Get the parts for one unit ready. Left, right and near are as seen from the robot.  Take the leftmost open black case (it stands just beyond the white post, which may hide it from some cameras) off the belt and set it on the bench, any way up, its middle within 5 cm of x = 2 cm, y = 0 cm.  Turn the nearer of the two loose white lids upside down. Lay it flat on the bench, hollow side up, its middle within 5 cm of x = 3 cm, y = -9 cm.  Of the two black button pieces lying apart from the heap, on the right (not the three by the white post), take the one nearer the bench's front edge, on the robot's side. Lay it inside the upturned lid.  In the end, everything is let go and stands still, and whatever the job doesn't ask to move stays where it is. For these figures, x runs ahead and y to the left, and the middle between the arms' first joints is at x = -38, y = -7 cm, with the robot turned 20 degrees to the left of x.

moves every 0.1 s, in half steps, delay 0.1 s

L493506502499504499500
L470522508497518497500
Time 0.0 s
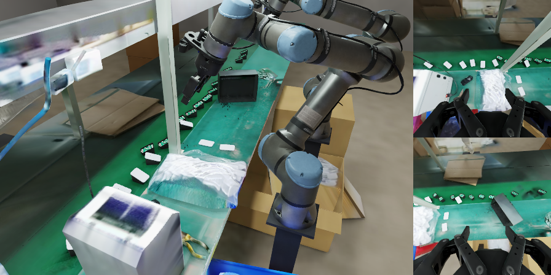C533 R560597622456588517539501592087 L488599456457588520538497593087

L440550519493536496500
L413578535491556494500
L399610553489568495500
L397636570490578493500
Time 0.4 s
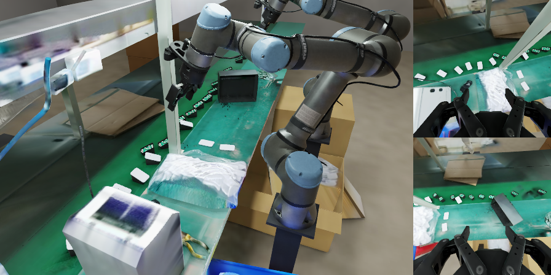C533 R560597622456588517539501592087 L477609460465590526559500581087

L404658588489582495500
L420670598490582493500
L441668601493578496500
L462656594496568496500
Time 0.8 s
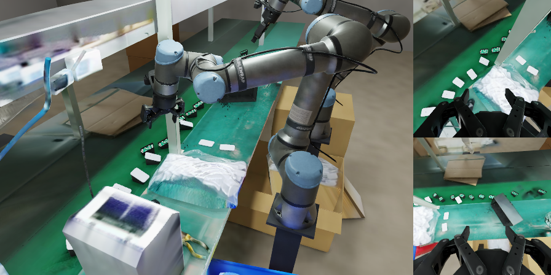C533 R560597622456588517539501592087 L460638476484593532591501541087

L479624577497554497500
L491582550499532499500
L496536521499514499500
L497508506
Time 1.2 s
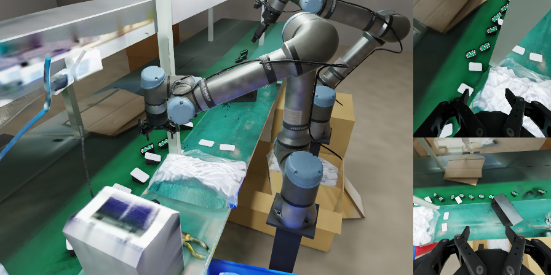C533 R560597622456588517539501592087 L456658488496594534599500512087

L500500500
hold
hold
L497500503500504500500
L487502507500510500500
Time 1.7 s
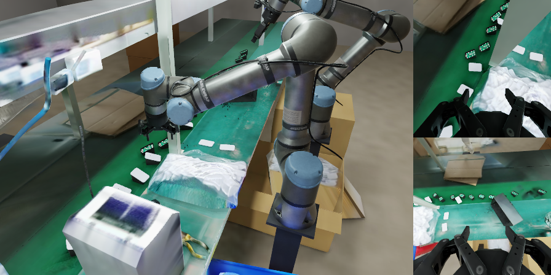C533 R560597622456588517539501592087 L456659489497594534599500511087

L472506517499522499500
L457510528499534499500
L447516538497546497500
L440522545500554497500
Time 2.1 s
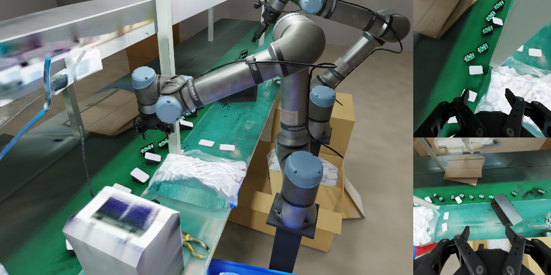C533 R560597622456588517539501592087 L451660492502594533600499496087

L437530553500560497500
L435540559501564496500
L436550566503568494500
L440558570504570493500
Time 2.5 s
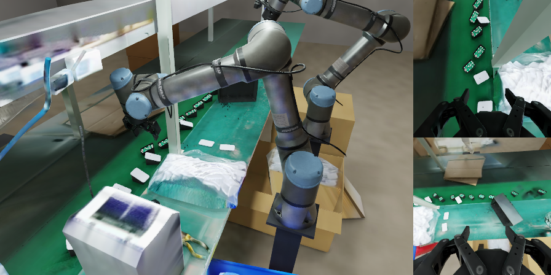C533 R560597622456588517539501592087 L440666502517594530591497459087

L449564573507568493500
L457568573510566493500
L464570569510562493500
L474568564510558493500
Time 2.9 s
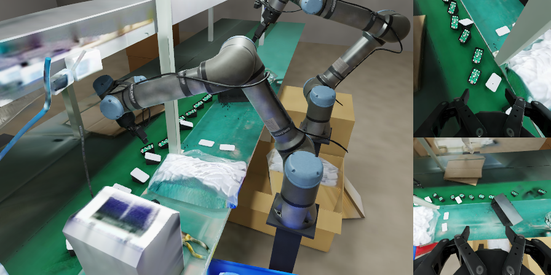C533 R560597622456588517539501592087 L431677515532592524565496424087

L481564557510552493500
L491554547510542493500
L494542535507532496500
L498526523504518499500
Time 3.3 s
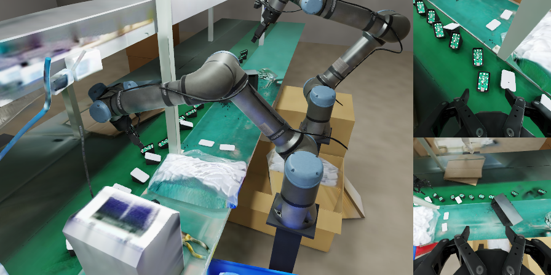C533 R560597622456588517539501592087 L427688525543589517539499408087

L499514510501508499500
L500504503
hold
hold
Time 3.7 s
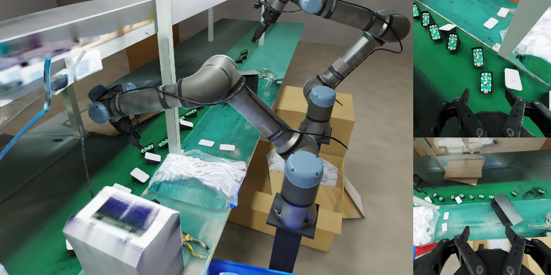C533 R560597622456588517539501592087 L427690526545588516534500406087

hold
R486510492499498499500
R446538470494496494500
R393582433490490487500
R351628387486486480500
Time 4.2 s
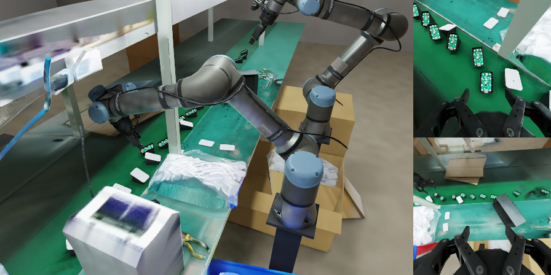C533 R555601619458589515537502593087 L427690527545588516534500406087

R335670343485482475500
R345706303487480471500
R409642364493486479500
R432656348494486477500
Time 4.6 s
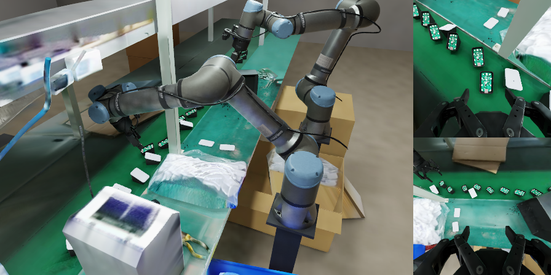C533 R527631591471596503527505596087 L427690527545588516534500406087

R452680325494486475500
R461664342497488477500
R492654356498490479500
R512660356501490479500
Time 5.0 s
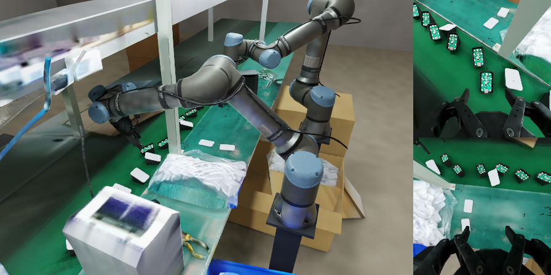C533 R519659564485599499520504598087 L427690527545588516534500406087

R531702324502486472500
R542654373504490479500
R534596424503492486500
R518542467501496496500
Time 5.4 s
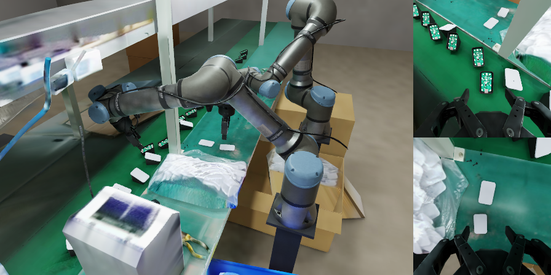C533 R524689538499600500514501599087 L427690527545588516534500406087

R504512493
hold
hold
hold
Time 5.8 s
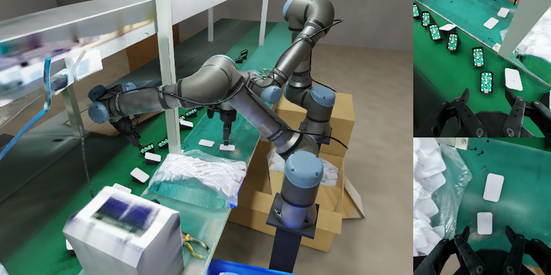C533 R525692536500600500513500599087 L427690527545588516534500406087

R500504500500500500468 L503506500500500500476
R501508499500500500468 L507512501500500500476
R503512497500500500470 L511520503500502500478
R503514497500500500486 L511518503
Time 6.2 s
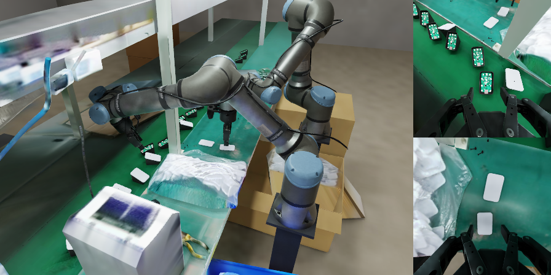C533 R525693536500600500513500599063 L428692527545588516533500406066

R501514496 L509516503
R501510499 L507510501
R501508499 L507510501
R501508499 L507510501
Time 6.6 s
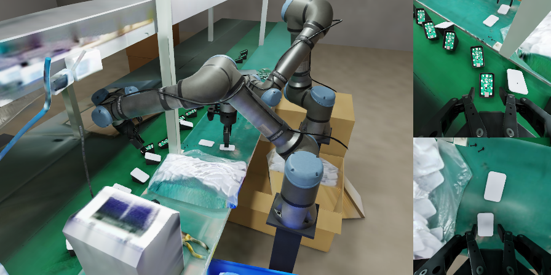C533 R526695535500600500513500599056 L430695527545588515533500405064

R501510499 L507510501
R503508497 L506508503501502501500
R501508499 L506508503
R501506499 L504506501
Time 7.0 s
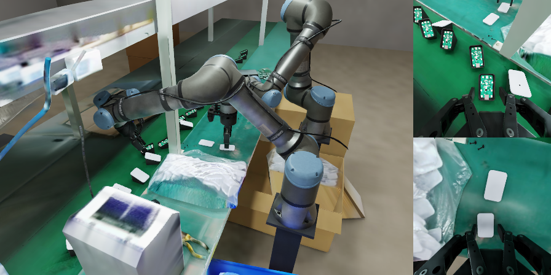C533 R526696535499600500513500599056 L431697528545588515532500405064

R501508499 L504504501
R501506499 L504504501
R501506499 L504504501
R500506500 L504504501
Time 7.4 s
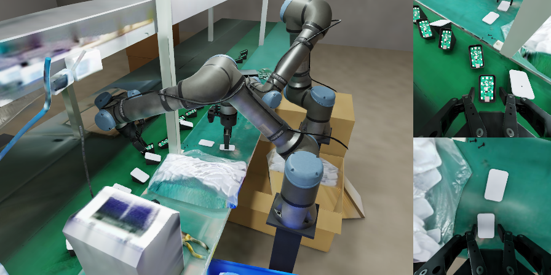C533 R526697535500600500513500599056 L432699528545588515532500405064

R501506499
R501504499 L501500501
R501504499 L503502500
L503502500499502501500
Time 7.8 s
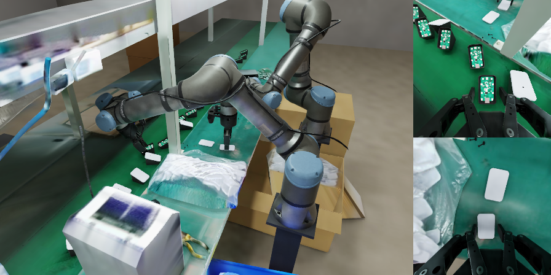C533 R526698535500600500513500599056 L432699528545588515532500405064

R500504500 L503502500
R500504500 L501500501
R500504500 L501502501
R500504500 L503502500
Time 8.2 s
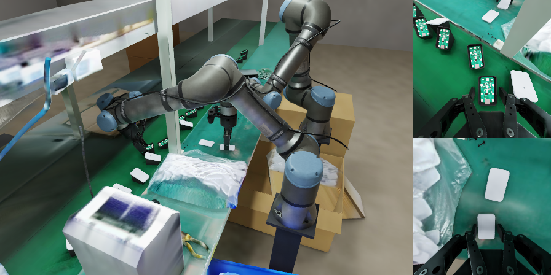C533 R526698535500600500513500599056 L432700528545588515531500405064

R500504500 L503504500
R501506501 L503502500
R501506501 L503504500
R501504501
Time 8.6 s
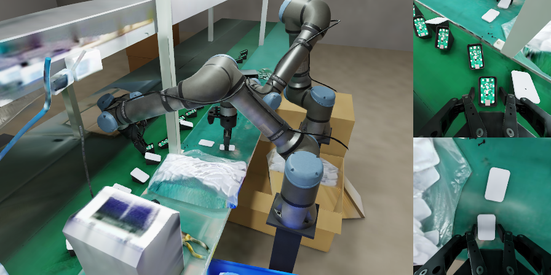C533 R526699535499600500513500599056 L433701528545588514531500405064

hold
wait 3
R500502500
R500504500
R500506500
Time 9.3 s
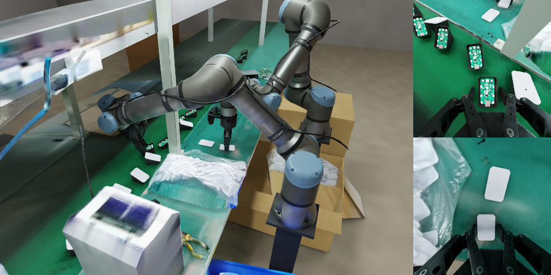C533 R526699535500600500513500599056 L433701528545588515531500405064

R501506499
R500504500
R500502500
R499502499
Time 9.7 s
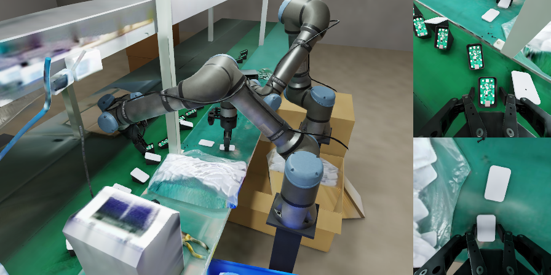C533 R526700535500600500513500599056 L433701528544588515531500405064

R500500500
hold
R500498500
R501496501
R501494501
R500494500
R500494500
R499494499
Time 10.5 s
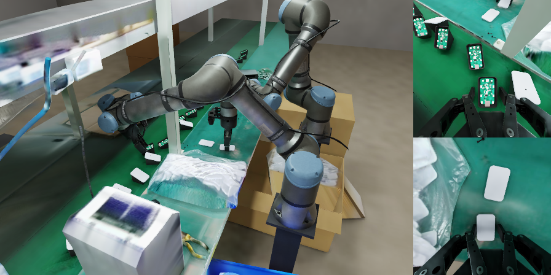C533 R526700535500600500513500599056 L433701528544588514531500405064

R499494499
R499496499
R499496499
hold
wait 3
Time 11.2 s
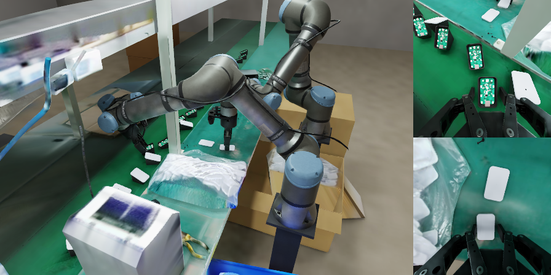C533 R526699535500600500513500599056 L433701528544588514531500405064

R500500500500500500460 L500500500500500500460
R500500500500500500460 L500500500500500500460
R500500500500500500460 L500500500500500500460
R500500500500500500460 L500500500500500500460
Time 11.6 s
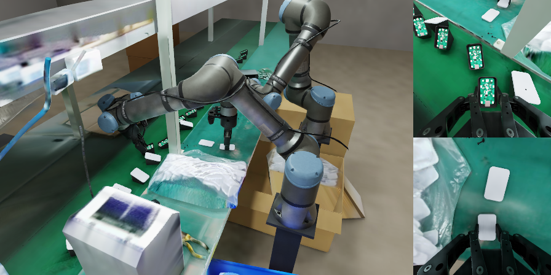C533 R526699535500600500513500599044 L433701528544588514531500405043

R500500500500500500460 L500500500500500500460
R500500500500500500460 L500500500500500500460
L500500500500500500460
hold
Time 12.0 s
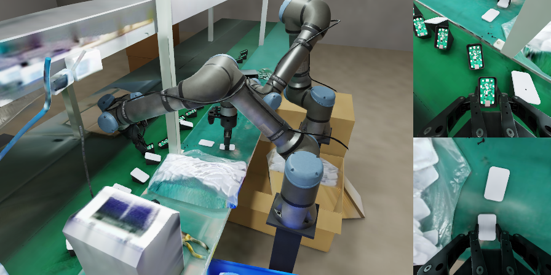C533 R526699535500600500513500599044 L433701528544588514531500405042

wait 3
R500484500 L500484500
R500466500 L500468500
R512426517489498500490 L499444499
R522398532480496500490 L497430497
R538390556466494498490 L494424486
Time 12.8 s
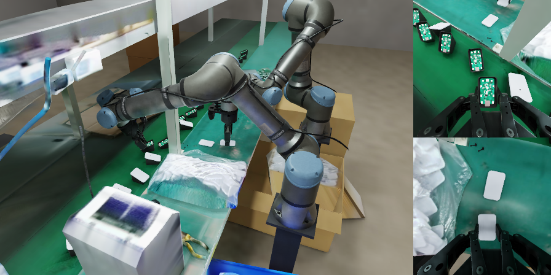C533 R527691537500600496512504599044 L433695528545588514531500405042

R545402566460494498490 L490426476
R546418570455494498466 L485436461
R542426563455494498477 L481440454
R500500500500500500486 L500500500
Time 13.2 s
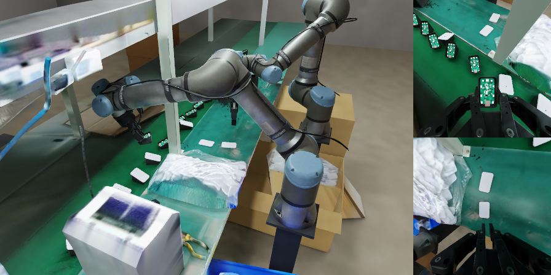C533 R534673548501596472508528596007 L432682524545588514531500405042

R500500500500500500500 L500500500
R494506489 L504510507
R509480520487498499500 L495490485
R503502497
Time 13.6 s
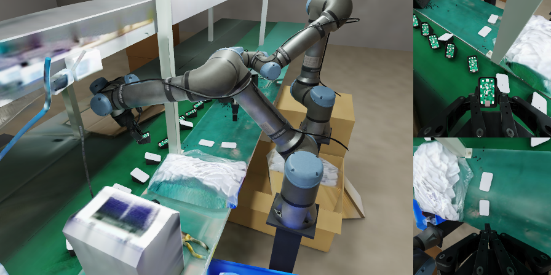C533 R535671549501595468508532595000 L432681522545588514531500405042

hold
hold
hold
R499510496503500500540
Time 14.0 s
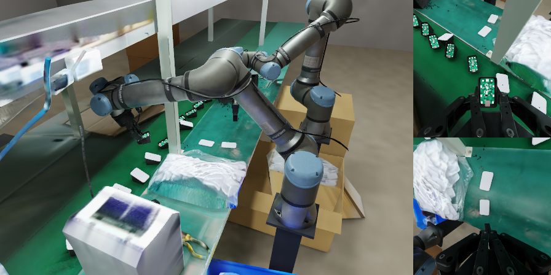C533 R535671549502595468508532595000 L431681522545588514531500405042

R496518493507502501540
R493528490510502501540
R493530490511502500540
R493532490511500500533
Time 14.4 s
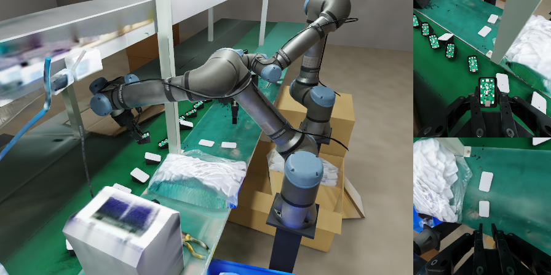C533 R534674548501596472508528596031 L431681522544588514531500405042

R493530490511500500521
R493530487511500500510
R494530489511502500500
R493530487511502500500
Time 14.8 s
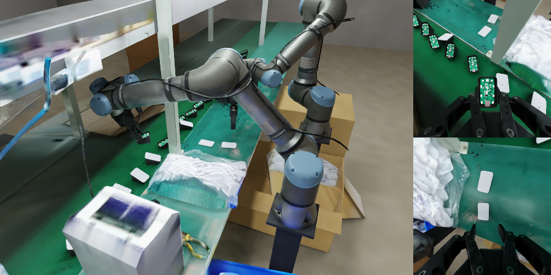C533 R533679546501598479509521597059 L431681522544588514531500405042

R491530489511502500500
R493530490511500500500
R491528489511500500500
R491528489511500500500
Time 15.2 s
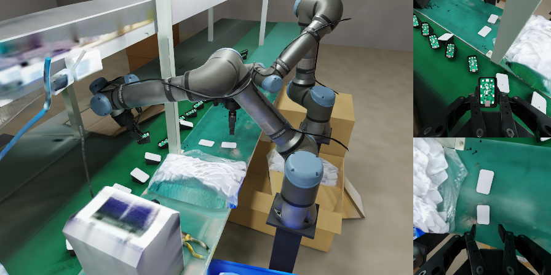C533 R531685544501599486510514599059 L431681522544588514531500405042

R491526489511502500500
R493518493507502501500
R494516494507500501500
R496516493506500500500
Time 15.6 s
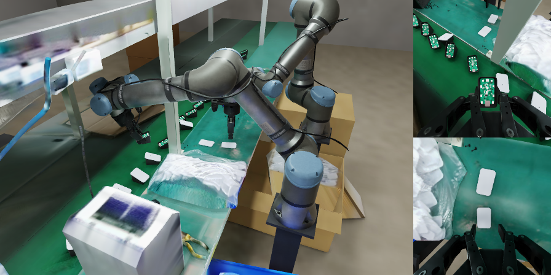C533 R530689542501600492510508599059 L431681522544588514531500405042

R496520493508500500500
R494518492506502500500
R494516494506500500500
R496514496
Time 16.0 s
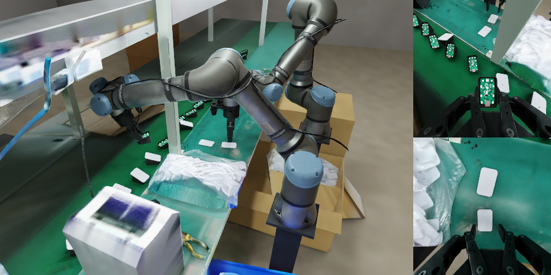C533 R529692541501600496511504599059 L431681522544588514531500405042

R497512497504500501500
R497512497
R499512499
R500514500
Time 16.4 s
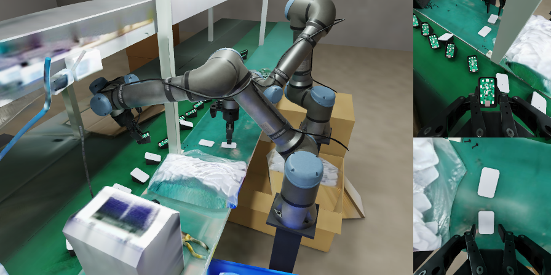C533 R529694540500600498511502599059 L431681522544588514531500405042

R500512500503500500500
R500512500
R500508500
R500508500
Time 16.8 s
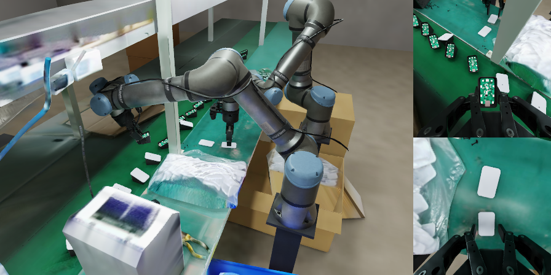C533 R529696540500600499511501599059 L431681522544588514531500405042

R500506500
R500506500
R501506501
R501508501
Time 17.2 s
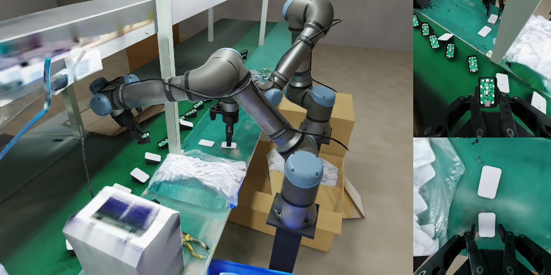C533 R528696539500600499511501599059 L431681522544588514531500405042

R501508501
R501508501501500499500
R501508501
R501508501
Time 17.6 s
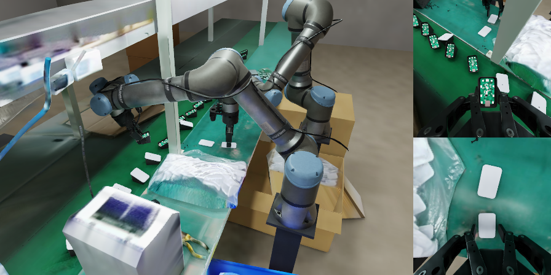C533 R528698539501600499511501599059 L431681522544588514531500405042

R500506500
R500506500
R500506500
R501506501
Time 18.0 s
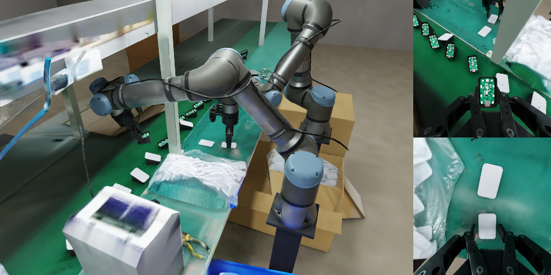C533 R528698539501600499511501599059 L431681522544588514531500405042

hold
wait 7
R500504500
R500506500
R500504500
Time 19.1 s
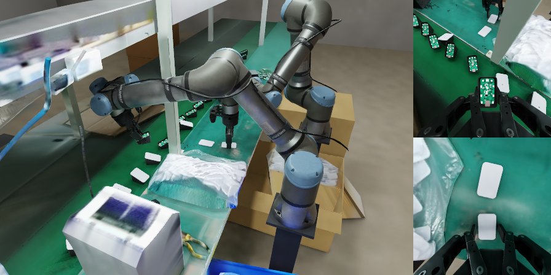C533 R528699539501600499511501599059 L431681522544588514531500405042

R500502500
R500502500
R500504500
hold
R500504500
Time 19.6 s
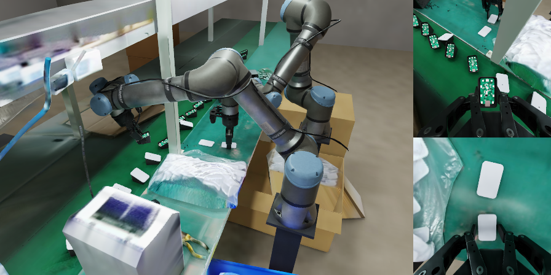C533 R528700539501600499511501599059 L431681522544588514531500405042

hold
R500500500
hold
R500498500
R500496500
R500494500
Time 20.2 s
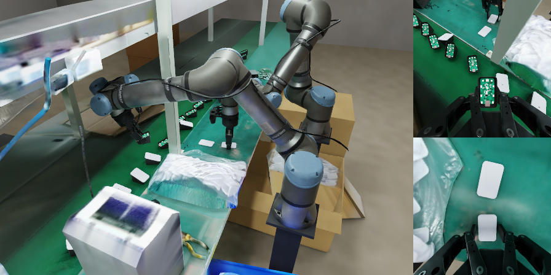C533 R528700539501600499511501599059 L431681522544588514531500405042

R499494499
R499494499
R499492499
R499494499
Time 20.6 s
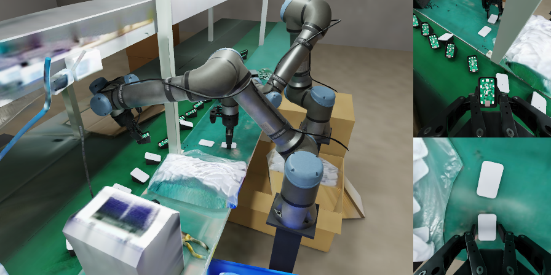C533 R529700539501600499511500599059 L431681522544588514531500405042

R499496499
R499496499
R499496499
R499496499
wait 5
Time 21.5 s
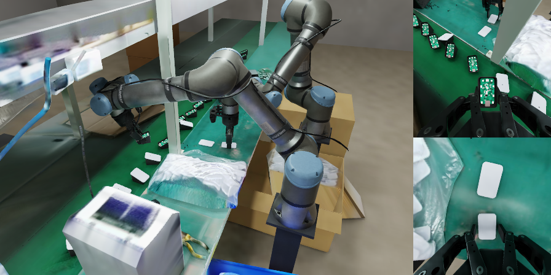C533 R529699539501600499511501599059 L431681522544588514531500405042

hold
R499500499500500500460
R500500500500500500460
R500502500500500500460
R501502501500500500460
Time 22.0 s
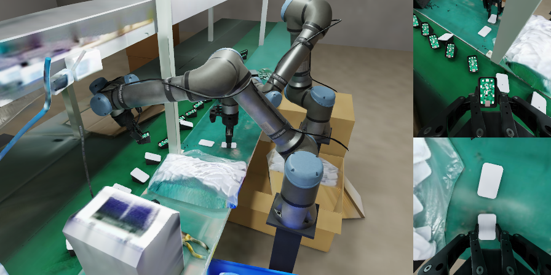C533 R528699539501600499511501599044 L431681522544588514531500405042

R500502500500500500460
R501502501500500500460
hold
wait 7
R500500500500500500514
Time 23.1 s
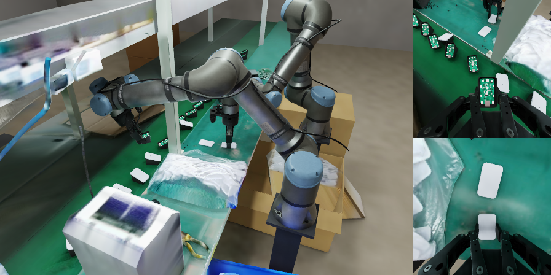C533 R528699539500600499511501599044 L431681522544588514531500405042

R497500500500500500510
R497502500500500500510
hold
hold
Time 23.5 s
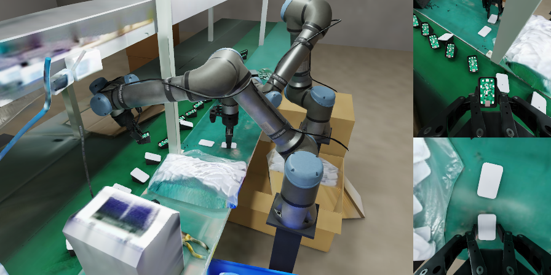C533 R528699539501600499511501599054 L431681522544588514531500405042

R500502500
hold
R500504500
hold
R500504500
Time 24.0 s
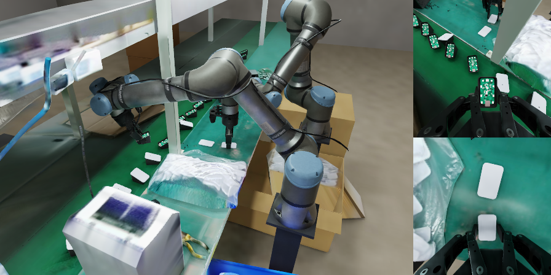C533 R528700539500600499511501599054 L431681522544588514531500405042

R500504500
R500504500
R500504500
R501504501
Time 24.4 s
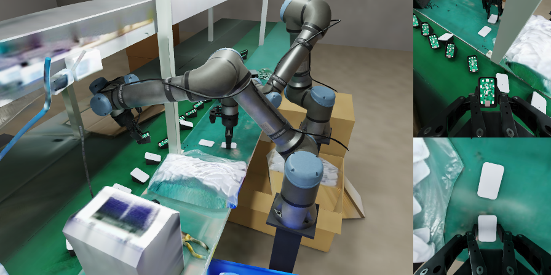C533 R528700539500600499511501599054 L431681522544588514531500405042

R501504501
R500500500
R500500500
hold
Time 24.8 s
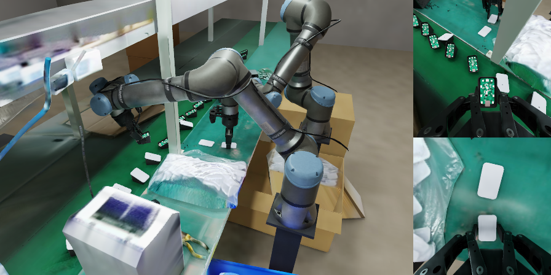C533 R528700539500600499511501599054 L431681522544588514531500405042

hold
hold
hold
R499498499499500501460
R500498500499500501460
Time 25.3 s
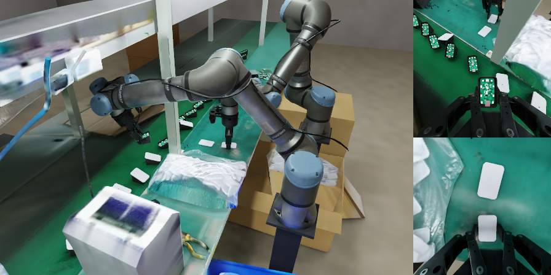C533 R528700539501600499511501599053 L431681522544588514531500405042

R500498500499500501460
R501500501500500500460
R501500501500500500460
R501502501500500500460
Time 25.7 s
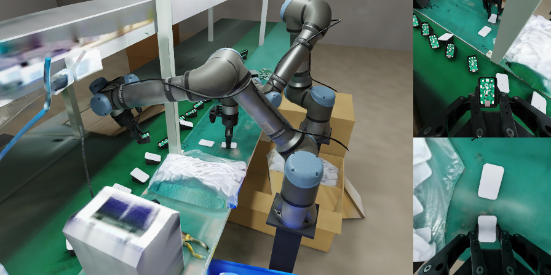C533 R528700539500600499511501599044 L431681522544588514531500405042

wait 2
R501476501
R503450503
R509418514484498499490
R516408524470496499490
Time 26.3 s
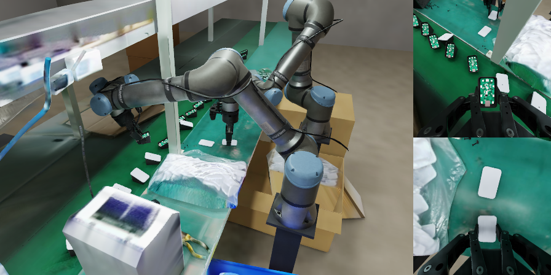C533 R528694539500600498510502599044 L431681522544588514531500405042

R523418534459494499490
R527438535459494499490
R526452536458492498490
R525452535458494498490
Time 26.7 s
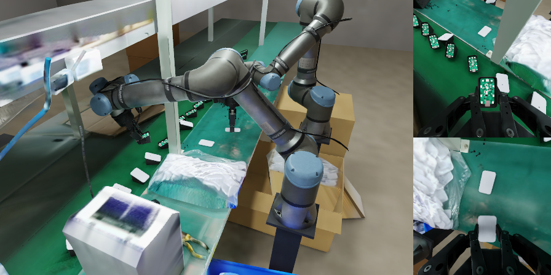C533 R532680545501597474507526596044 L431681522544588514531500405042

R525454535458492498490
R525454535458494498490
R525454535458494498490
R523452534458494498490
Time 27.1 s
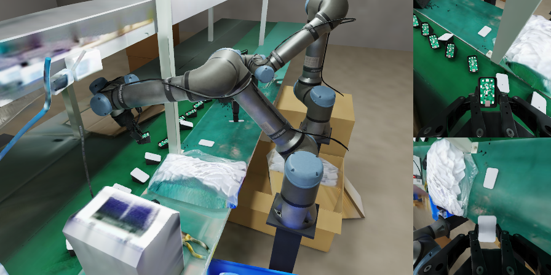C533 R537672551504586449504550586044 L431681522544588514531500405042

R522452532458494498490
R522454532456492499490
R522454532456494499490
R522454535456494499490
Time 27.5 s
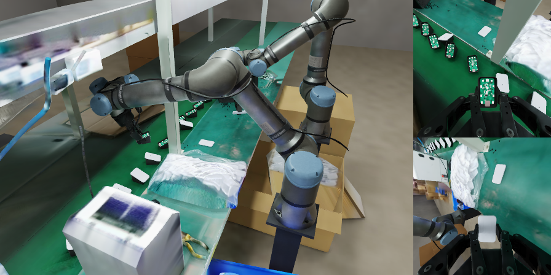C533 R541664557508569428501572570044 L431681522544588514531500405042

R522452535458494498490
R522452535458494498490
R522452535458494498490
R522452535456494499490
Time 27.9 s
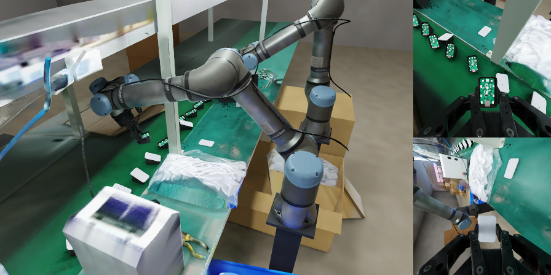C533 R545655564512547413500588548044 L431681522544588514531500405042

R522452538456494499490
R523452536456494499490
R523450539458494498490
R523450539458494498490
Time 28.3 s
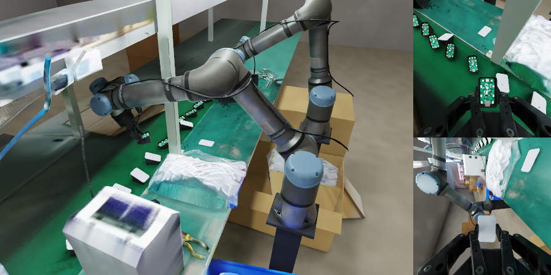C533 R550646570516521404499598522044 L431681522544588514531500405042

R520458534465494499490
R516468527473496499490
R509484514486498500490
R503494508
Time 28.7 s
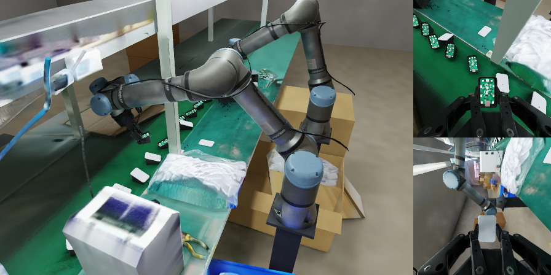C533 R553639576519501402500600501044 L431681522544588514531500405042

hold
hold
L496490487
L490480473
L482462449
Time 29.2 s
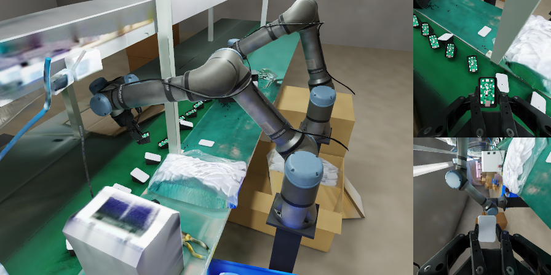C533 R554638576519499402500600499044 L431681521545588515531500405042

L478454437
L479456441
L484466456
L493482479
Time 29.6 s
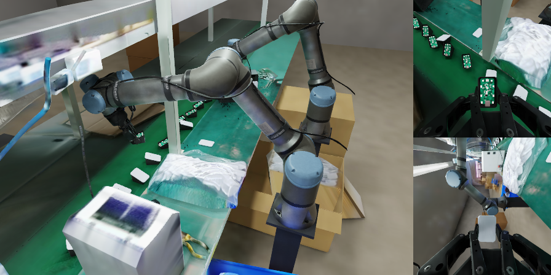C533 R554638576519499402500600499044 L428674511545588515531500405042

L496492490
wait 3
L501496499500498500490
L507490493499492501490
L515482487497482503490
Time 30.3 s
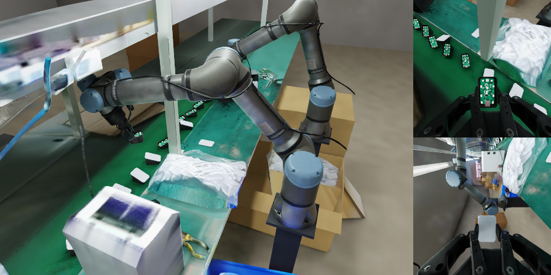C533 R554638576519499402500600499044 L427672509544588515532500405042

L525476480496472504490
L535470475496464504490
L546466470496458504490
L559464465496452504490
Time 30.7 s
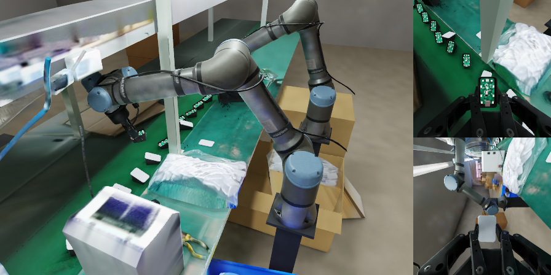C533 R554638576519499402500600499044 L432667505539590520548499412042

L570466462497446506490
L580470460499442504490
L588476463499440504490
L597482466500440503490
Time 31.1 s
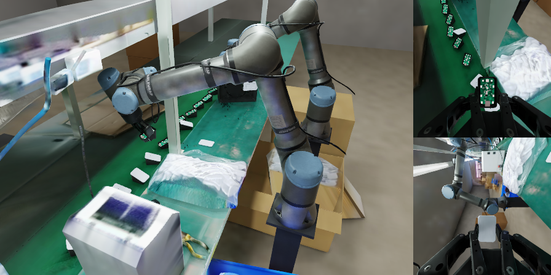C533 R554638576519499402500600499044 L445662498528591530575499434042

L604492470501438501490
L608500474504440501490
L607510478506442500490
L606516483506446500490
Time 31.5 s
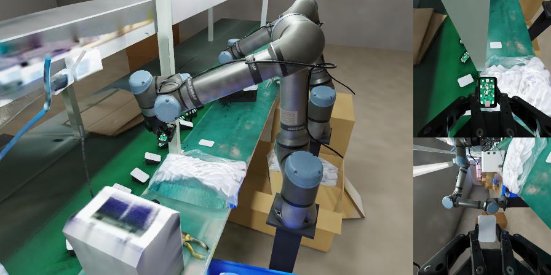C533 R554638576519499402500600499044 L463660493513591539594500466042

L599522487507448498490
L592524491507454498490
L579524496507460498490
L565522496506470500490
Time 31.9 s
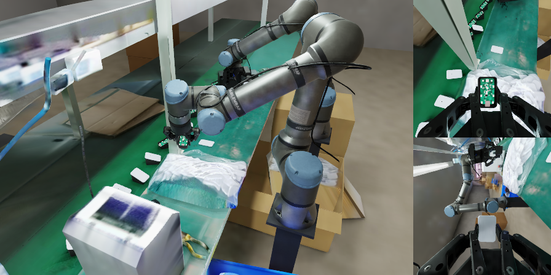C533 R554638576519499402500600499044 L481664490501589545600501497042

L548520499504476499490
L530514498503486500490
L513506501501494499490
hold
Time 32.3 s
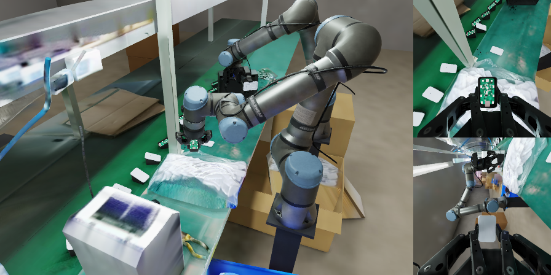C533 R554638576519499402500600499044 L489667490495588546599500511042

hold
hold
hold
L502504510
L502514532
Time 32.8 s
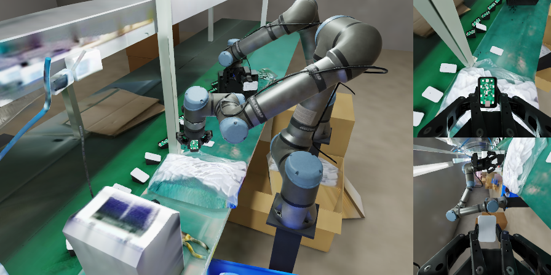C533 R554638576519499402500600499044 L489667490495588547599500511042

L505528569497502500490
L515546606496504499490
L528558638494506497490
L545564660496506499490
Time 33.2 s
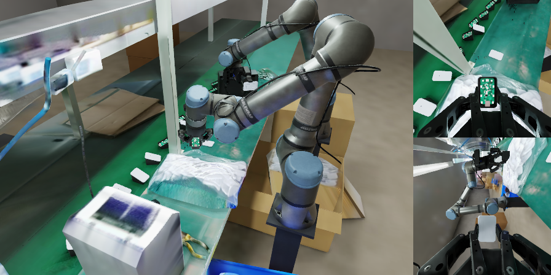C533 R554638576519499402500600499044 L491673504496589545600500509042

L569570676497508500490
L592572678500506503490
L610572671501506501490
L620566652504504501490
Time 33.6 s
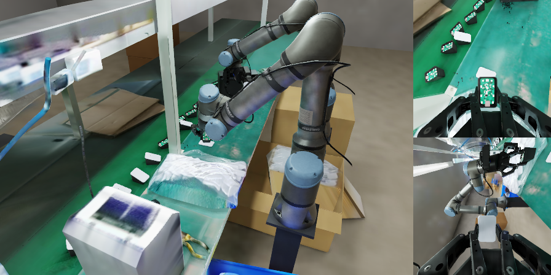C533 R554638576519499402500600499044 L504685535497590544600500505042

L618560625504504499490
L601546592
L569530555501502499490
L530512524
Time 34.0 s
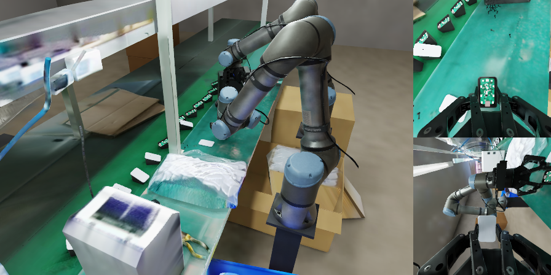C533 R554638576519499402500600499044 L524695557499589546600500503042

L506502506
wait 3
L500502500
L500504500
L500506500
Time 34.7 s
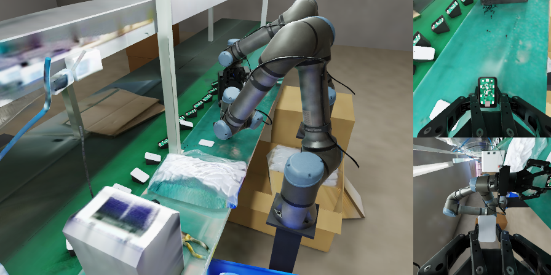C533 R554638576519499402500600499044 L526696559499588547600500502042

L500506500
L501508499
L501506499
L501506499
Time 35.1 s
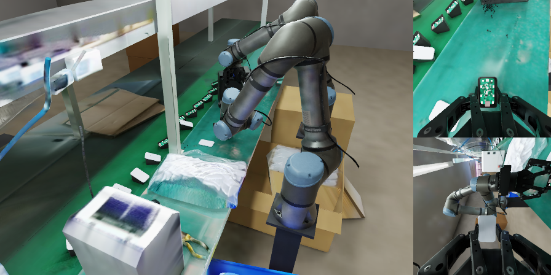C533 R554638576519499402500600499044 L526697559499588547600500502042

L501504499
L501506499
L501506499
L501506499
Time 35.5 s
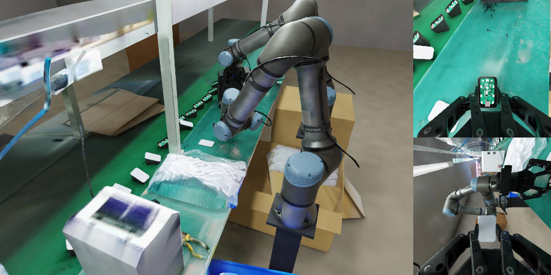C533 R554638576519499402500600499044 L526698559499588547600500502042

L501506499
L501506499
L501506499
L500500500
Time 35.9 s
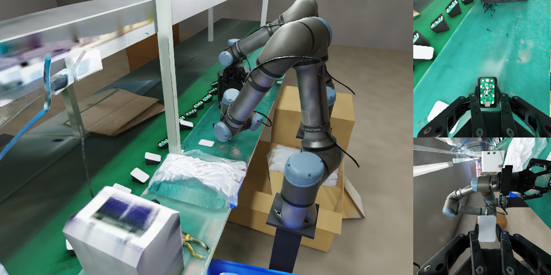C533 R554638576519499402500600499044 L526698559499588547600500502042

hold
L500498500
hold
L500498500501500501540
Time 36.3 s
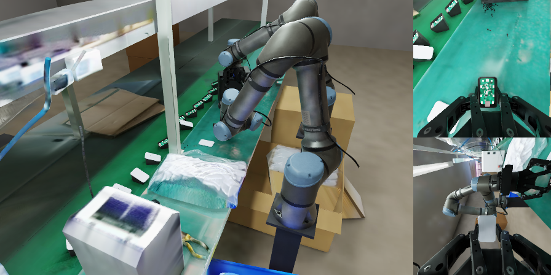C533 R554638576519499402500600499044 L526698559499588547600500502042

L500498500501500501540
L501498499501500501540
L501500499500500500537
L503478489500500500523
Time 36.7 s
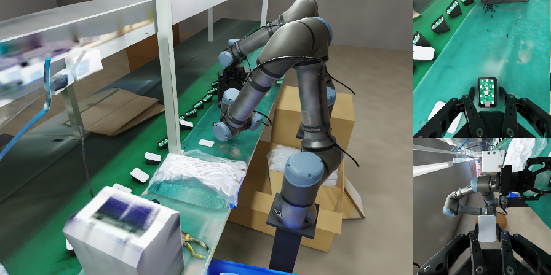C533 R554638576519499402500600499044 L526697559499588547600500502071

L502456477500500500510
L512420476511498500500
L521402481523496502500
L531404502533494504500
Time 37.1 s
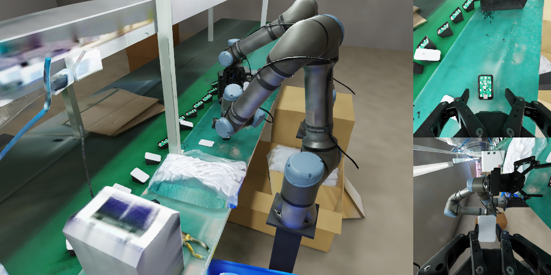C533 R554638576519499402500600499044 L527688556498586550600500503087

L536420518537494505500
L537436530541494504500
L540438530543494505500
L537440530541494504500
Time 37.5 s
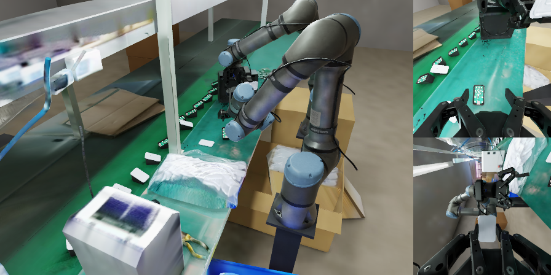C533 R554638576519499402500600499044 L533673559494572570600502507087

L539442529540494505500
L537442530540494505500
L539442529540494505500
L537442530541496504500
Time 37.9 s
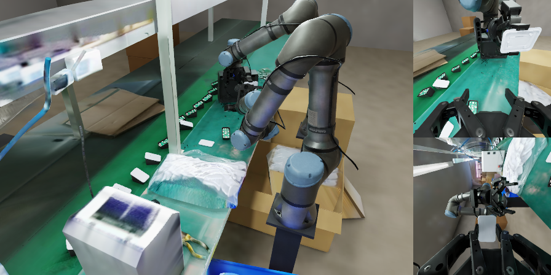C533 R554638576519499402500600499044 L540662565488551585599503512087

L539442529541496504500
L539442529541494504500
L539440529540494502500
L537438530541494504500
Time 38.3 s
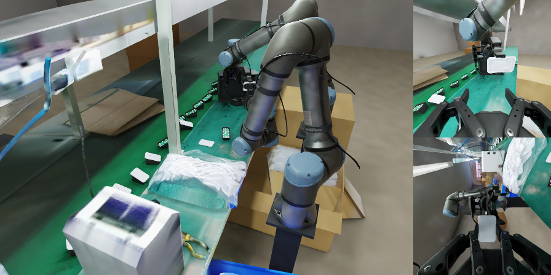C533 R554638576519499402500600499044 L546651570484527595599502516087

L537438530540494505500
L530450526533494504500
L524460521526496502500
L513480510513498501500
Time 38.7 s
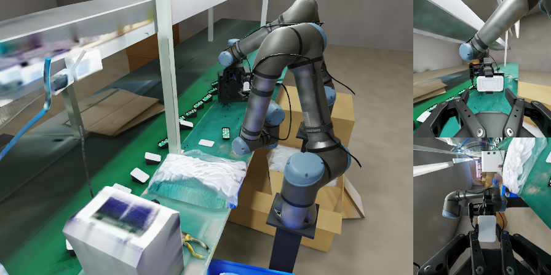C533 R554638576519499402500600499044 L553640576480504598598501520087

L506492503
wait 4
L499500510
L499500530
L498498537
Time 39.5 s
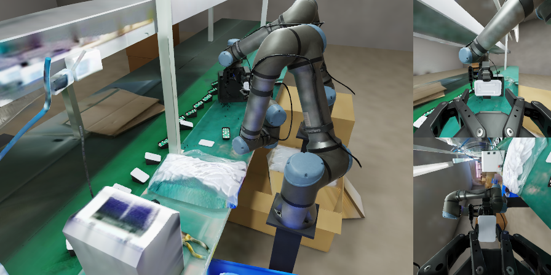C533 R554638576519499402500600499044 L554638577480500598598501520087

L499500524
L499500507
hold
hold
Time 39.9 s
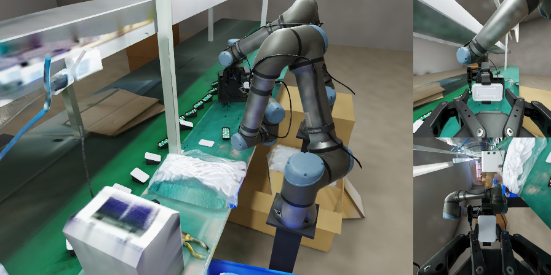C533 R554638576519499402500600499044 L553638581480500598598501520087

hold
L501502501499500499460
L500502500499500499460
L500500500500500500460
L500498500500500500460
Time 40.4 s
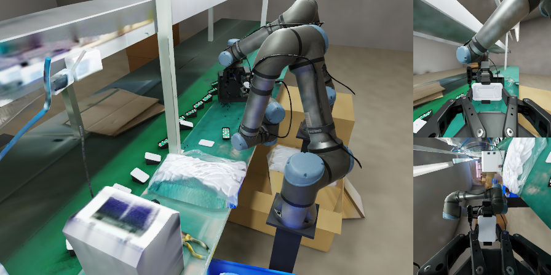C533 R554638576519499402500600499044 L554638581480501598598500520070

L500498500500500500460
L500498500500500500460
hold
hold
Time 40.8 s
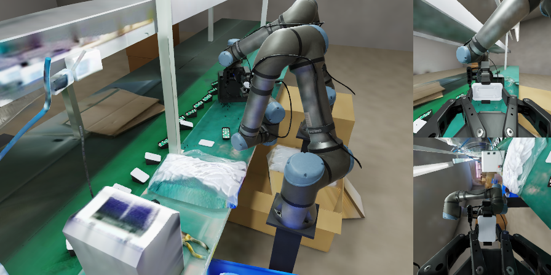C533 R554638576519499402500600499044 L554638581480501598598500520070

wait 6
R500498497500498500540
R500498497500498500540
R501498499500500500540
R499500501500500500533
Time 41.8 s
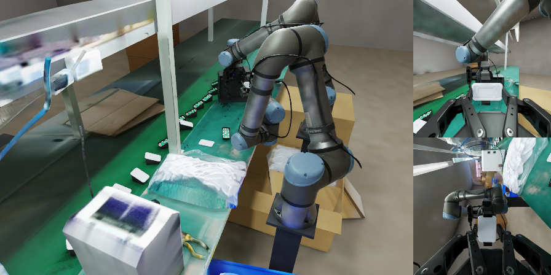C533 R554638576520499402500600499058 L554638581480500598598500520070

R496482521501502499521
R494464538503500500509
R498436568510504498500
R504420579517504500500
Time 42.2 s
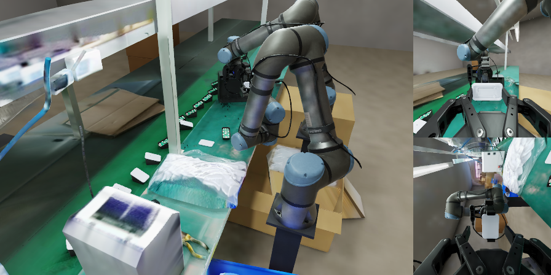C533 R553634581519500402500600501085 L554638581480500598598500520070

R517406586527510498500
R525404583534510497500
R534404580540512496500
R535406579542512496500
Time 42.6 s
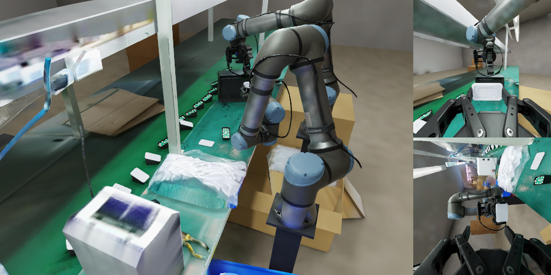C533 R556618595514517402503598517085 L554638581480500598598500520070

R537406577542514496500
R537406577542514496500
R535404579542514496500
R535406579542512496500
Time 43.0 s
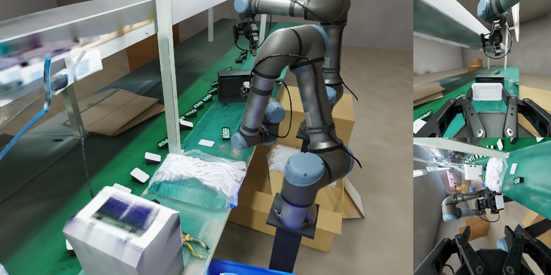C533 R562601610507542409507590542085 L554638581480500598598500520070

R529422565534510497500
R525440549525508497500
R513468524513506498500
R506484511507502498500
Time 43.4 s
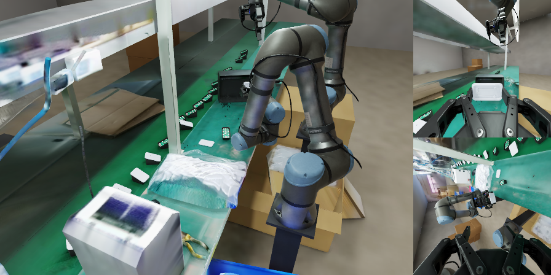C533 R567588621503559419512580559085 L554638581480500598598500520070

hold
hold
hold
L500500500491500497490
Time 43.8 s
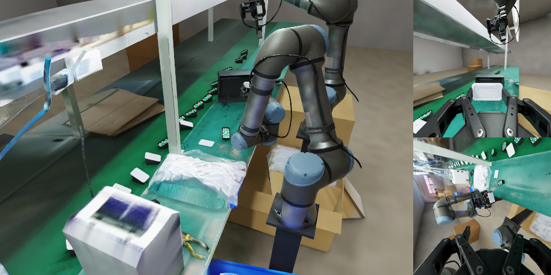C533 R568587621503560420513579560085 L554638581480500598598500520070

L500502500483502497490
L500502497469502495490
L500504497460502495490
L503502497455502492490
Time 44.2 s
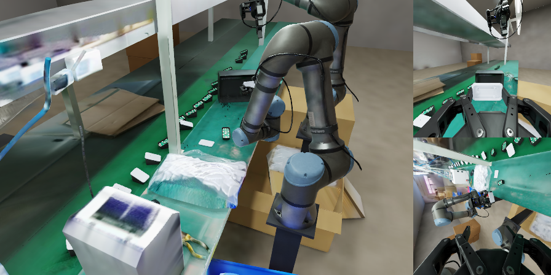C533 R568587621503560420513579560085 L553638581481513597598501519070

L503506497455502492490
L501504499456502494490
L501504499456502494490
L501502499456502494490
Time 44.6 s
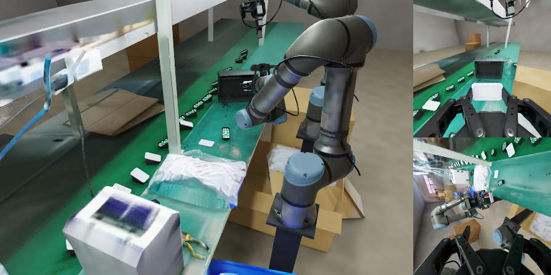C533 R568587621503560420513579560085 L553639581483541590598501518070

L503502497455502492490
L500502497463502495490
L501502499470502496490
L500504500486500497490
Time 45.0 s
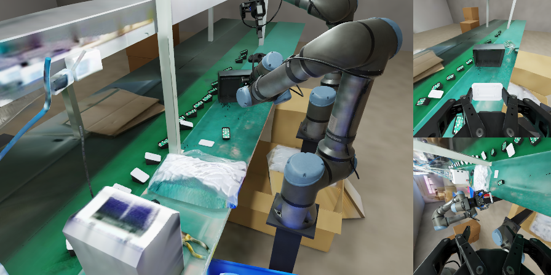C533 R568587621503560420513579560085 L554640581486563576599502516070

hold
hold
L501504499
L501504499
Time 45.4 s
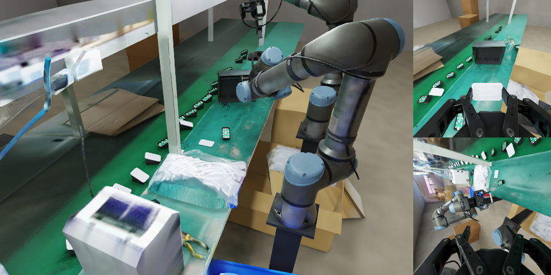C533 R568587621503560420513579560085 L554639581487567573599502516070

L501504499
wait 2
L496512501496500499490
L487540507486500497490
L475578517472498495490
L465614522457498492490
L462642519448500491490
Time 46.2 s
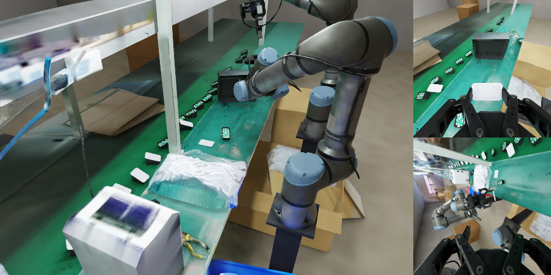C533 R568587621503560420513579560085 L551649582488575565599501517070

L465660508440502490490
L469668495436502491490
L474662483436504491490
L481648476440506490490
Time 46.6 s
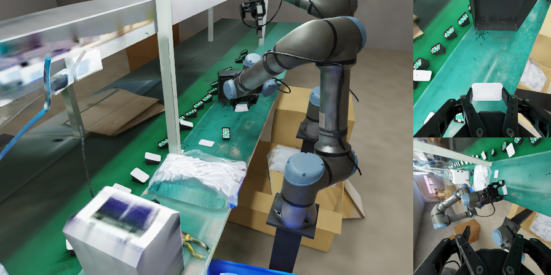C533 R568587621503560420513579560085 L545677583494594533599501516070

L488624472448506491490
L492594473459506494490
L495558482473504496490
L498526493489502497490
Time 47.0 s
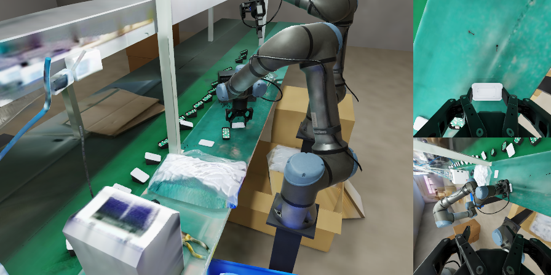C533 R568587621503560420513579560085 L542698579499600503599500512070

L501506499
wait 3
L500502500
L500504500
L500506500
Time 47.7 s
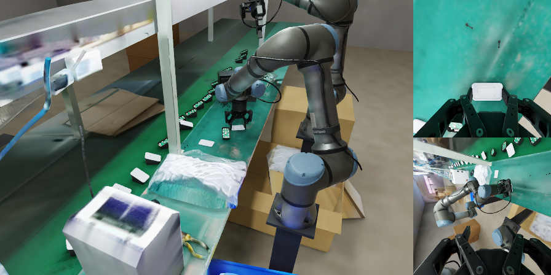C533 R568587621503560420513579560085 L542700578500600500599500511070

L500508500
L500508500
L500508500
L500506500
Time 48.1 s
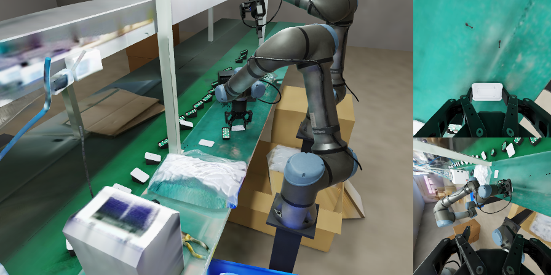C533 R568587621503560420513579560085 L542701578500600500599500511070

L501506499
L500500500
hold
L500500500
hold
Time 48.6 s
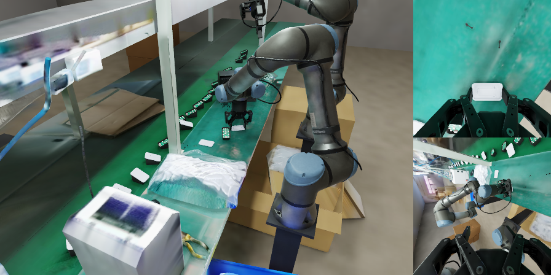C533 R568587621503560420513579560085 L542701578500600500599500511070

L499500501500500500514
L500500500500500500514
L500500500500500500514
L500498500500500500507
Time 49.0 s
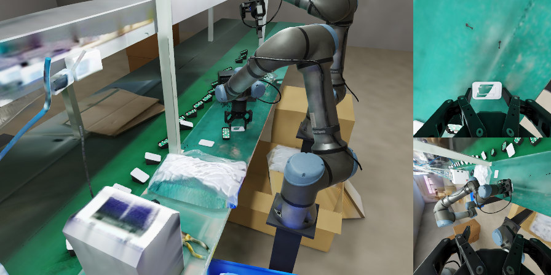C533 R568587621503560420513579560085 L542701578500600500599500511080

L500472500
L500444500
L499450501
L499478501
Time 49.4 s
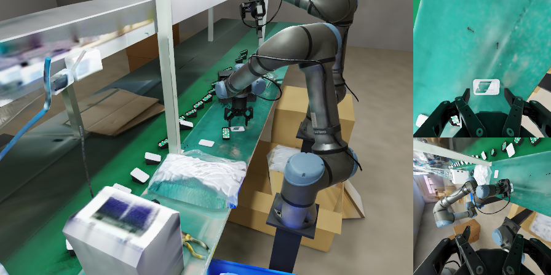C533 R568587621503560420513579560085 L542695578500600500599500511084

hold
hold
L499502518
L501504562
L506508614
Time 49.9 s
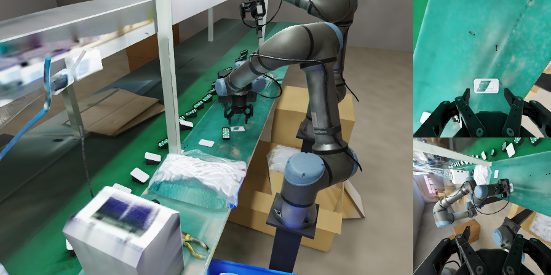C533 R568587621503560420513579560085 L542694580500600500599500511084

L517514644
L521520637
L520518597
L511510544
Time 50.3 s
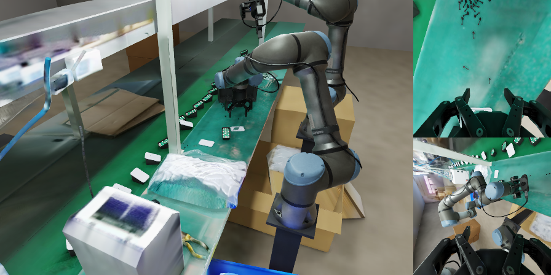C533 R568587621503560420513579560085 L544696603500600500599500511084

L504504510
hold
hold
hold
L500502500500500500460
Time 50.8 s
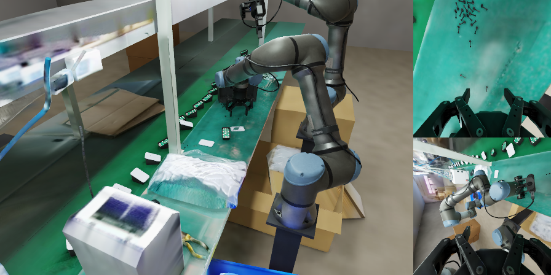C533 R568587621503560420513579560085 L545697607500600500599500511084

L500504503500500500460
L500506503500500500460
L500508503500500500462
L500506503500500500478
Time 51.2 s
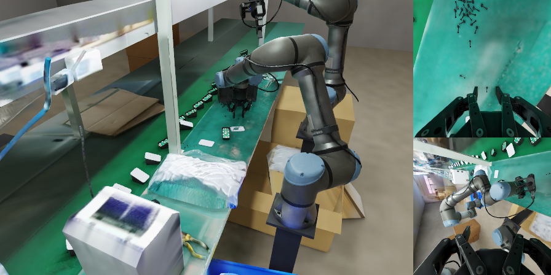C533 R568587621503560420513579560085 L545698607500600500599500511044

L501506504500500500485
L501506504
L500504503
L500504503
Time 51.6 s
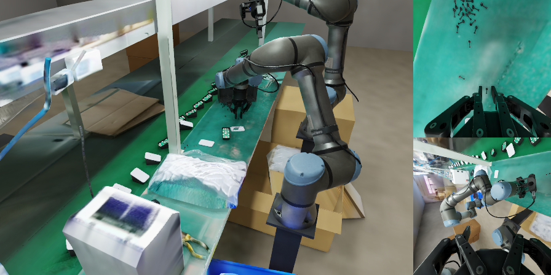C533 R568587621503560420513579560085 L546699607500600500599500511026

hold
L500504500
L500504500
L500504500
L500504500
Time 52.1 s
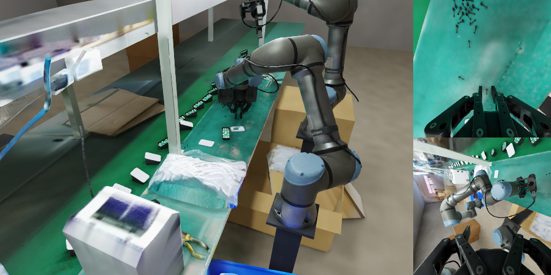C533 R568587621503560420513579560085 L545699608500600500599500511026

L500506500
L500506500
L500506500
L500500500
hold
L500498500
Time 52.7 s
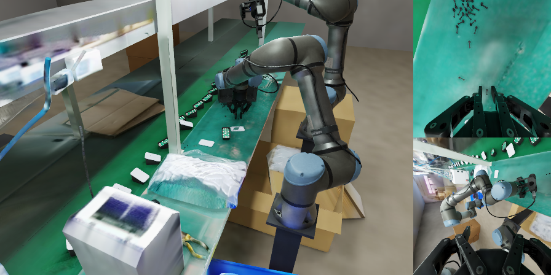C533 R568587621503560420513579560085 L545699608500600500599500511026

hold
hold
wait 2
L500502500500500500486
L500504500500500500486
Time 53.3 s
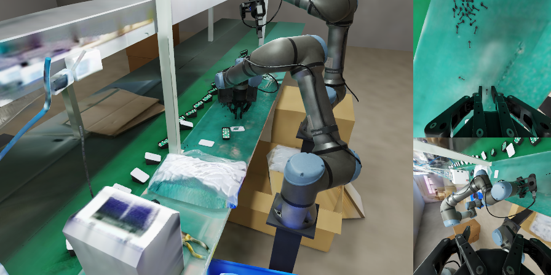C533 R568587621503560420513579560085 L545699608500600500599500511025

L500504500500500500487
hold
hold
hold
L501502499500500500488
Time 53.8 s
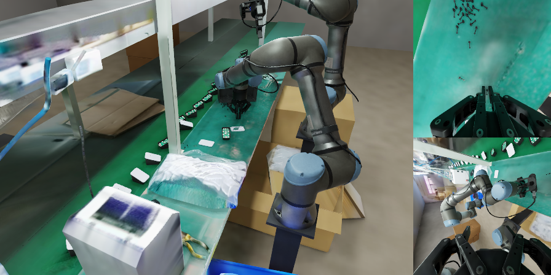C533 R568587621503560420513579560085 L545699608500600500599500511012

L501502499500500500488
L500500497500500500489
L500498497
hold
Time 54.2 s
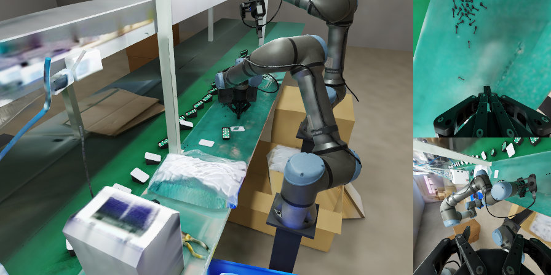C533 R568587621503560420513579560085 L546699608500600500599500511003

L499496499
L499496499
L499496499
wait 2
L500468500
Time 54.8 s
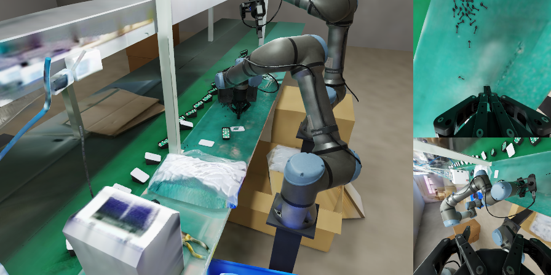C533 R568587621503560420513579560085 L546699608500600500599500511003

L500440500
L500446503
L500476503
hold
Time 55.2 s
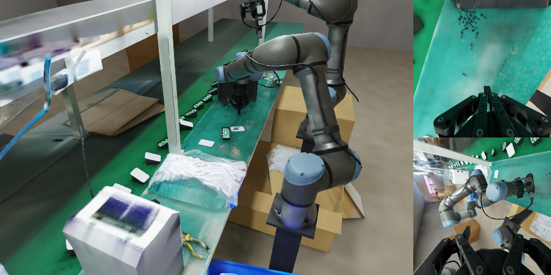C533 R568587621503560420513579560085 L546691607500600500599500511003

hold
L497502486
L486508448
L478516399
L476522366
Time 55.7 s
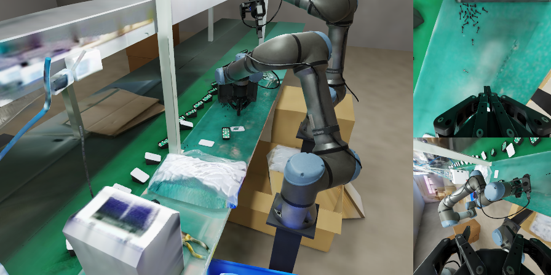C533 R568587621503560420513579560085 L544692602500600500599500511003

L485524366
L493518401
L498508453
L500500489
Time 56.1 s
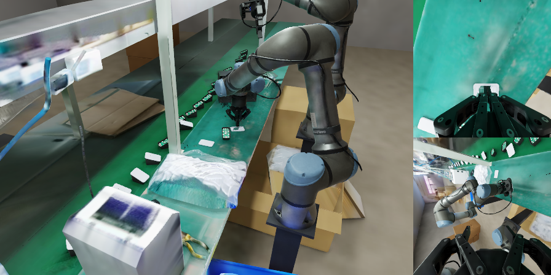C533 R568587621503560420513579560085 L542696581500600500599500511003

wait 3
L500502500
L500504500
L500506500
L500508500
L500510500
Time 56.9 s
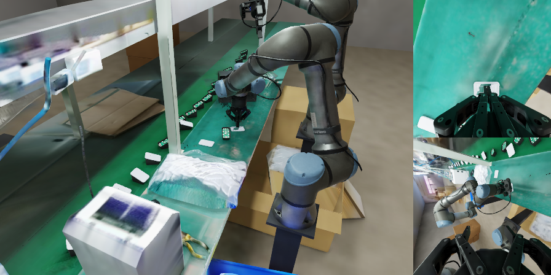C533 R568587621503560420513579560085 L542696580500600501599500511003

L500508500
L500506500
hold
hold
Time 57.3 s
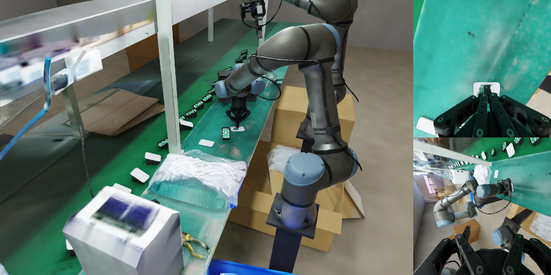C533 R568587621503560420513579560085 L542697580500600501599500511003

hold
L500500500499500499514
L500500500499500499512
L500498500500500500512
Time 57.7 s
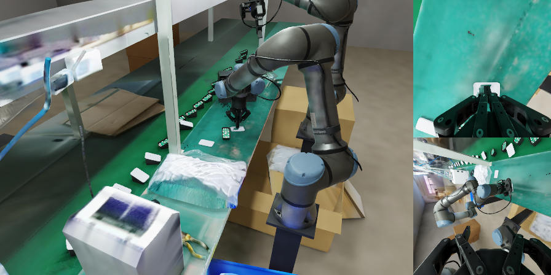C533 R568587621503560420513579560085 L542697580500600500599500511009

hold
L500480500
L500460500
L501430501
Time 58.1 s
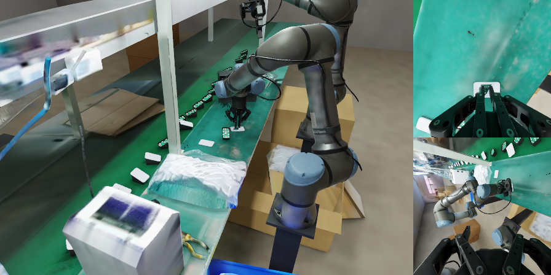C533 R568587621503560420513579560085 L542696580500600500599500511015

L500414503
L500418503
L499436501
L500466500
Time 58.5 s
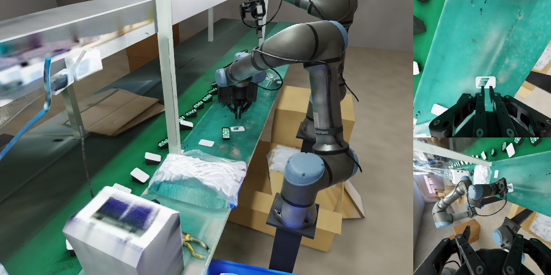C533 R568587621503560420513579560085 L542684580500600500599500511015

L499484501
L499496501
hold
hold
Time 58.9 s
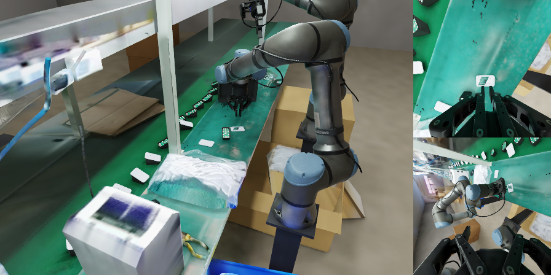C533 R568587621503560420513579560085 L542680580500600500599500511015

hold
hold
hold
hold
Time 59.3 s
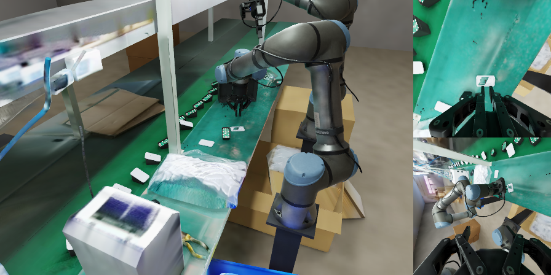C533 R568587621503560420513579560085 L542680580500600500599500511015

hold
hold
hold
hold
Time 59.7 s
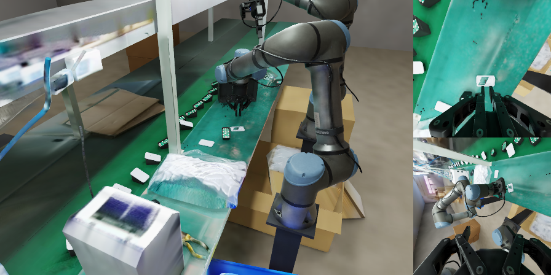C533 R568587621503560420513579560085 L542680580500600500599500511015

hold
hold
hold
hold
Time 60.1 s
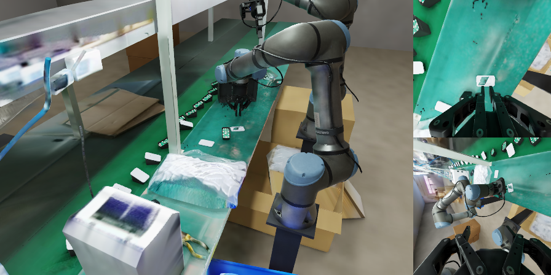C533 R568587621503560420513579560085 L542680580500600500599500511015

done
